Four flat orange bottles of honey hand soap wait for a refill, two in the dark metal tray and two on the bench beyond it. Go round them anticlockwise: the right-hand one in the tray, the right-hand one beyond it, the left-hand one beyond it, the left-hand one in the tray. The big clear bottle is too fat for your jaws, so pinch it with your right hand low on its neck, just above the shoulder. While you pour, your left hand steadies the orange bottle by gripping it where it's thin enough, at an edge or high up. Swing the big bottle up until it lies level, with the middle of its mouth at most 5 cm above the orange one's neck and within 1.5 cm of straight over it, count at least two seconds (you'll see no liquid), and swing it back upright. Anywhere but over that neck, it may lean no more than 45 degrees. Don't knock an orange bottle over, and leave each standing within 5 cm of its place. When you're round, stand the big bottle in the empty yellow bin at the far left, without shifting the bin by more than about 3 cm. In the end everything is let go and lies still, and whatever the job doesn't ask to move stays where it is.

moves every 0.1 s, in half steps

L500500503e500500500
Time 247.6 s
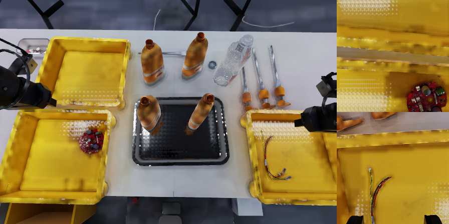C572 R604617275501600508600500495045e603572209 L407613290498600507600501505045e391559223

L497500508504498502500e499498499
L493500517510496502500e497496497
L490502525513496502500e496494496
L485500535517496504500e496494498
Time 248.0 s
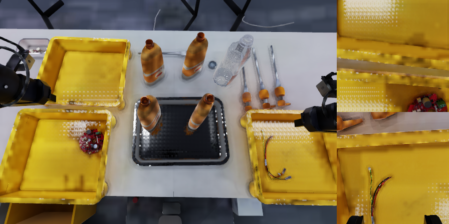C572 R604617275501600508600500495045e603572209 L406613294497599515600502507045e391558223

L482498543519494507500e495492497
L482496549522494507500e493490498
L479492554527496506500e492488494
L477488558529496506500e491486492
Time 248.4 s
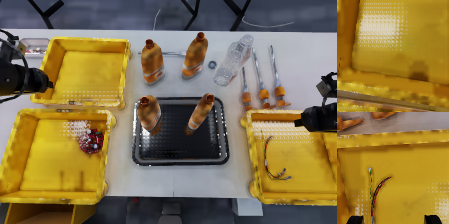C572 R604617275501600508600500495045e603572209 L402611306492594534599504512045e389556222

L478482560532496506500e491486492
L481476563535500506500e491484492
L484470566537502505500e491484492
L488464564537504505500e490482495
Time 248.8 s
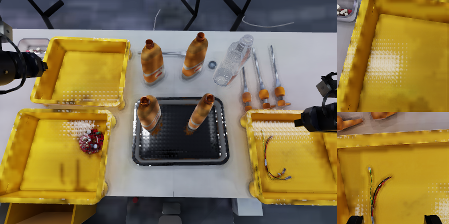C572 R604617275501600508600500495045e603572209 L398606318489583555599505514045e388553221

L494460562537508505500e490482495
L503456557538512503500e491480492
L511452552538516503500e491480492
L522450545535520503500e490480495
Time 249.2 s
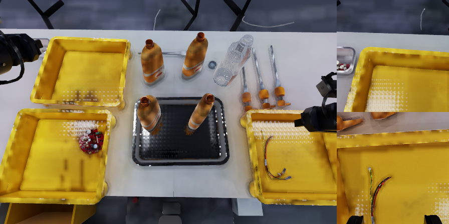C572 R604617275501600508600500495045e603572209 L399595331493563577600504506045e386549220

L531450537534522502500e490480495
L541450528533526500500e490478495
L550454517530530500500e490478495
L558458507527534497500e492478497
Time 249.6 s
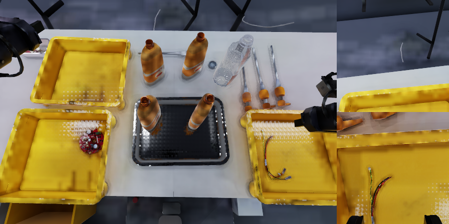C572 R604617275501600508600500495045e603572209 L410582338512539591599505485045e384544219

L565466495524536497500e492480497
L569472484520538498500e493480498
L572480473514540498500e493480498
L570484464510540496500e493480498
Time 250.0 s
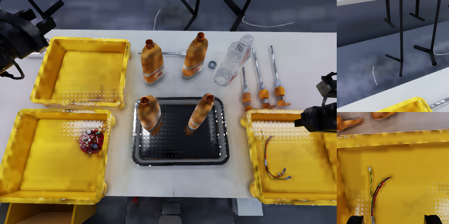C572 R604617275501600508600500495045e603572209 L425576335540525588590506458045e382540219

L569490454507540496500e496482498
L567496446506540497500e496484498
L563502441503538497500e496484498
L556504439500536497500e496484501
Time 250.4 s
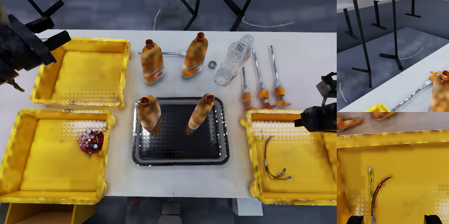C572 R604617275501600508600500495045e603572209 L439574323564520574575506434045e381536218

L549506438499536496500e496484501
L540510437497534497500e497486503
L533512441494528500500e497488500
L527510446494524500500e497490500
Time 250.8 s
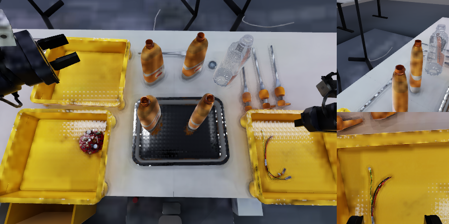C572 R604617275501600508600500495045e603572209 L447576312579520559559504419045e381534218

L524506452496522498500e499492501
L516506461496518498500e499494501
L510506472496512498500e499496501
L505504485497506500500e500496500
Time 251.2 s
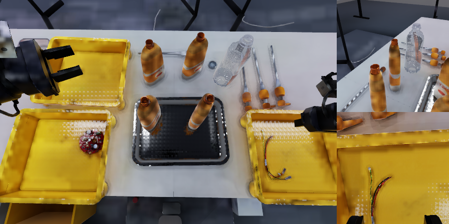C572 R604617275501600508600500495045e603572209 L451576304586520547548501412045e380533219

L502504493e500498500
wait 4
R500500503e500500500
R502500511504500499500e503498500
R503500524509500498500e506496500
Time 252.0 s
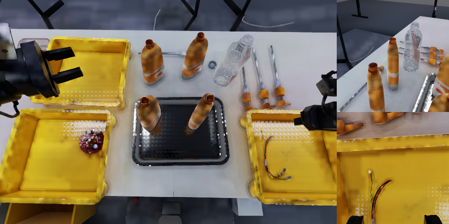C572 R604616277501600510600500495045e604572209 L451576303586521546547500412045e380532219

R507500534513500496500e510492502
R506500546517498495500e511490503
R507500553520498493500e514488504
R505498560523498493500e515486505
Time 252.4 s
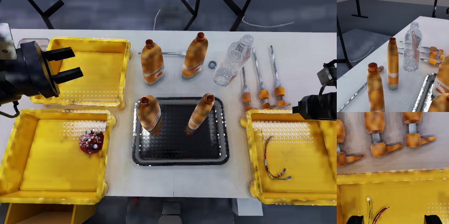C572 R605616288504597524600497495045e606570210 L451577303586521546547500412045e380532219

R503494567524496494500e517484507
R502490571527496494500e518482508
R497486575530494495500e519482507
R492482575531492496500e519480507
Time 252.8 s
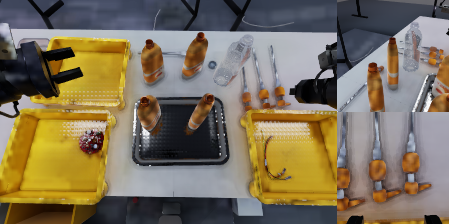C572 R605613304506589545600494498045e610566212 L451577303586521546547500412045e380532219

R487478576534490496500e521478508
R482476573536488498500e521476508
R477474567533486500500e521476508
R471472561533484500500e521474511
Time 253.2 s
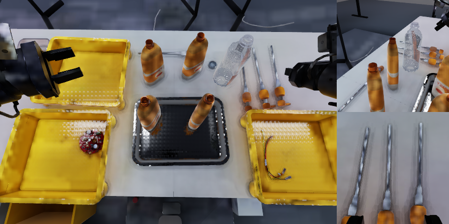C572 R601608317502577564600493504045e614562213 L451577303586521546547500412045e380532219

R464468556533482500500e521474511
R458470546530480503500e519474510
R454468539529478506500e519472510
R452468530528476507500e518472508
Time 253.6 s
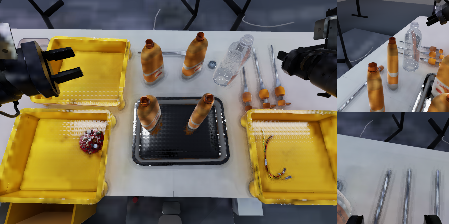C572 R590600329487556582598494519045e618556215 L451577303586521546547500412045e380532219

R449470518525476507500e516472509
R449472509524476508500e515474508
R449476500519476510500e514474506
R454480493516476509500e512476508
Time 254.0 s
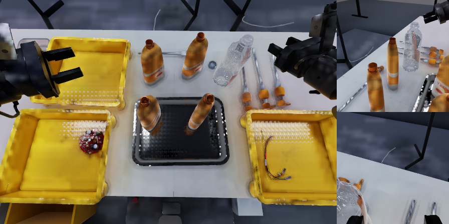C572 R579593331469540586593496536045e621550217 L451577303586521546547500412045e380532219

R455480486515476508500e511476506
R460482482514478509500e511478506
R464486481511480509500e508480506
R469490480507482507500e508482506
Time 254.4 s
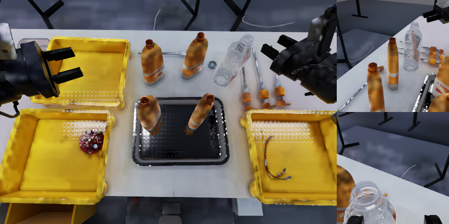C572 R571590328454530584587498549045e623547218 L451577303586521546547500412045e380532219

R474490480505484506500e507484505
R480490483505488506500e505488503
R486494488503492503500e503492503
R493500493500496503500e501494501
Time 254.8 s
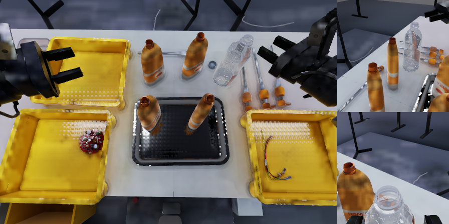C572 R566587324445525580583500556045e624544219 L451577303586521546547500412045e380532219

R499500496e501498501
hold
hold
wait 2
R495504507 L509500498500502500500
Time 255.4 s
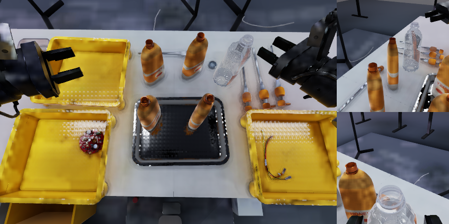C572 R566588324445524580582500557045e624544219 L451577303586521546547500412045e380532219

R491508511 L516500497499504501500
R486512515 L521498497498504504500
R485514519 L524498497498504504500
R482514519 L529500496500506503500
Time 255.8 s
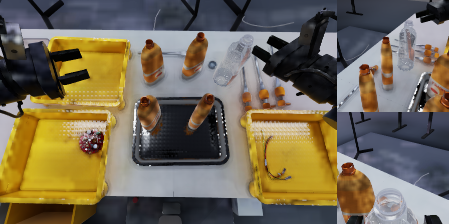C572 R564590327445524580582501557045e623547222 L456577302587523543544500410045e380531221

R483514518 L529500496500506503500
R483514518 L527500497499506501500
R483514518 L527500497500506503500
R483514518 L526500496498504504500
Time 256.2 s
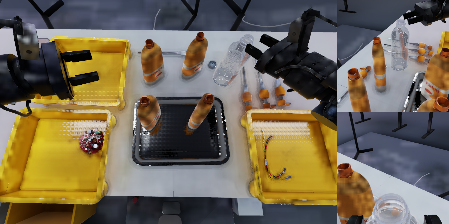C572 R561592330445524580582501557045e621550225 L461577301589525539540500408045e380531224

R483514518 L526498496498504504500
R483512518 L524498497500506503500
R485512516 L523498498
R488510514 L520500498500504503500
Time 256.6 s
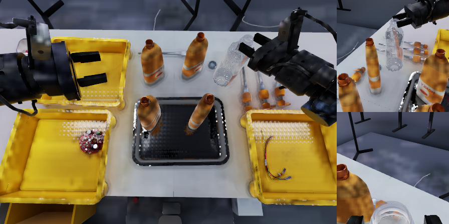C572 R558595334445524580582501557045e618553229 L466577299590527535537500407045e380530227

R488510511 L519500497
R491508508501498499460 L516498499500502503500
R493506504500498500460 L514498498
R496502501500500500469 L513498499499502501500
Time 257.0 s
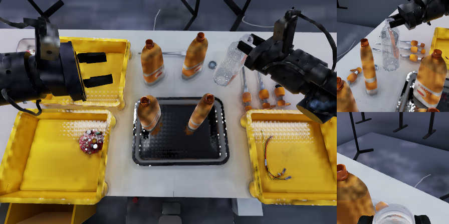C572 R557596336444524579582500557029e617555231 L470577299590529533535500406045e380529229

R499502501500500500472 L513500499499504501500
R497502500500500500472 L511500501
R497502500500500500472 L508500500
L508498500501502501500
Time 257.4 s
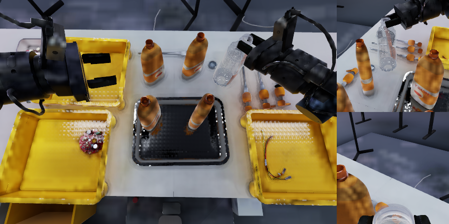C572 R556596336444524580582500557029e617555231 L472577298590530531533500406045e381529230

L508498500
R500490500 L507498502
R500478500 L506500500
R500478500 L504500502
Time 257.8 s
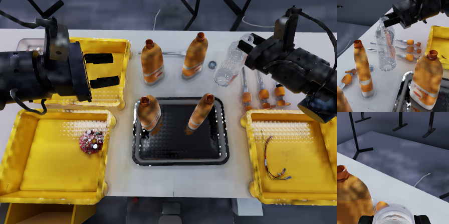C572 R556595336445525579582500557029e618554231 L473577298590530531532501405045e381529231

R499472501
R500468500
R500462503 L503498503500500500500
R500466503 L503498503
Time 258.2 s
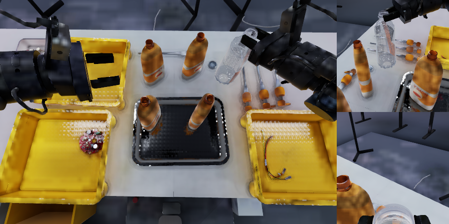C572 R556590336445525579582500557029e619551230 L474577298590530531532501405045e381529231

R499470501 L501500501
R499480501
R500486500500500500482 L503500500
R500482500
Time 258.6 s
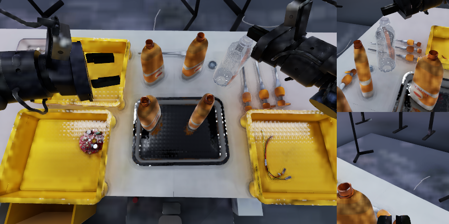C572 R556586336444524579582500557000e620549230 L474577298590530531532501405045e381529232

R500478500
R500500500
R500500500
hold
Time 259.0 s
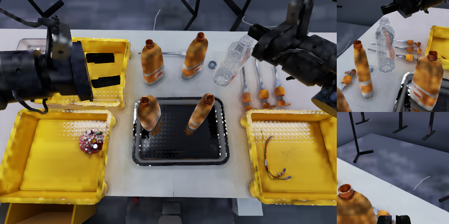C572 R556585336444525579582500557000e621549230 L474577298590530531532501405045e381529232

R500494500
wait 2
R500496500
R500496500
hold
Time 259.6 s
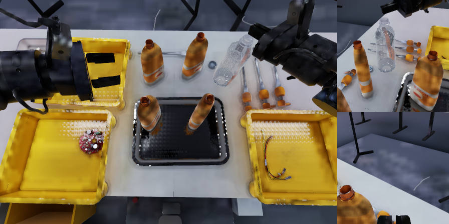C572 R556585336444524579582500557000e621549230 L474577298590530531532501405045e381529232

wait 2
R499498501500500500540
R499498501500500500540
R500500500500500500534
R500500500500500500514
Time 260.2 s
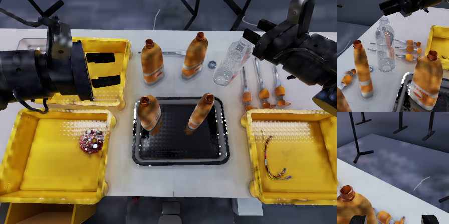C572 R556585336444524579582500557043e621549230 L474577298590530531532501405045e381529232

hold
hold
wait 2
R501510501
R500518503
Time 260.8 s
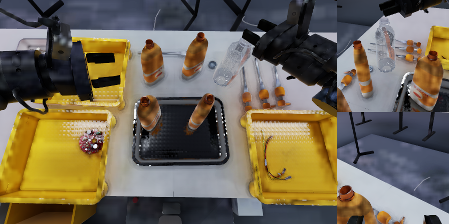C572 R556585336444524579582500557045e621549230 L474577298590530531532501405045e381529232

R499522501
R497512500
R500512500
R500516500
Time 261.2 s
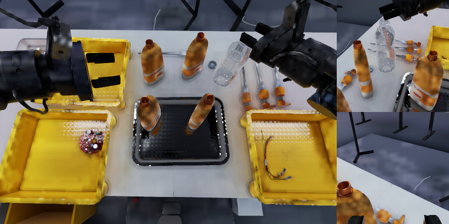C572 R556588336444524579582500557045e620550231 L474577298590530531532501405045e381529232

R500518500
R499514501
R499512501
R499508501
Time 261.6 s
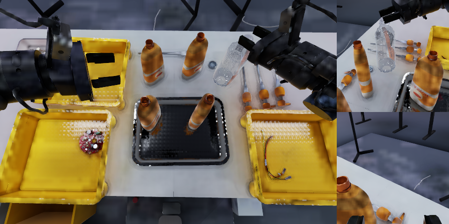C572 R556591336444524579582500557045e619552231 L474577298590530531532501405045e381529232

R500508500
R500510500
R499512499
R497510500
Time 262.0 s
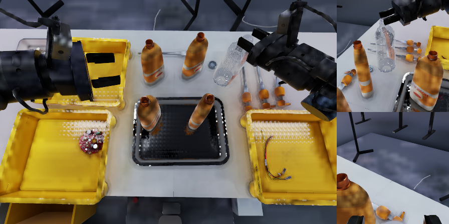C572 R556592336444524579582500557045e618553231 L474577298590530531532501405045e381529232

R499508501
R500508500
R500508500
R499508499
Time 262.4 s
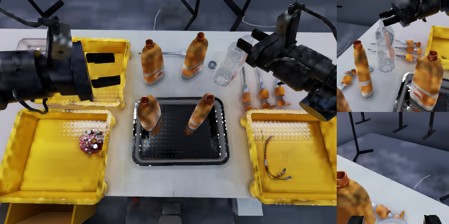C572 R556593336444524579582500557045e618553231 L474577298590530531532501405045e381529232

R497506500
R499508501
R500508500
R500508500
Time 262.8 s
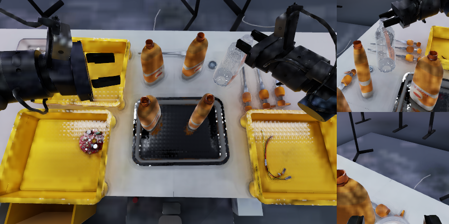C572 R556594336444524579582500557045e618554231 L474577298590530531532501405045e381529232

R499508499
R499508499
R499506499
R500508500
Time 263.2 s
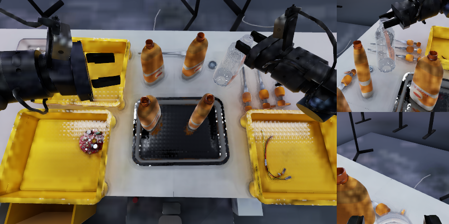C572 R556595336444524579582500557045e617554231 L474577298590530531532501405045e381529232

R500506500
R499504501500500500460
R497502500500500500460
R499502499500500500470
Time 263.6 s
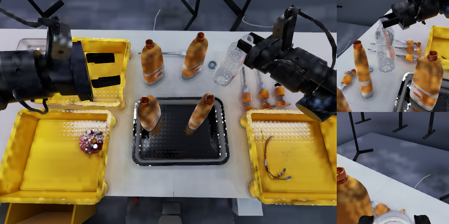C572 R556596336444524580582500557029e617555232 L474577298590530531532501405045e381529232

R499502499500500500472
R499502499500500500472
R499502499500500500472
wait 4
R500494500
R500486500
R501478501
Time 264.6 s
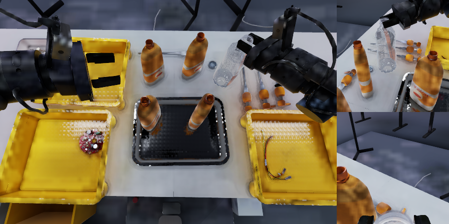C572 R556596336445525579582501557029e617555231 L474577298590530531532501405045e381529232

R501472504
R500474503
R500476503
R500484503
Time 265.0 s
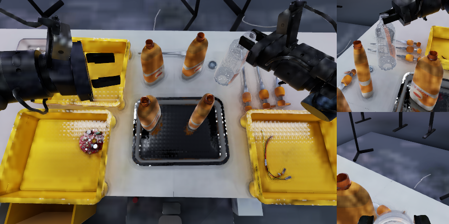C572 R556592336445525579582501557029e619553231 L474577298590530531532501405045e381529232

R501488504
R500492503
R500492503
R500492503
R500492503
R500492503
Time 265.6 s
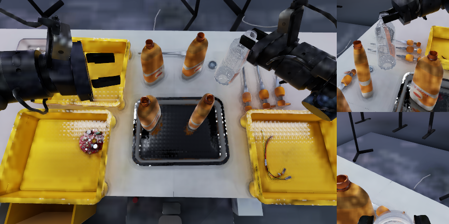C572 R556591336445525580582500557029e619552231 L474577298590530531532501405045e381529232

R499494501
R499496501
hold
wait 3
R500488500
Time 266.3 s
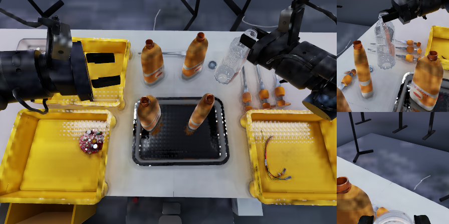C572 R556591336444524580582500557029e619552231 L474577298590530531532501405045e381529232

R500476500
R503472500
R501474499
R501480499
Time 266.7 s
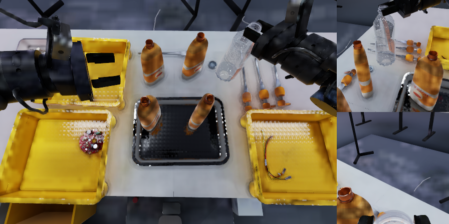C572 R556584336444524580582500557029e620549231 L474577298590530531532501405045e381529232

R501478499
R503476500 L497500500
R503472500
R503474500
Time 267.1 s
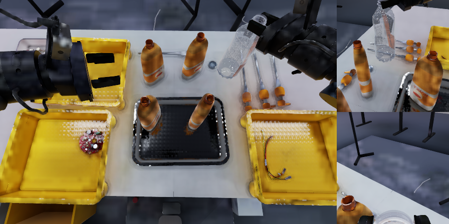C572 R556579336444524580582500557029e622546231 L474577298590530531532501405045e381530232

R503480500 L497500503
R499482496499498499490 L507502499
R496480490499496499490 L517504495
R498484491 L517504492
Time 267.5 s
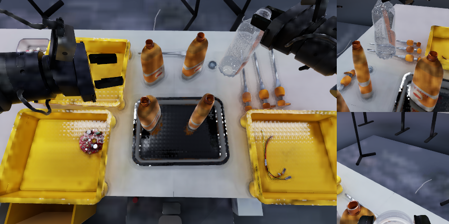C572 R555575336443524579581500559029e623542231 L475577298590530531532501405045e381530232

R498492491500494500490 L519504494
R495496488500492500490 L524508494499500501500
R495496488499492499490 L529508493
R495498488499492499490 L526506493
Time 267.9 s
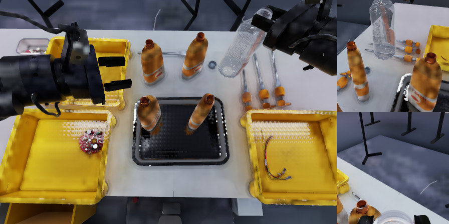C572 R554573333439524575577500563029e625537232 L480578297590531531532501405045e382532234

R495496488500492500490 L526506490499502501500
R495498488500492500490 L527508492
R495498488499492499490 L527508492
R496498487499492499490 L527508492
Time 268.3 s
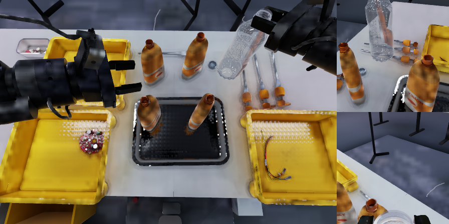C572 R552571331434524571573500568029e626532233 L486580296590532530531501405045e383533238

R496500487500492500490 L527508492499502501500
R495500488500492500490 L527508492
R496502490500492497490 L526506493
R496500490500492497490 L527506492
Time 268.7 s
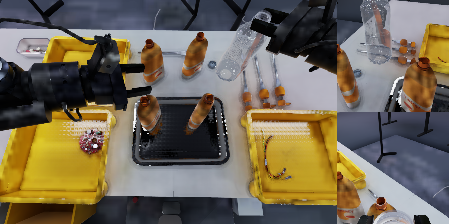C572 R551571328430524567569500572029e626529234 L490581294590532529531501405045e384535241

R495502488499492499490 L527508492499502501500
R495502488499492499490 L527508492
R498502489500492500490 L527508492
R498502489501492499490 L529508490
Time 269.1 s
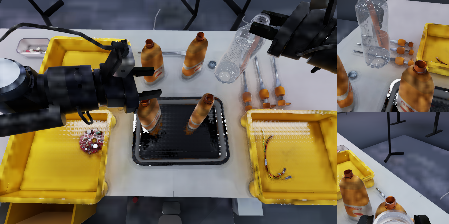C572 R549571325425524562564500577029e626526236 L496583293590533529530501405045e387536246

R496504487500494497490 L527508492
R495502488499492499490 L527508492499502501500
R494502487500490500490 L527510492
R496502490501492499490 L527508492
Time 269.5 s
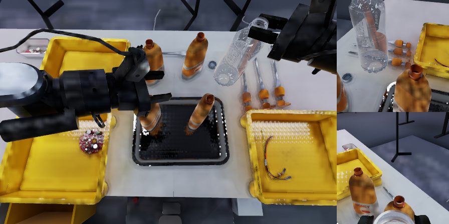C572 R548571322421524557559500581029e626524237 L502585292590534528530500404045e389537251

R495504488499494499490 L526510490
R495504488499492499490 L526510490499502501500
R494502487500492500490 L526510490
R498502489500492500490 L526510493
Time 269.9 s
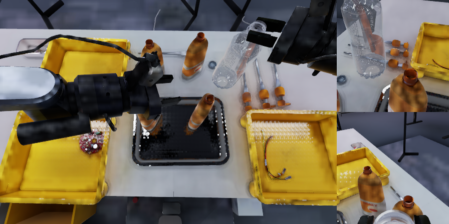C572 R546571320418524552554501584029e626523237 L507587290590535527529500404045e393539256

R496504487499492499490 L526512493500502500500
R496504490500492497490 L524514494
R496504490501492499490 L522514494
R500504494 L514510495
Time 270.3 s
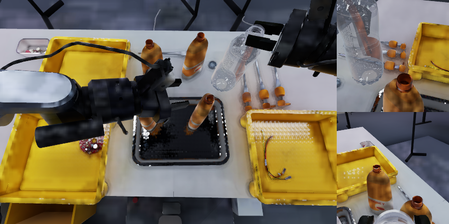C572 R545571317415524547549500587029e626522238 L512589289590534526528500404045e396542259

R500504494499498499490 L513508496
R498504491499496499490 L513510496
R495502491500494500490 L514512495500502500500
R496502493500494500490 L513512496
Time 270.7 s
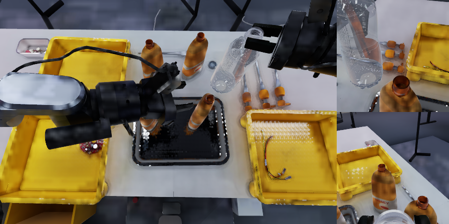C572 R544571315414524544546500589029e625522238 L515591288590534526528500404045e398544260

R497504494 L513510496
R497504494500496500490 L511508498
R497504494 L509508498
R500504497 L506506497
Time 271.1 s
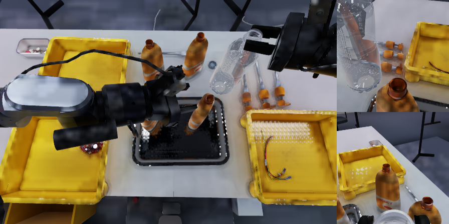C572 R543571314413524542543500590029e625522239 L517592288590534526527500404045e400545261

R500504497500498500490 L506506497
R499504496 L507508499
R499504499499498499490 L507508499
R500504497 L504506499
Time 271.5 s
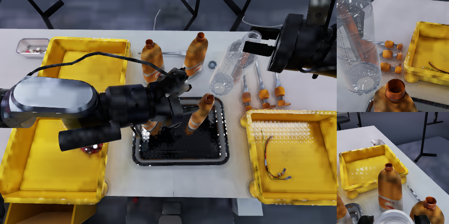C572 R543571314412524541542500591029e625522239 L518593287590534526527500404045e401546262

R500502497 L504506499
R500502497500498500490 L504506499500502500500
R500502497 L504506499
R501504499 L503504500
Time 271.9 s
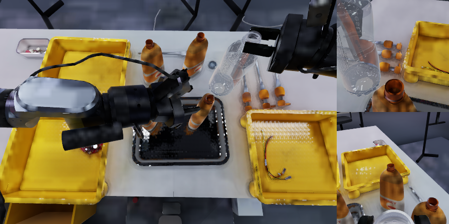C572 R542571313411524539541500591029e625522239 L519594287591534525527500404045e402547262

R500504497 L504504499
R499504499500498500490 L503504497
R499502499 L503504497
L503506497
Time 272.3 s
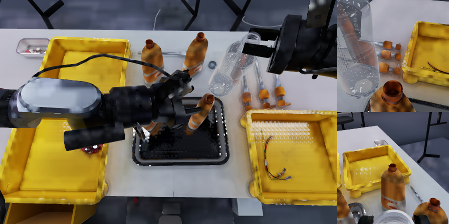C572 R542571312411524538540500592029e625522239 L520594287591534525526500404045e402548262

R500504497499498499490 L504506499
R500504497 L503506500
L501504499
R503502500 L501504499
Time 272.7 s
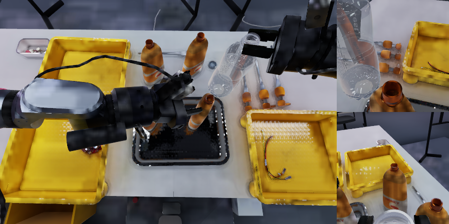C572 R542571312410524537539500592029e625522240 L521595287591534525526500404045e403549263

R501502499 L503506497
L501504499
hold
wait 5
R496502496506498497490 L507502502
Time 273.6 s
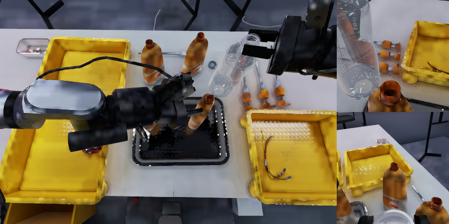C572 R542572312411525538539499592029e625522239 L521595287591534525526500404045e403549263

R493504493510496493490 L514502504
R489506488513496491490 L520500504
R488506484518496490490 L520500504
R487506482518494490490 L520502504
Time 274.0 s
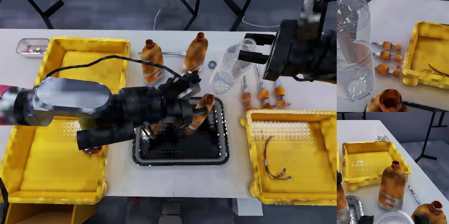C572 R540573309411527538535486593029e626522238 L525596287591534525527500404045e406550265

R488506484516494488490 L518504505
R487506485518496487490 L515506505
R485508484519496488490 L514506504
R487508482518496490490 L513506502
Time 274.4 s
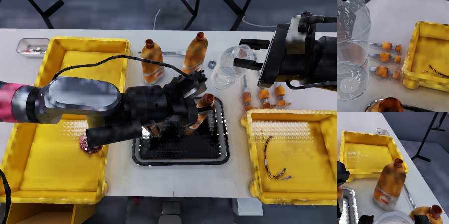C572 R537574306412529539531472591029e626521237 L527597288591534525526500404045e409551267

R487508482518496490490 L513504502
R484508482516494491490 L511506503
R482508483516494491490 L510506502
R484508485517496492490 L508504500
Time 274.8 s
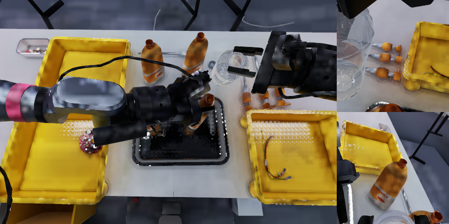C572 R534576303414531540524457587029e626523235 L529598289591534525527500404045e411553267

R484508482517496492490 L508504500
R484510482515496492490 L507504502500500500466
R484510482515494492490 L506502500500500500466
R483510481515494492490 L504502502500502500479
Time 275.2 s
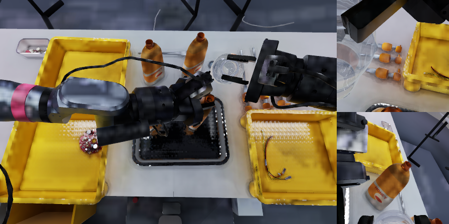C572 R531578299414532540518446582029e626526233 L531599289591534525526500404023e412553268

R481508482513496494490 L504504502500502500489
R488504489509498498490 L503504500500500500489
R489504491507498499490 L500504500500500500489
R488506489509496495490
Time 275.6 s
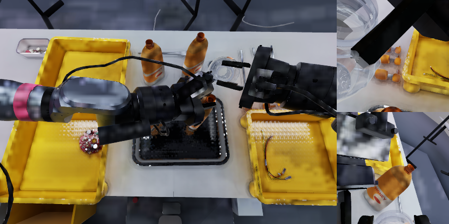C572 R529579297414531541516440579029e626529232 L531599289591534524526501403023e413554268

R488506487507496496490
R492510491512498495490
R495512494517500492490
R495512494517500492490
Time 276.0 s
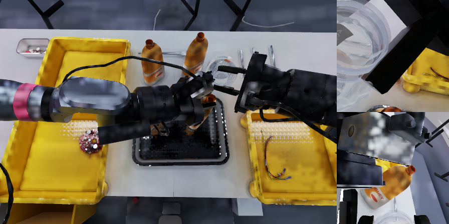C572 R527581295415532543511432573029e626532231 L531599289591534524526501403023e413554268

R497510494514500495490
R497506497510500496490
R497506497512500495490
R497508497516498494490
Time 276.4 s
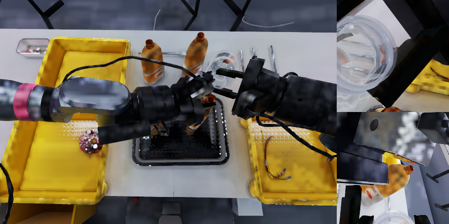C572 R527583295417531546508424565029e626536228 L531599289591534524526501403023e413554268

R499508499516500494490
R499508501513500494490
R499506499512500495490
R499504499513500494490
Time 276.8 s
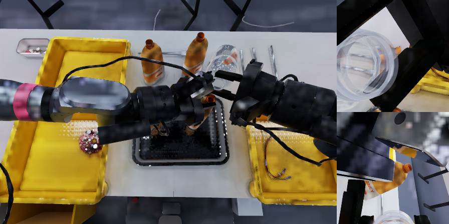C572 R527585295418530549504418557029e625539225 L531599289591534524526501403023e413554268

R499504499513500494490
R497504500514500495490
R497504500514500495490
R500504500513500494490
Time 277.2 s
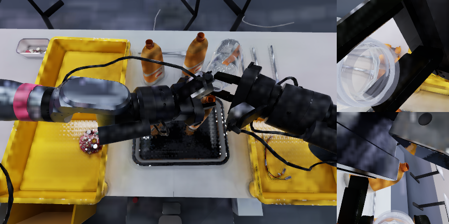C572 R527586295420529552500413549029e624542223 L531599289591534524526501403023e413554268

R500502500507500496490
R497502500510500496490
R497504500516500494490
R499504499517500492490
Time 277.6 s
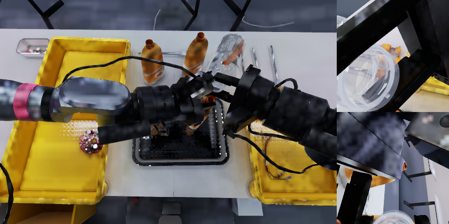C572 R527586295420528554497409542029e624544221 L531599289591534524526501403023e413554268

R499504499517500492490
R499502499510500496490
R500502500517500492490
R499502501531500486490
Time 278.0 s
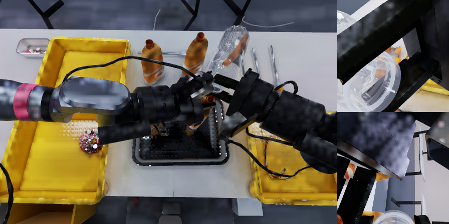C572 R527587294422526557491405531029e622548217 L531599289591534524526501403023e413554268

R499502501519500491490
R501502501517502492490
R501502501526500487490
R500502500522500491490
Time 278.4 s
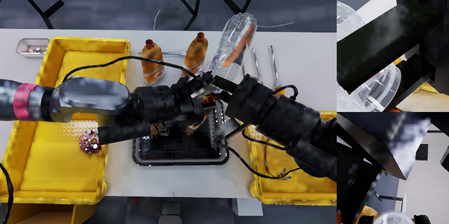C572 R527587294424521561483402512029e619553212 L531599289591534524526501403023e413554268

R501500501516500494490
R500502500507502496490
hold
hold
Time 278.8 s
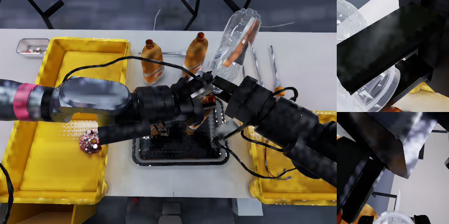C572 R527587295425520563481402508029e618555210 L531599289591534524526501403023e413554268

hold
hold
hold
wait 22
R500500500494498503490
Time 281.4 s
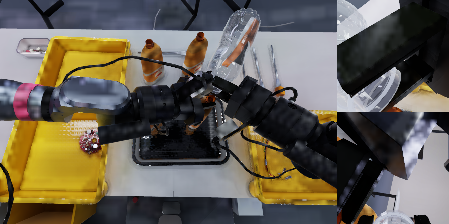C572 R527587294425520563481402508029e618554210 L531599289591534524526501403023e413554268

R500500500488498505490
R501498501480500510490
R500498500474500513490
R500498500469500514490
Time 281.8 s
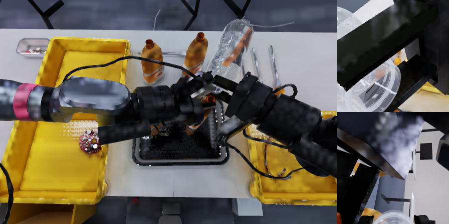C572 R527587294423523560488403521029e621551214 L531599289591534524526501403023e413554268

R500496500467500514490
R501494501467498514490
R501490501468498515490
R501490501468500515490
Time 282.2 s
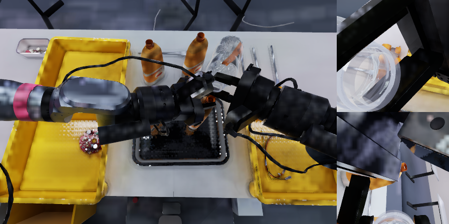C572 R527585294419528552500412548029e624543222 L531599289591534524526501403023e413554268

R503490503465500515490
R503486503465500515490
R504484504467500514490
R504480507467500514490 L500504500500498500523
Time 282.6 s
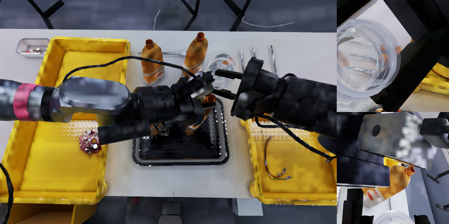C572 R527582294416531544510428569029e626535228 L531599289591534525526501403026e412554268

R508476512467500514490 L500504500500498500523
R513482518480502510490 L493492498500500500516
R517490525493504504490 L487482498
R518492526497506503490 L485478498
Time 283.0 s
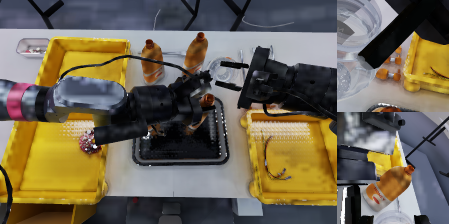C572 R529579298415531542515439577029e626529232 L529597289591534525526501403044e411552268

R518490526497506503490 L486480496
R517492525493506504490 L486480505
R518492526491506505490 L485480513499502501500
R518492526491506505490 L485480516
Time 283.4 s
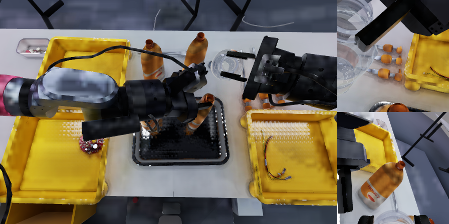C572 R532577302415530543521443580029e626528233 L526593291591535524525500403044e408547269

R516494524493506504490 L488482514
R513494521493506504490 L491486516499500501500
R513494521491506505490 L492486524
R514494522491504505490 L490490525500502503500
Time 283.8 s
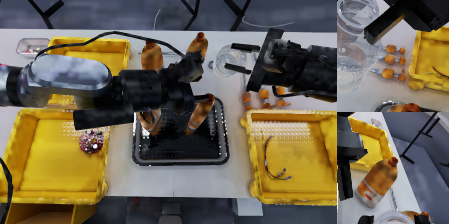C572 R534576306416530545525449582029e626527235 L524591294590536523525500403044e407543270

R512494522491504505490 L491492526
R510494520491506505490 L493494528
R510496518491506505490 L493496528500500503500
R510496518491504505490 L494494529
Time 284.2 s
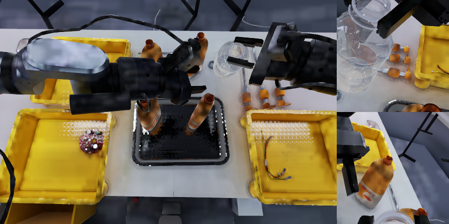C572 R536575310416530545530455584029e626526236 L523590300590537522524500403044e407539272

R510496518491504505490 L494498527500502503500
R512496519491504505490 L494500527
R510496518491504505490 L495500531
R510494518494506505490 L496500528500500503500
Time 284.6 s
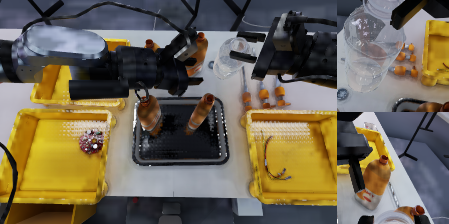C572 R537575312416529546533461586029e625525238 L521590305590539521523500403044e408537273

R509494516493506507490 L498498528
R509496516491504505490 L499500525500502503500
R508496517491504505490 L497502527
R509496516494504505490 L499502525
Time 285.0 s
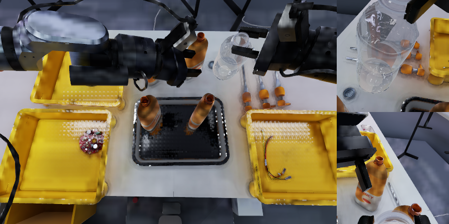C572 R538574315416529546537468587029e625525239 L521590311589541521522501402044e410535275

R508496515494504505490 L499502525499502501500
R506496516491504505490 L501500526
R506496516493504507490 L498502528500500503500
R508496515493504507490 L500502524
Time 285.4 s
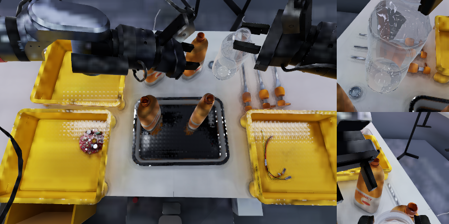C572 R539574318416528547541474588029e625525240 L520591317589542520521501402044e412534277

R508496515491504505490 L499502525500502503500
R508496517493504507490 L499504525
R509496516493504507490 L498504528
R508498515493504507490 L500504524499500501500
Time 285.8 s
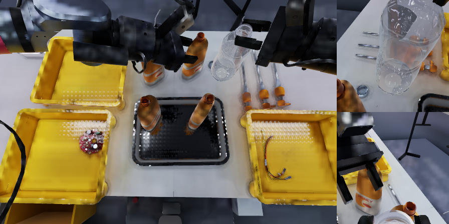C572 R540573321416527547544481588029e624525242 L519592322588544519521501402044e415534278

R506496516494504505490 L501500526
R506496516491504505490 L500502527500502503500
R506496516493504507490 L500504527
R508496515494504505490 L501504526
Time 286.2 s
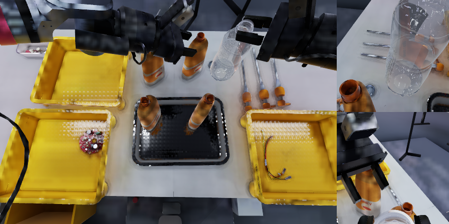C572 R541573323416526548546486588029e624526243 L519592328588545518520501402044e418534280

R505498509496504504490 L502504514499502501500
R505496509497502503490 L502500514
R505498512496502504490 L501502516
R505498512496504504490 L499504517
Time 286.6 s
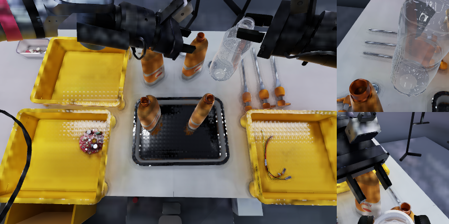C572 R542573325416526549548491587029e623526244 L519593331587546517519500402044e421534281

R504498510496504504490 L502500517499500501500
R505496512496504504490 L502500514
R507496510 L502502511
R504498507497502503490 L502504509501502501500
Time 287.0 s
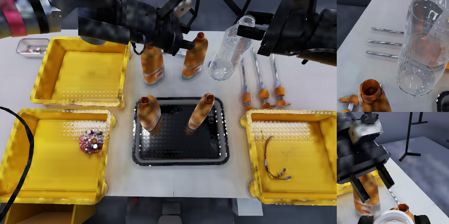C572 R542572326417525549550494587029e623526244 L518594335587547517519500402044e423534282

R504498507 L502502509
R504498507497502503490 L502500509
R504498507 L502502509
R504498507497502503490 L504500507
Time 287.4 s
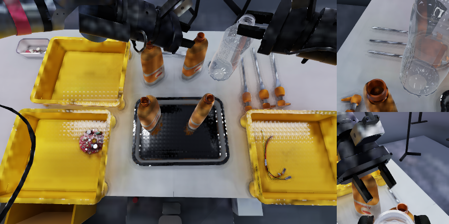C572 R542572327417525550550496586029e623526245 L518594336587547516518501402044e424535282

R504496507 L503500506
R504498507 L503498506
R503498506497502503490 L503500506499500501500
R503498506 L503500506
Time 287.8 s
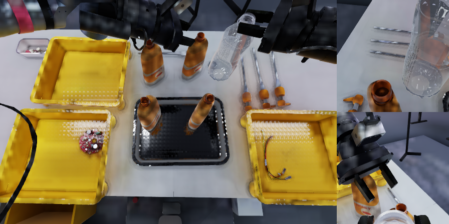C572 R543572328417525550551497586029e623526245 L518594338586547516518500402044e425535283

R503498506 L503500503
R504498504 L501502501
R504498504 L503502503
R504498504499502501490 L503502503
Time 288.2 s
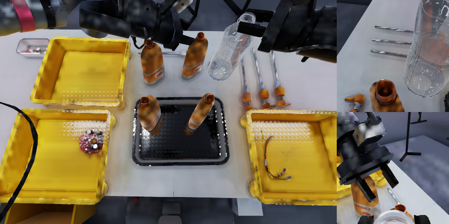C572 R543572328417525550551498586029e623526245 L518594339586548516518500402044e426535283

R503498506 L503500503
R503498506499502501490 L503500503
R503500506 L503500503
R503500503499500501490 L503500503
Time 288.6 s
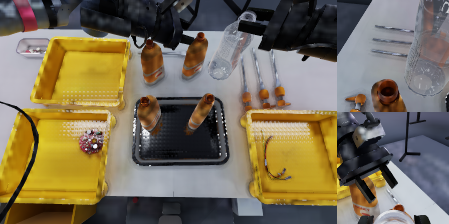C572 R543572329417525550552499586029e623527246 L518595340586548516518500402044e427535283

R503500503 L501500504
R500500503499500501490 L503500503500502500500
hold
hold
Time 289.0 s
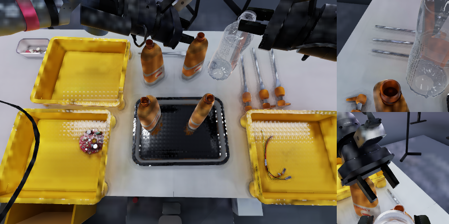C572 R543572329417525550552500586029e622527246 L518595340586548516518500402044e428536284

hold
hold
R500500506504500496490 L508500500
R497502511512500492490 L514500501
R495504518518500487490 L517502504
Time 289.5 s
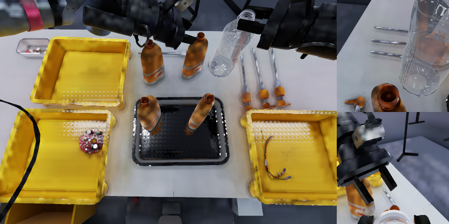C572 R543573331418525551551493586029e622528246 L520595340586548515517500401044e430536284

R493506522521500484490 L518504505
R492504524522500483490 L518506505
R490504522521500484490 L517508504
R487504522519500485490 L514508504
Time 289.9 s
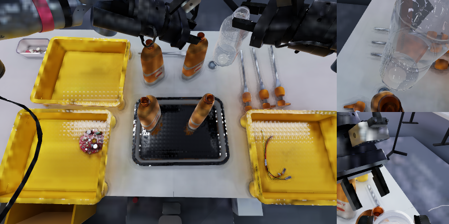C572 R541574335421527555549474583029e621530248 L524596341586548515517500402044e433538285

R486504523519500485490 L513508502
R485504522519498485490 L510508502
R483506523518498487490 L510508502
R483508523515498487490 L510508502
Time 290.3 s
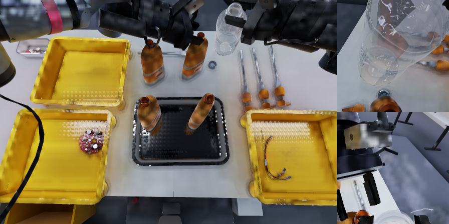C572 R538576340423528558545458579029e618534251 L526598342586548516518500402044e436539285

R482508522513498488490 L508508500
R489504512510500493490 L503506500
R488506511509500495490 L503504500
R485508516510498491490 L504506502
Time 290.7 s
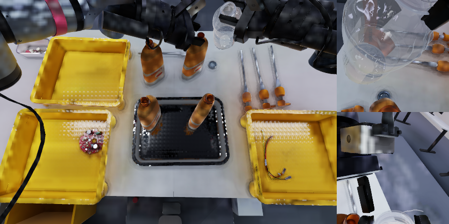C572 R535577343424528559541450576029e616536254 L527599342586548516518500402044e437540285

R487504512507498493490 L506504500
R487504512509498495490 L503504500500500500467
R482508516510498493490 L503504500500500500467
R487504512506498495490 L503502500500500500480
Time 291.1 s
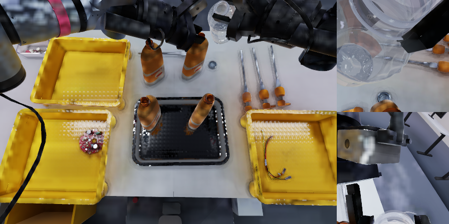C572 R532578345424527560538444574029e614538256 L528599342586548516518500402024e438540285

R485504511506498495490 L501504499500500500488
R484506515507498493490 L503504500500500500488
R484504509507498496490 L503506500499500501488
R487504509507498496490 L500506500
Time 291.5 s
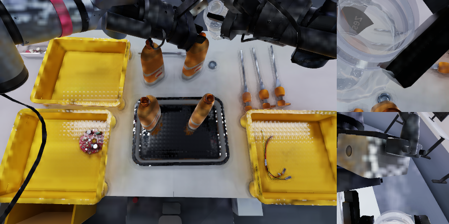C572 R529579347424527559534440572029e612539259 L528599342586548516518500402024e439541285

R487506512504500496490 L499506499
R485504511504500496490 L497506497
R490502507 L497506497
R496508501510498493490 L497506497
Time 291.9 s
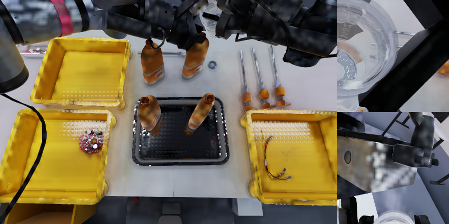C572 R526580349424527560533437571029e610541261 L529599342586548516517500402024e439541285

R499512499516500488490 L497506497
R499512499515502489490 L497506497
R496508496513500491490 L499506499
R497506497509500495490 L499506499
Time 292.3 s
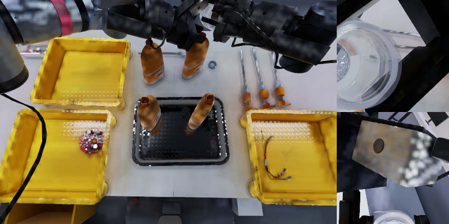C572 R526583348427527562527427563029e609545259 L529599342586548516518500402024e439540285

R499506499510500493490 L497506497
R500506500515500489490 L497506497
R499506499515500489490 L497506497
R499506499513500491490 L497506497
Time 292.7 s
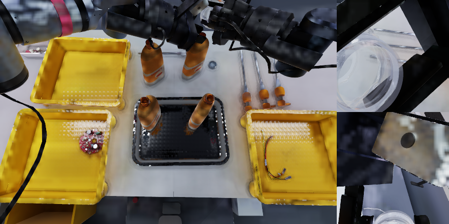C572 R526584348428526565522420556029e609548257 L529599342586548516518500402024e439540285

R497506500510500493490 L497506497
R499504499512500492490 L499506499
R500504500513500491490 L499506499
R500504500512500492490 L497506497
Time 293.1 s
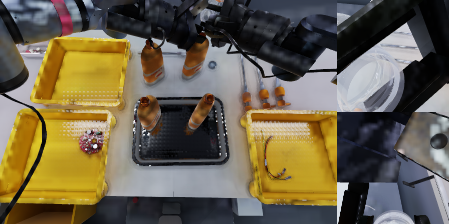C572 R525586348429524567517414549029e608550256 L529599342586548515517500402024e439540285

R500502500513500494490 L497506497
R500502500513502491490 L497506497
R500502500509502495490 L497506497
R499502499510500493490 L499506499
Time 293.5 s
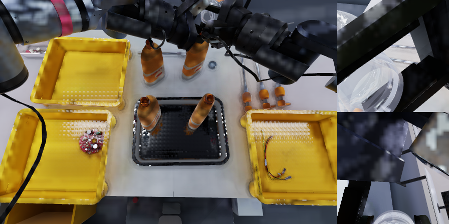C572 R525586348431522569513410542029e607553255 L529599342586548516517500402024e439540285

R500504500513500491490 L499506499
R501504501516500488490 L497506497
R500504500516500488490 L497506497
R501504501522502486490 L497506497
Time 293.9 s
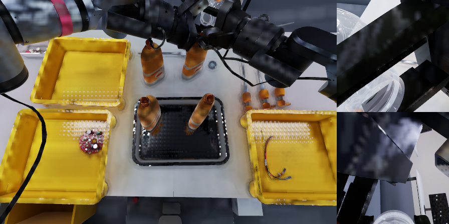C572 R525587348432520571504405530029e606557252 L529599342586548515517500402024e439540285

R501502501529502482490 L499506499
R503502500519500488490 L499506499
R503502500515500489490 L497506497
R503500503522502483490 L497506497
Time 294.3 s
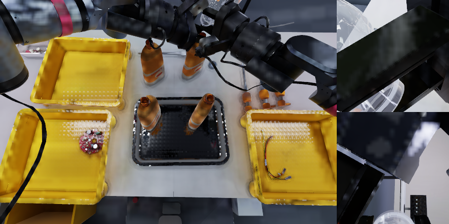C572 R525587348434516573495402517029e604562249 L529599342586548515517500402024e439540285

R500500500521502487490 L497506497
R500498500516500491490 L497506500
R501500501509500495490 L497506500
L499504499
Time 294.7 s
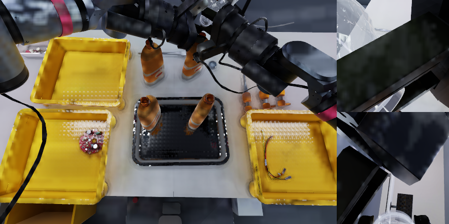C572 R525588348435512575488401506029e601566247 L529599342586548515517500402024e439540285

L497504497
L497506497
L499506499
L499504499
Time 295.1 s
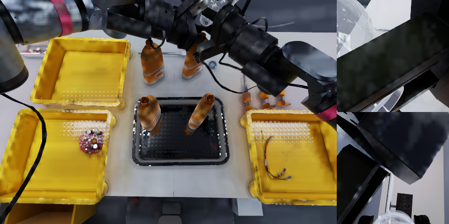C572 R525588348435512575487401505029e601566247 L528599342586548515517500402024e439540285

L499504499
L499504499
L499504499
L499504499
L499504499
L499504499
L499504499
L499504499
L499504499
L499504499
L499504499
L499504499
L499504499
L499504499
L499504499
L499504499
L499504499
L499504499
L499504499
L499504499
L499504499
L499504499
R500500500493500504490 L499504499
R500500500488500508490 L499504499
R500498500481500512490 L499504499
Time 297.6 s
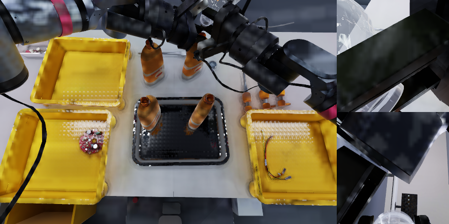C572 R525588348435514575492401512029e603564248 L528599342586548515517500402024e439540285

R500498500475500517490 L499504499
R500496500474500518490 L499504499
R500496500471500521490 L499504499
R501494501469498520490 L499504499
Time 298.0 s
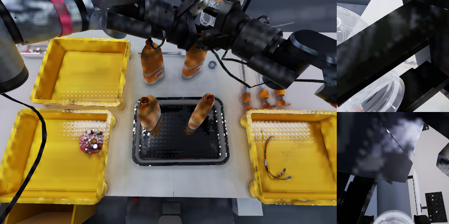C572 R525587348432520571507406533029e606557252 L528599342586548515517500402024e439540285

R501492501469498520490 L499504499
R504490502469500520490 L499504499
R504488502469500520490 L499504499
R504484504471500521490 L499504499
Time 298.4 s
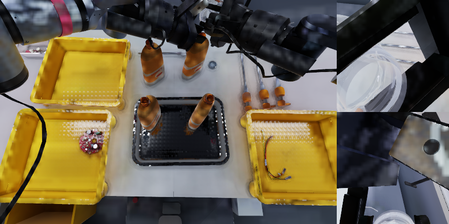C572 R525584348429525565521418554029e608549257 L528599342586548515517500402024e439541285

R505484506469500522490 L499504499
R508480506468500521490 L499504499500500500522
R509474510469500520490 L499504499500500500522
R515468519480498510490 L480482496500500500516
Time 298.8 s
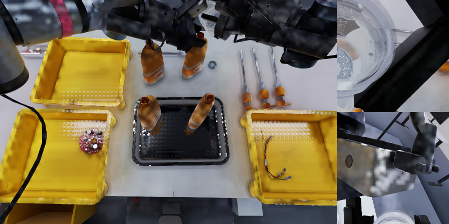C572 R525580349424527559532436570029e609541261 L528600341586549515517500401043e438540285

R517466525489496502490 L463458495
R512474522493496501490 L460462501
R502486514494498503490 L470478497501500499500
R500494508493498504490 L476484494
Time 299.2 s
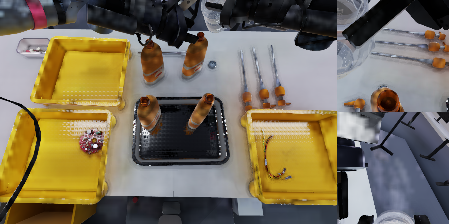C572 R527576352422529555531441575029e608534265 L521594340586549515517500401045e430536284

R498492507494498503490 L477486499502498496500
R494494508494500503490 L479486500
R492494509493498504490 L475488499
R491494508490498504490 L472484498
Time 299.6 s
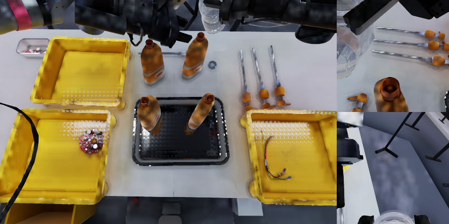C572 R525575353421530553531445578029e607533267 L516593340587547516518500402045e425535283

R494494508493500504490 L476486497
R490496507493498504490 L478488496502500496500
R488498508491498505490 L475488496
R487494509493498504490 L472490496
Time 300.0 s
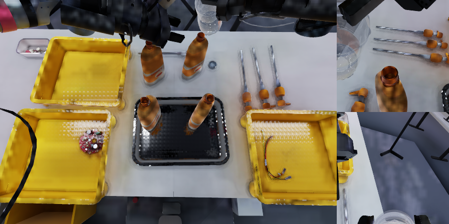C572 R523574354419531550531450581029e604531269 L511592339587546516518500402045e421534281

R490496507493500504490 L476488497500500497500
R488496505493500504490 L476490497500500494500
R487498506490498504490 L473492497
R485496508488498505490 L470494497
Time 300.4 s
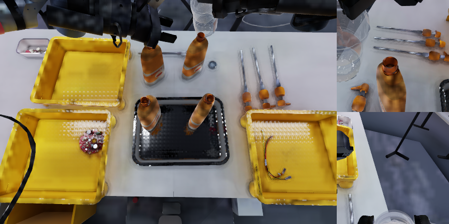C572 R520573355418532547531456584029e602531272 L506591338588545516518500402045e416534279

R487496506491498505490 L475492499502500496500
R486498505491498505490 L475492499
R487498506491500505490 L473496497502500496500
R484496506491500505490 L473494497
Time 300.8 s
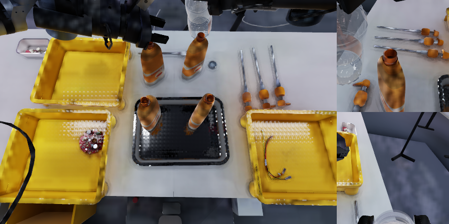C572 R516573356416531543532463588029e598530274 L499591337589543516517500402045e412535276

R486498505491498505490 L473496497500500497500
R486498505490498507490 L473494497502500496500
R486498505490500507490 L472498498
R484496503490498507490 L472498498500498494500
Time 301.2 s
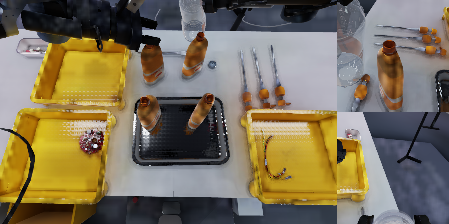C572 R512573356414531540531471590029e595531276 L494591336590541516517500401045e409536274

R486496505490498507490 L475496499
R487498506490500507490 L473500500
R486498502490500507490 L473500500502500496500
R487498501490500507490 L475500499
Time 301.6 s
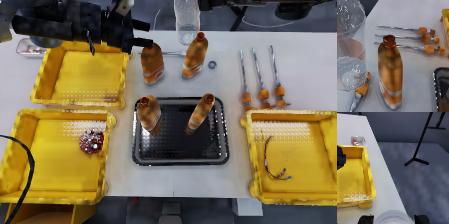C572 R509572356412530537532478592029e592531278 L490592335591539516517500401045e407537272

R489498502490500507490 L476502500
R490498504491500505490 L482498500502500496500
R491498502493498504490 L483500502
R493498501493500504490 L484502501
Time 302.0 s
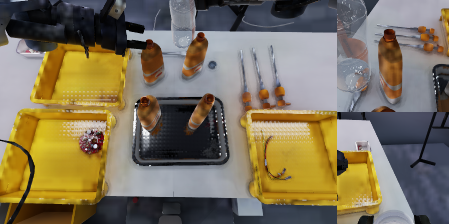C572 R506572356411529534531485594029e589532279 L485593334591538516517500401045e406538271

R493498501493500507490 L487500501503498497500
R493498501494500505490 L487500501
R496498501493500504490 L487500501
R496498501493500504490 L490498501500500497500
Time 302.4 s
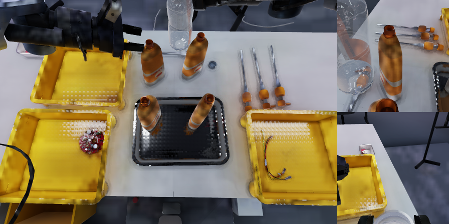C572 R505572356409527532531490595029e588532280 L483594333592537516517500402045e405539270

R496498501496500504490 L490498504
R496498501 L491498502
R499498501496502504490 L493498501
R500498503496502504490 L494496503
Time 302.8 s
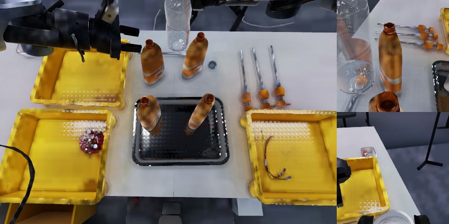C572 R504572356409526532531493595029e587533280 L481595333592536516517500402045e405540269

R499498501 L494496503502500496500
R499498501496500501490 L494496503
R499498501494500503490 L496500501
R499498501 L497496503
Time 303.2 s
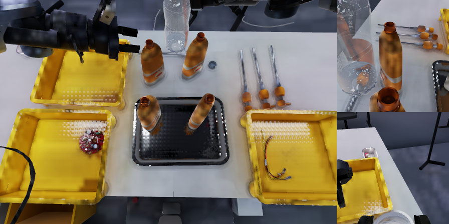C572 R503572356409526531531495595029e586533281 L480595333592535516517500401045e405541269

R499498501497500503490 L497496503
L497496503
R500498503497502503490 L499498501
R500498503 L497498500
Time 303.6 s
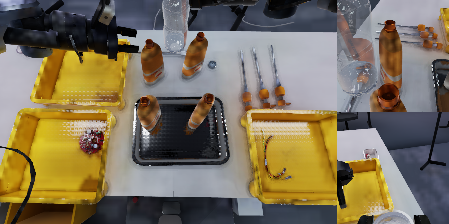C572 R502572355408526531531496595029e586533281 L479596333592535516517500402045e405541269

R499498501496500504490 L496498501
R497498500 L496496501
L497496503
R499500501497502503490 L497496503
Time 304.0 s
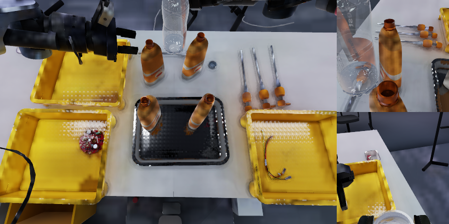C572 R502572355408525530531499595029e586533281 L478596333592535516517500401045e405541269

R497500500 L497496503
L500496503
L500494503
L500494503
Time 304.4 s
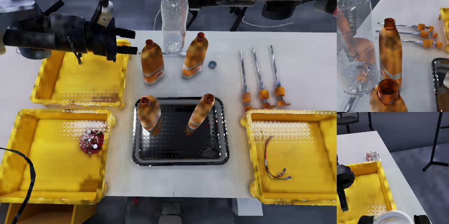C572 R502572355408524530531500595029e586534281 L478596333592535516517500401045e405541269

L500494503
L500496503
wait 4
R497500497504500496490 L507500502
R492502494509500492490 L513500502
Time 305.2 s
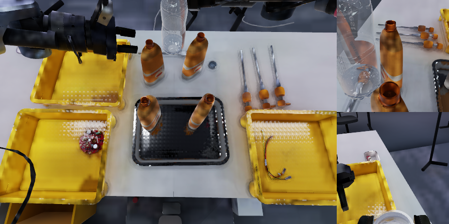C572 R501572355408525531532498595029e586533281 L479596333592535516517500402045e405542269

R489504491515498489490 L520502504
R488506487518498487490 L521502503
R488506487518500487490 L521504503
R488506487518500487490 L520506501
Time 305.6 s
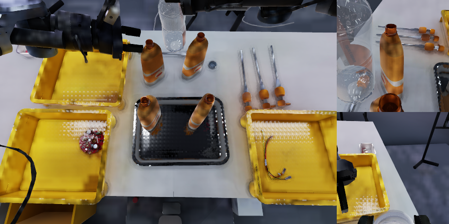C572 R499573353410529534530485594029e588532280 L482596334593534516517500402045e406542270

R485508486518498487490 L518508502
R485508486518498487490 L515510502
R487508485518500487490 L513510502
R488508487518500487490 L510510502
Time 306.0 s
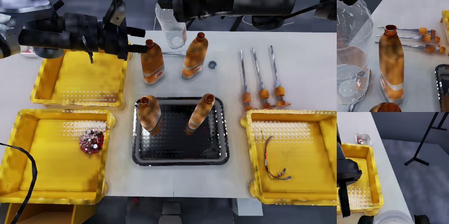C572 R495575350413533538528469591029e590531279 L486597335593534516517500401045e408543271

R487510485518498487490 L510510502
R485508486518498487490 L508510500
R485508486518498487490 L508508500
R485510486516500488490 L506508500
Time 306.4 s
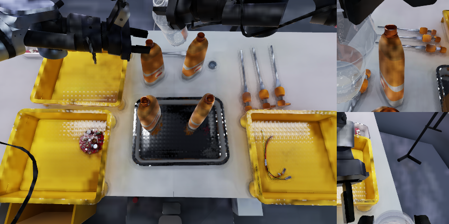C572 R492577347416536542524456586029e590530279 L487598335593534516517500402045e410544271

R487510485516500488490 L506508500500500500467
R485510484516498488490 L504508502500500500467
R484510485515498489490 L504506499500500500479
R482512486513498491490 L504506499500500500488
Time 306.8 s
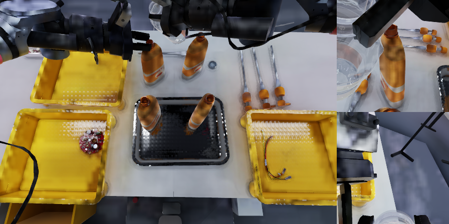C572 R489579344419537545521447582029e590530280 L488599335593534516517500402024e411545272

R488508489509498495490 L504506499500500500488
R489506491509498495490 L501506499500500500488
R489508491510498493490 L499506499
R486508488507498493490 L499506499
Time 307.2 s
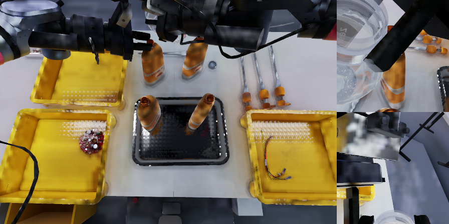C572 R487580342420538547518440578029e588531280 L488599335593533516517501401024e411545272

R491510492512500489490 L500506497
R495512494516500488490 L500506497
R496512496516498488490 L499506499
R497512497515498489490 L499506499
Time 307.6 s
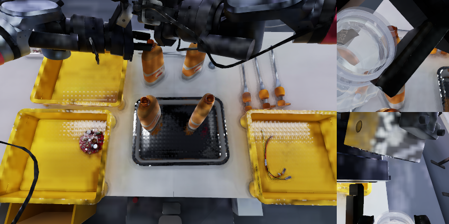C572 R486582341423539550514433573029e587530281 L489599335593533516517501401024e411545272

R497508497512498492490 L499506499
R497508497512498492490 L499506499
R499510499515500489490 L499506499
R497510497516500488490 L499506499
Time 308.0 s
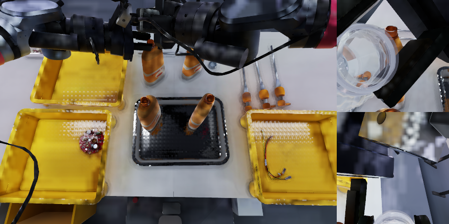C572 R486584341425539554510426567029e586531281 L489599335593533516517501401024e411546272

R497506497515498489490 L499506499
R499504499512498492490 L499506499
R500504500513498491490 L499506499
R499506499515498489490 L499506499
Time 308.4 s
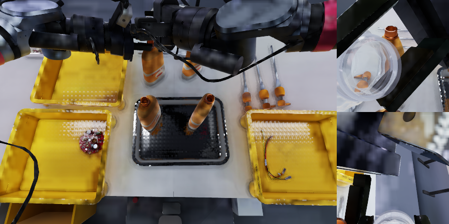C572 R486586341427539557504420560029e585531282 L489599335593533516517501401023e411546272

R497504500515500489490 L499506499
R497504500513500491490 L499506499
R497504500513498491490 L499506499
R499502499509498495490 L499506499
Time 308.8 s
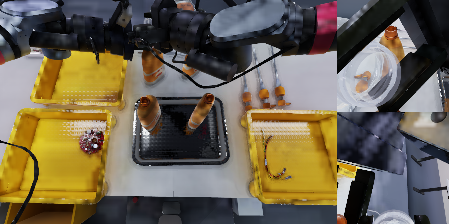C572 R485587341430538560499415552029e583531282 L489599335593533516517501401024e411546272

R499502499510498493490 L499506499
R500504500516500488490 L499506499
R500504500518500487490 L499506499
R496502498518498490490 L499506499
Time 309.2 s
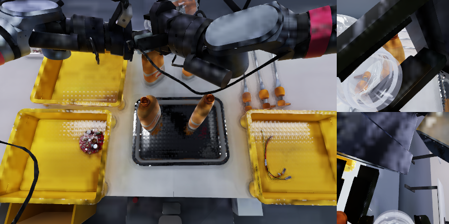C572 R486587341433536564493410543029e582531283 L489599335593533516517501401024e411546272

R499504501525498483490 L499506499
R500506500529498479490 L499506499
R499502499521498487490 L499506499
R499500499518500487490 L499506499
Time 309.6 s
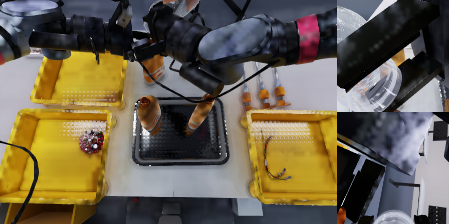C572 R486588341436533570482406528029e580532283 L489599335593533516517501401024e411546272

R500500500525500483490 L499506499
R496500498522498486490e493516498 L499506499
R499500499516498488490e499518496 L499506499
R501500501509500495490 L499506499
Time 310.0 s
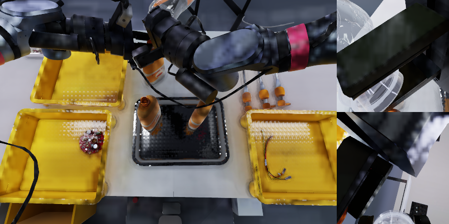C572 R486588341439529573473405516029e578534283 L489599335593533516517501401024e411546272

L499506499
L499506499
L499506499
L499506499
L499506499
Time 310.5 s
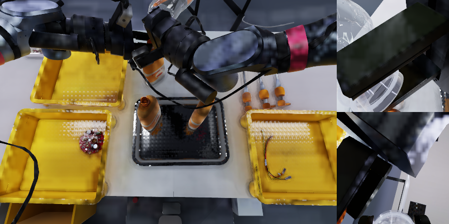C572 R486588341439529574473405515029e578534283 L489599335593533516517501401024e411546272

L499506499
L499506499
L499506499
L499506499
L499506499
L499506499
L499506499
L499506499
L499506499
L499506499
L499506499
L499506499
L499506499
L499506499
L499506499
L499506499
L499506499
L499506499
L499506499
L499506499
L499506499
L499506499
R499500499493500504490 L499506499
R499500499488500508490 L499506499
R501496501481500515490 L499506499
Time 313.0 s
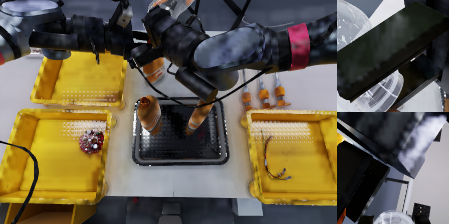C572 R485588341438530572475405518029e579534283 L489599335593533516517501401024e411546272

R503498500475500517490 L499506499
R504498502472502520490 L499506499
R501496501469502522490 L499506499
R501494501468500521490 L499506499
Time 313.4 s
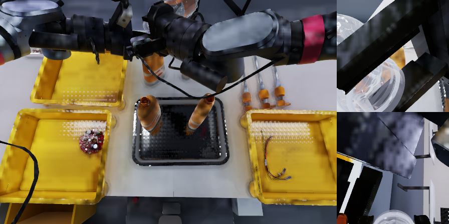C572 R485588340432536565491409541029e582533282 L489599335593533516517501401024e411546272

R503490503468500521490 L499506499
R505488503468502524490 L499506499
R505486503468502524490 L499506499
R505486503468500521490 L499506499
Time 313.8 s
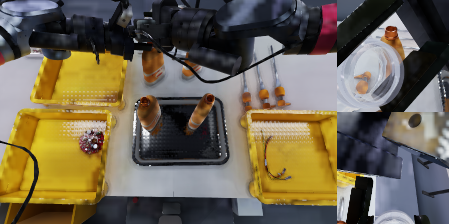C572 R485586340427538557504420559029e585533281 L489599335593533516517501401024e411546272

R503480503469500522490 L499506499
R505476506469502522490 L499506499499500501522
R508474509468500524490 L499506499499500501522
R514458498481498515490 L486488496499500501516
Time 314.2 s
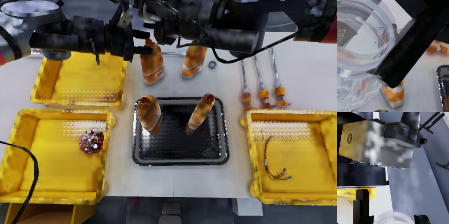C572 R485581341420538547515437576029e588531280 L489600335593534516517500401043e411546272

R521446487493500507490 L476470494
R512454481 L476470494
R508470485499498501490 L486478491
R507476483497496503490 L488482489
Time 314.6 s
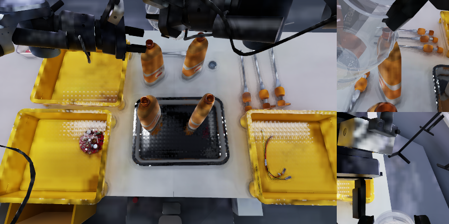C572 R489572338419537545517440578029e593524279 L484595333593534516517500401045e406542269

R505476485 L488484489
R502474485497498503490 L488486487
R502474485497496503490 L490488482
R504474483497496503490 L488490481
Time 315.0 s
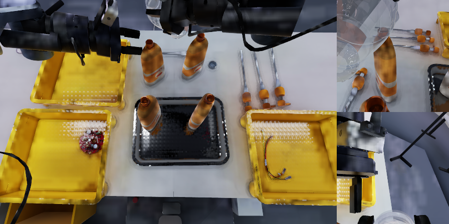C572 R489568336418536544516441579029e595521278 L482593330592534516517500401045e402540267

R502476482496498504490 L491488481
R501480486 L492490485
R501480486497498503490 L494492481
R501478483496498504490 L493492477
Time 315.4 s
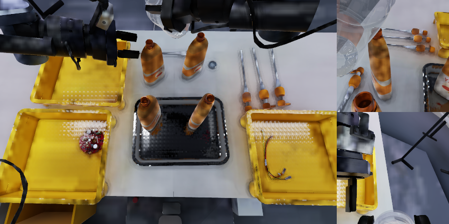C572 R490563332416535542516443581029e597517277 L480592325593534516517500401045e398538264

R501476480494498505490 L492492473
R501476480496498504490 L491492475
R502476482496498504490 L493494474
R502480482493498504490 L496496474
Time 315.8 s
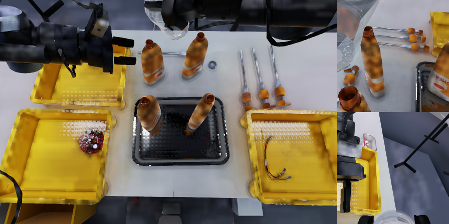C572 R490558329415534540517446583029e599514275 L479592320593534516517500401045e395536260

R502482482493500504490 L494496473
R501482480494500505490 L494496476
R504486480493500504490 L494498476
R505488482491500505490 L497498473
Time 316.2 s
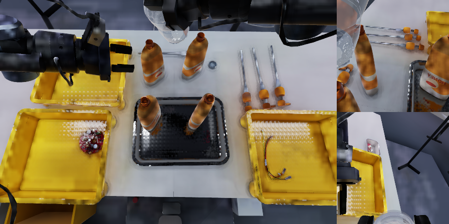C572 R490556326414534538518450585029e600513274 L478592315593534516517500401045e392535257

R505488482491502505490 L496498471
R505488482491502505490 L497496476
R505490482491502505490 L496498477
R505492482490502507490 L496498474
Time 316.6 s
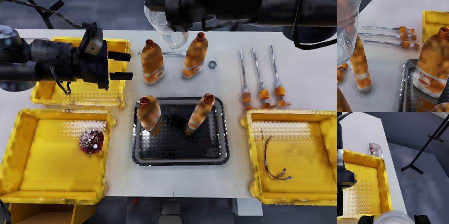C572 R491553323414533538521455587029e602512272 L477592309593534516517500401045e390534253

R507496481488502508490 L497500473
R507496483488504508490 L499498474
R505500482487504509490 L499498474
R505502482487502509490 L499500474
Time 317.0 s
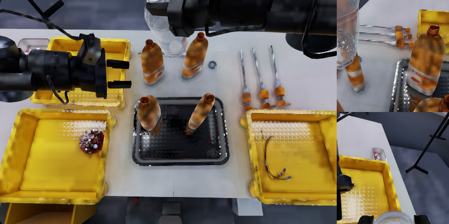C572 R493553319412531537526464590029e605514270 L477593303593534516517500401045e387532250

R507504483484502509490 L497500473
R507502483485502508490 L497500476
R504504483487502509490 L498500477
R502504485487502509490 L500500476
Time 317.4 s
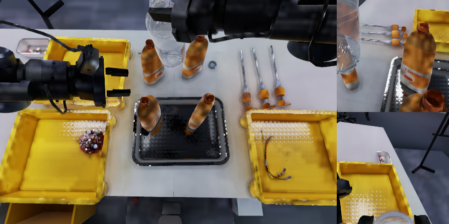C572 R494554316411529536529474592029e608517268 L477593297593534516517500401045e386531247

R502506485485502508490 L500500479
R501504486487502506490 L500500482
R502504487490500507490 L499500484
R500502492494500505490 L499498490
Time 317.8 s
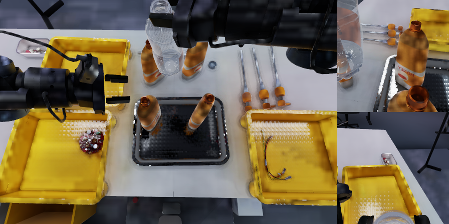C572 R494555314411528535531482593029e609520267 L477594293593534516517500401045e385531245

R500504492493500504490 L500498492
R499504490491500505490 L502498490
R498504489490500507490 L501500489
R498504489491500505490 L499500490
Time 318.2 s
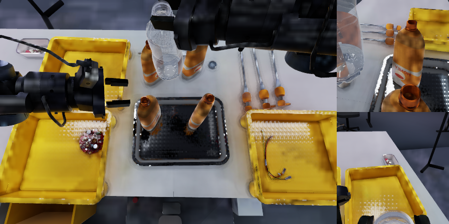C572 R494556314410527535533487594029e609522266 L477594291593534516517500401045e384531244

R498502489493500504490 L500498492
R499502490493500504490 L500498492
R499502493493500504490 L502498493
R498502491494498505490 L500498494
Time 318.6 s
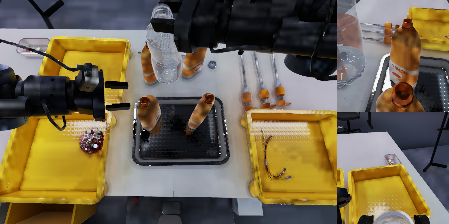C572 R495556313410527535533491594029e610523266 L477595289593534516517500401045e384531243

R498502491496498504490 L500498494
R500504494494500503490 L499498496
R499502496 L500498497
R499500496496500504490 L500498497
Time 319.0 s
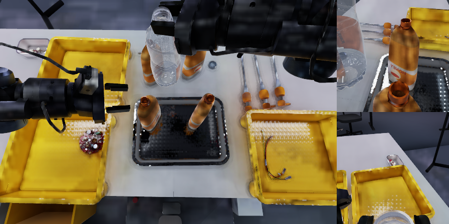C572 R495557312410526534533494594029e610524265 L477595288593534516517500401045e384530242

R497500494 L502498496
R499502493494500503490
R499500493 L500498497
R499500493
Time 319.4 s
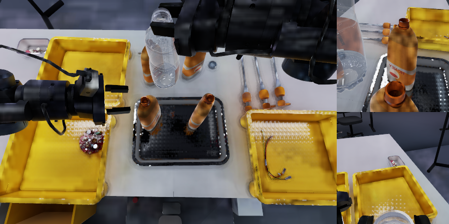C572 R494557311409525534534496594029e610525265 L477595287593534516517500401045e384531242

R500502494497500503490 L500498497
R500502494496500504490 L500498497
R499502493494498503490 L500498497
R496500493 L500498497
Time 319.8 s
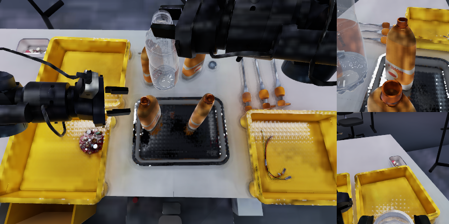C572 R494558311409525533534498594029e611526264 L477596286593534516517500401045e384531241

R499502496497500503490 L500498497
hold
R499500496
R497498497 L501496501
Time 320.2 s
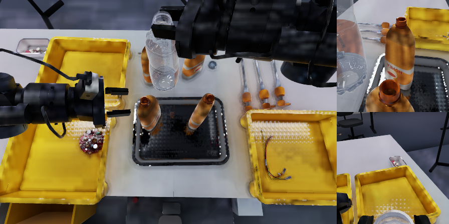C572 R495558311409524533534499594029e611527264 L477596285593534516517500401045e383531241

R499498496 L501496501
R499498496
hold
hold
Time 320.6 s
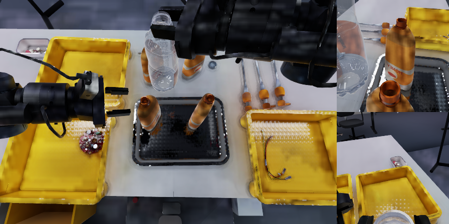C572 R494558310409524533534499594029e611527264 L477595286593534516517500401045e383530241

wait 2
R499506496503500497490 L507500502
R496512493507500493490 L513500502
R492520488513500491490 L520502501
R490522482518498490490 L521504500
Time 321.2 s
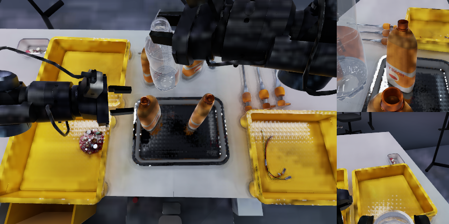C572 R494560309410526534534493594029e610527264 L479595286592534517517501402045e384531242

R490524482518498490490 L521504500
R491524484518500490490 L518506500
R490524482518500490490 L517508501
R490524482518498490490 L516508499
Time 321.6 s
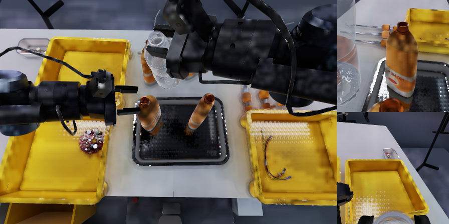C572 R492565306412528538532476592029e609531265 L483596287593534516517501401045e385534244

R490524482516498488490 L511508501
R490524482516500488490 L510510499
R488520481519498488490 L510510499
R488522481518498490490 L510510499
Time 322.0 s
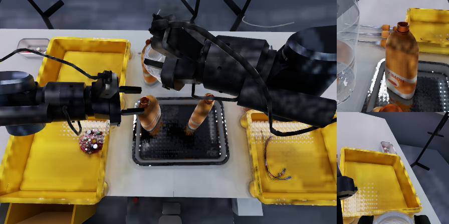C572 R490569302414530541529461588029e607534266 L486597287593534516517501401045e386536244

R490522482518500490490 L508508500
R488524481518498490490 L506508500
R491514487509498495490 L504506499
R492514488509500495490 L504506499500498500467
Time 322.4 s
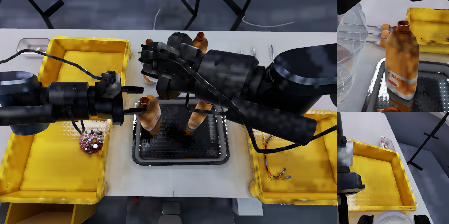C572 R488573300415531543526453584029e605537267 L487598287593534516517501401045e386537245

R491518487515500492490 L504506499500500500467
R492514485509498495490 L504502499499500499479
R491512487507498496490 L503502500499500499488
R491516487510500493490 L504504499499500499489
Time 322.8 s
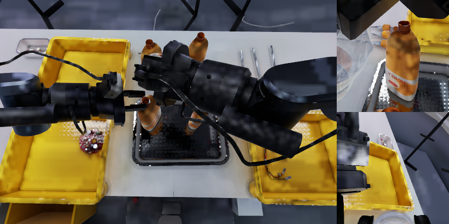C572 R487576297417531546523444580029e603541267 L487599288593534517518501402023e387538245

R491514487509500495490 L503504497499500501489
R492512488509498495490 L501504499
R491514487509498495490 L499504499
R491514487509498495490 L499504499
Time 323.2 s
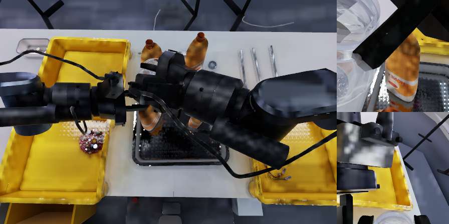C572 R485579295418531547520439576029e601544268 L488599288593534517517501402023e387538245

R495510491506500497490 L499504499
R496510496510500493490 L499504499
R496514496516500491490 L499504499
R496512496516500491490 L499504499
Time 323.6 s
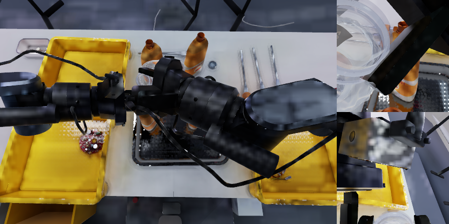C572 R484580294419531550518433572029e599546268 L488599288593534517517501402023e387538245

R499514496513500491490 L499504499
R497508497510500493490 L499504499
R497506500513500494490e493516495 L499504499
R497508500516500491490e493518495 L499504499
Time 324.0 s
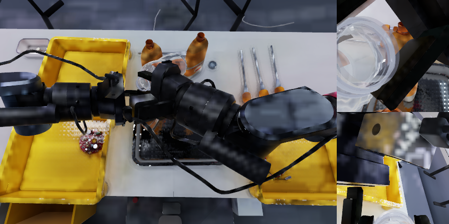C572 R484583293421531553513425564029e597549268 L488599288593534517517501402023e387538245

R500510500516500491490 L499504499
R500508500515500492490 L499504499
R500508500512500492490
R499506499515500492490
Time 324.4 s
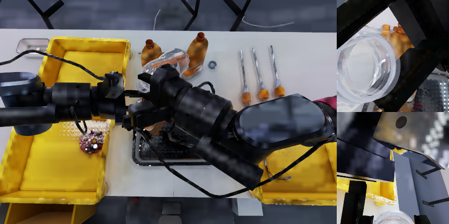C572 R484584293423530556509418557029e596551268 L488599288593534517517501402023e387538245

R499506501515500492490
R500508500513500491490 L499504499
R500506500515500492490
R497504500515500492490
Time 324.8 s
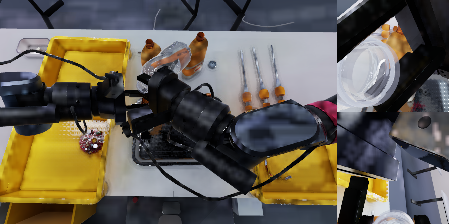C572 R484585293424529558505413549029e595552268 L488599288593534517517501402023e387538245

R500504500509500495490
R500502500512500495490 L499504499
R499504501516500491490
R500506500518500490490
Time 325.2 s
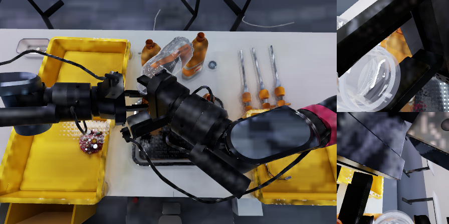C572 R484586293426528561500409542029e593554268 L488599288593534517517501402023e387538245

R500504500518500490490 L499504499
R500506500525500486490
R497504500532500482490
R497502500520500490490
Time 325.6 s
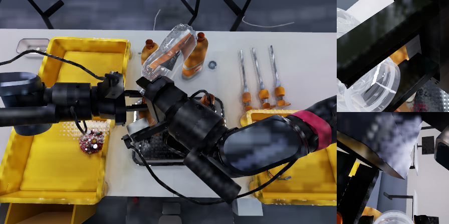C572 R484587293428524566490403524029e590556268 L488599288593534517517501402023e387538245

R497500500518500490490
R501502501526500484490
R500500500523500487490e492514494
R500500500518500490490e495512494
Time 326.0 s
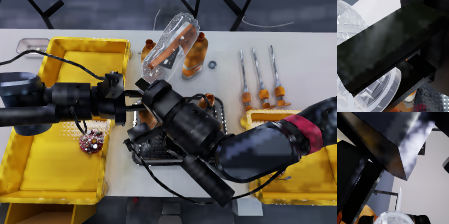C572 R484587293430520569481402509029e589558268 L488599288593534517517501402023e387538245

R499500501510500496490
hold
hold
hold
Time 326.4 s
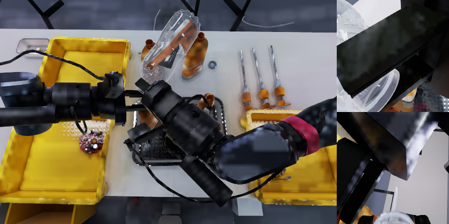C572 R484587293430519569480402507029e588558267 L488599288593534517517501402023e387538245

hold
hold
L499504499
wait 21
R500500500493500504490
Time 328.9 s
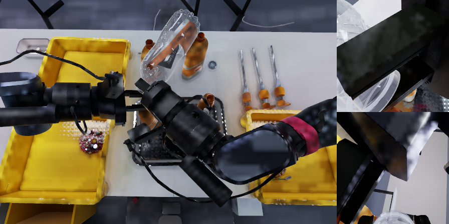C572 R484587293430519569481402507029e588558267 L488599288593534517517501402023e387538245

R500500500487500506490
R500498500478500512490
R500496500474500516490
R501494501471500518490
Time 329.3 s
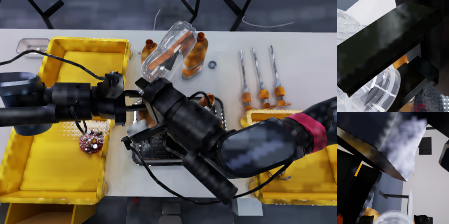C572 R484587293428524565490403523029e590557267 L488599288593534517517501402023e387538245

R501494501466500519490
R501490501466500519490
R501486501466500519490
R501486501468500521490
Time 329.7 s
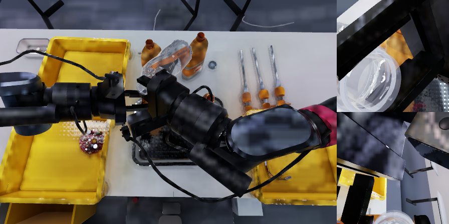C572 R484586293424529559503412547029e594554267 L488599288593534517517501402023e387538245

R500484503468500521490e522490491
R501482501466500519490
R503478503466500519490
R505474506466500519490 L499504499500500500523
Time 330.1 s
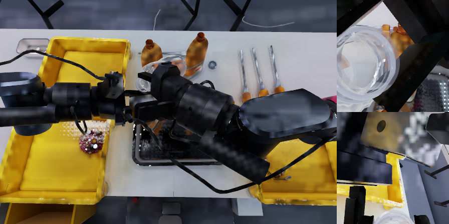C572 R484583293420532551515428568029e598551266 L488599288593534517518500402026e387538245

R505470509468500521490 L499504499500500500523
R505462520478508517490 L489486497500500500516
R507458529487514512490 L480468496
R498456528484516515490 L472466493
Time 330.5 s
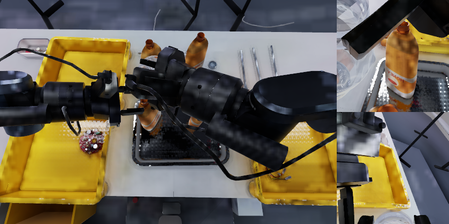C572 R485577297420531551526441577029e601547266 L485597287592535517518500402045e386535244

R494460527479516519490 L472470487500498497500
R483468518479510519490 L477478486
R479476513482508516490 L482484486502498496500
R479480513482508516490e481520503 L484488488
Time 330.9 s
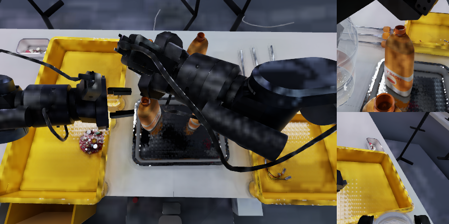C572 R482570302421529554541458581029e598549268 L480593284593533518519500402045e383530239

R478484512484506515490 L485490486500498497500
R477488513484504515490 L488490489
R475490511485502513490 L491492490502498496500
R474490510488500511490 L493492493
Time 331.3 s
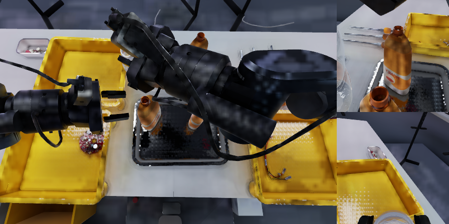C572 R477569304420527553546472584029e594552269 L477592282593532520521500402045e382528237

R471492510490498509490 L493494493
R471492510490498509490 L495492494
R472494511490500509490 L495492494500498497500
R474494510490498509490 L495492494
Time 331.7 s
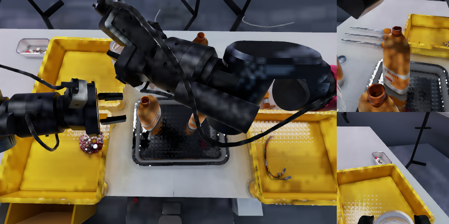C572 R472568306418527551547481586029e589553271 L475591280593531521522500402045e381527235

R473496508491498508490 L495494494
R472496511493498507490 L496494496
R473496508493496507490 L496494496503500497500
R474496510493498507490 L497494497
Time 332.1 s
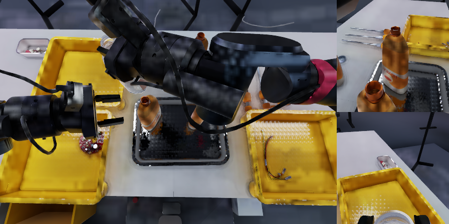C572 R467568309416526548547487588029e585554273 L474591279593530521522500403045e381526234

R473498508493498507490 L497496497
R473498508494496505490 L497494497501498499500
R473498508494496505490 L497494497
R473500508494498505490 L497496497
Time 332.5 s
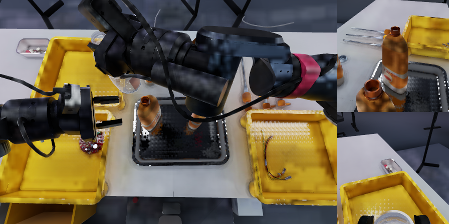C572 R462569311415525546546492589029e581554274 L474591278593530522524500403045e381525233

R471502507494498503490 L497496497500500497500
R471500507494496503490 L499494499
R471500507496496504490 L497496500
R473502508496496504490 L499496499
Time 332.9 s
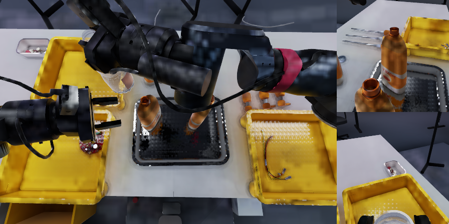C572 R457569313414525544544495589029e576554276 L473590277593529522524499403045e381525233

R471504507496496504490 L499496499503498497500
R476502506 L500494500
R477502504497498503490 L500494500
R474502507497496503490 L500494500
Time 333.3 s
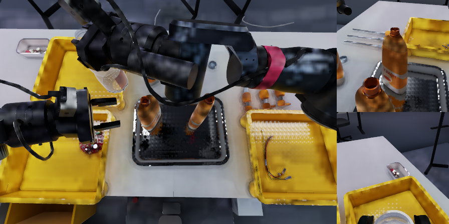C572 R452571314413524542543497590029e572554277 L473590277593528524525500403045e380525232

R471504507 L500496500
R476504506497496500490 L500496500
R476504506 L500494500
R475504509499498501490e476504500 L500494500
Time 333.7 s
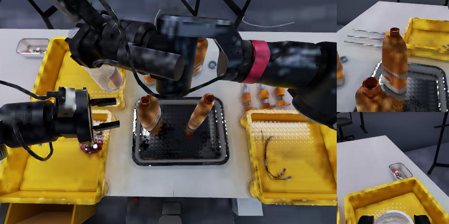C572 R446573317412525540541498591029e566553278 L472590277593528524525500403045e380524232

R473506506497496503490e475506499 L499496499
R476504506496496504490
R477504507
R476508506 L499498499
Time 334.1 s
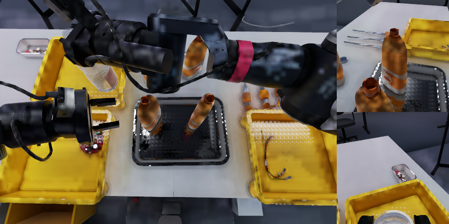C572 R442574318411525538540500592029e562554278 L472590277593528524524500403045e380524232

R474508507500496500490
R478506506 L499500499
R478506506
R476510506500496503490 L499500499
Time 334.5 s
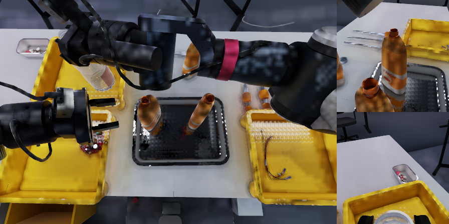C572 R437577320410525537538500593029e556553279 L472590276593528524524500403045e380524232

R474510507
R477510507500496500490 L499500499
R476510506
R475510509503496500490 L499500499
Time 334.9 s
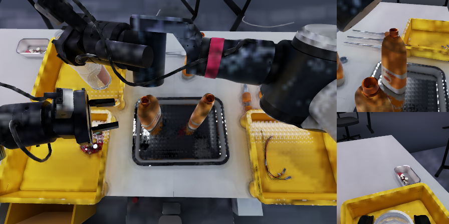C572 R432580322410525535536499593029e551553278 L472590276593528524524500403045e380524231

R478512506
R486516502 L499500499501498499500
R492518500
R494520500
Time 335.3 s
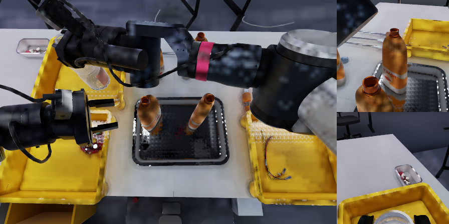C572 R430584323409525535535497594029e547554277 L472590276593527524525501403045e380524231

R496518501
R496516498
R497506500
R499504499
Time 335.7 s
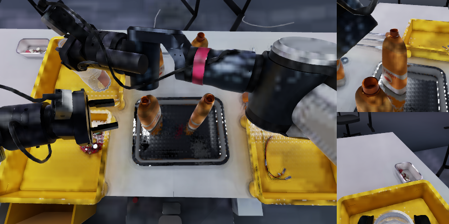C572 R430587323410525535535497594029e545555276 L472590276593527524525501403045e380524231

R499508499
R499510499
R500508500
R499506499
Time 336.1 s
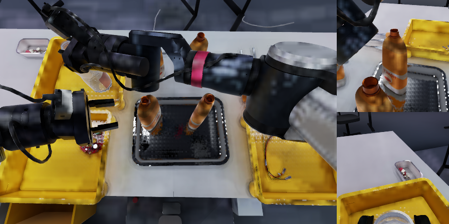C572 R430590323410525535535497594029e545556275 L472590276593527525525501403045e380524231

R499506499
R499504499
R500504500
R499504499
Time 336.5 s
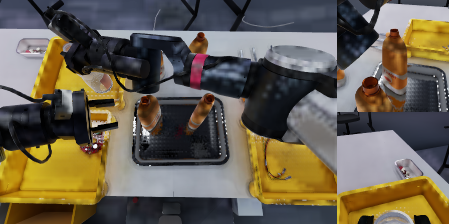C572 R430592323410525535535497594029e544557274 L472590276593527525525501403045e380524231

R499502499
R499500499
R499500499
R499500499
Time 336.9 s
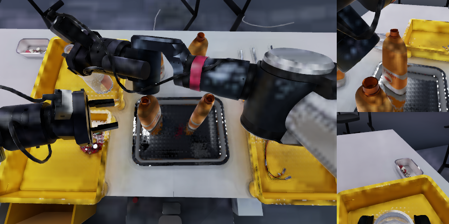C572 R430593323410525535535497594029e544558274 L472590276593527525525501403045e380524231

R499500499
R497500500
R497502500
R499502499
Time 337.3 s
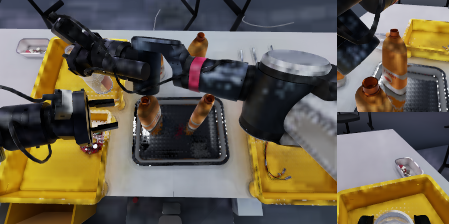C572 R430593323409525534535497594029e543558273 L472590276593527525525501403045e380524231

hold
R497500500
R497500500
R499500499
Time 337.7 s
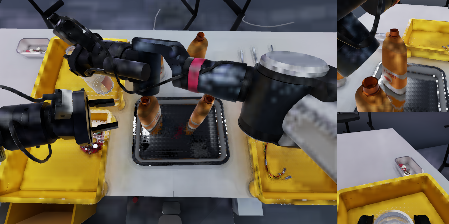C572 R430595323409525534535497594029e543559273 L472590276593527525525501403045e380524231

R499500499
hold
R497496500
R499496499
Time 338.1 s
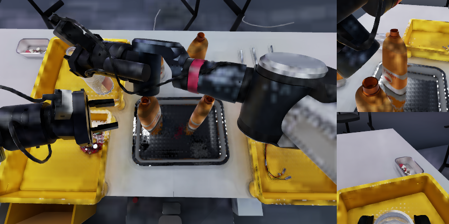C572 R430595323409525534535498594029e543559273 L472590276593527525525501403045e380524231

R499496499
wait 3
R500498500500498500518
R500498500500498500518
R501502501501500499514
R503506503
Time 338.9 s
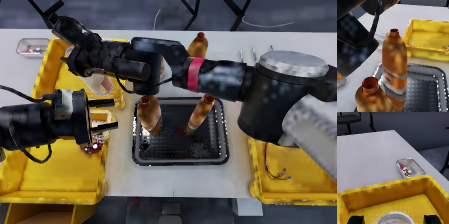C572 R429594323409524534534498594045e543558273 L472590276593527525525501403045e380524231

R501504501
hold
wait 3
R507492496
R514482495
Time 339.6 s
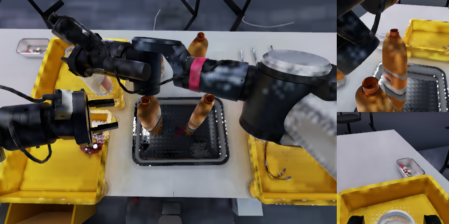C572 R430594322409524534534497594045e544558273 L472590276593527525525501403045e380524231

R530466492
R539454487
R543448485
R545446487
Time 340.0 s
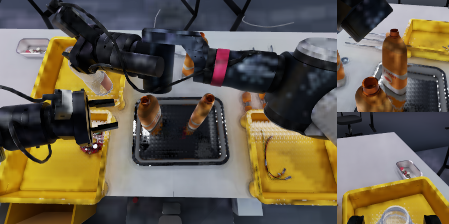C572 R438584319409525534534498594045e556556277 L472590276593527525525501403045e380524231

R540452488
R532458490
R517478495
R506492500
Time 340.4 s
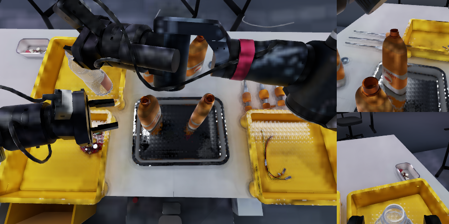C572 R443577318409524534534498594045e563553279 L472590276593527525525501403045e380524231

hold
hold
hold
hold
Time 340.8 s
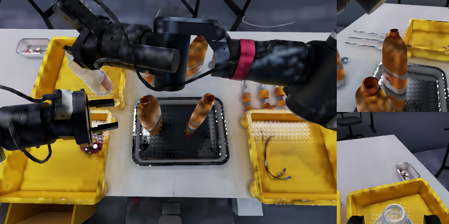C572 R443577318409524534534498594045e563553279 L472590276593527525525501403045e380524231

hold
hold
hold
hold
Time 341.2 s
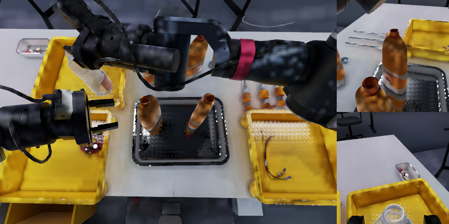C572 R443577318409524534534498594045e563553279 L472590276593527525525501403045e380524231

hold
hold
hold
hold
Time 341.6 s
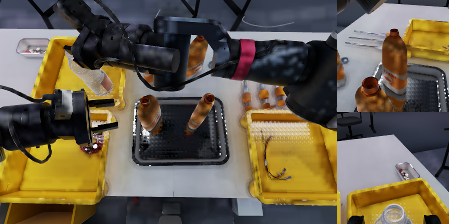C572 R443577318409524534534498594045e564553279 L472590276593527525525501403045e380524231

done
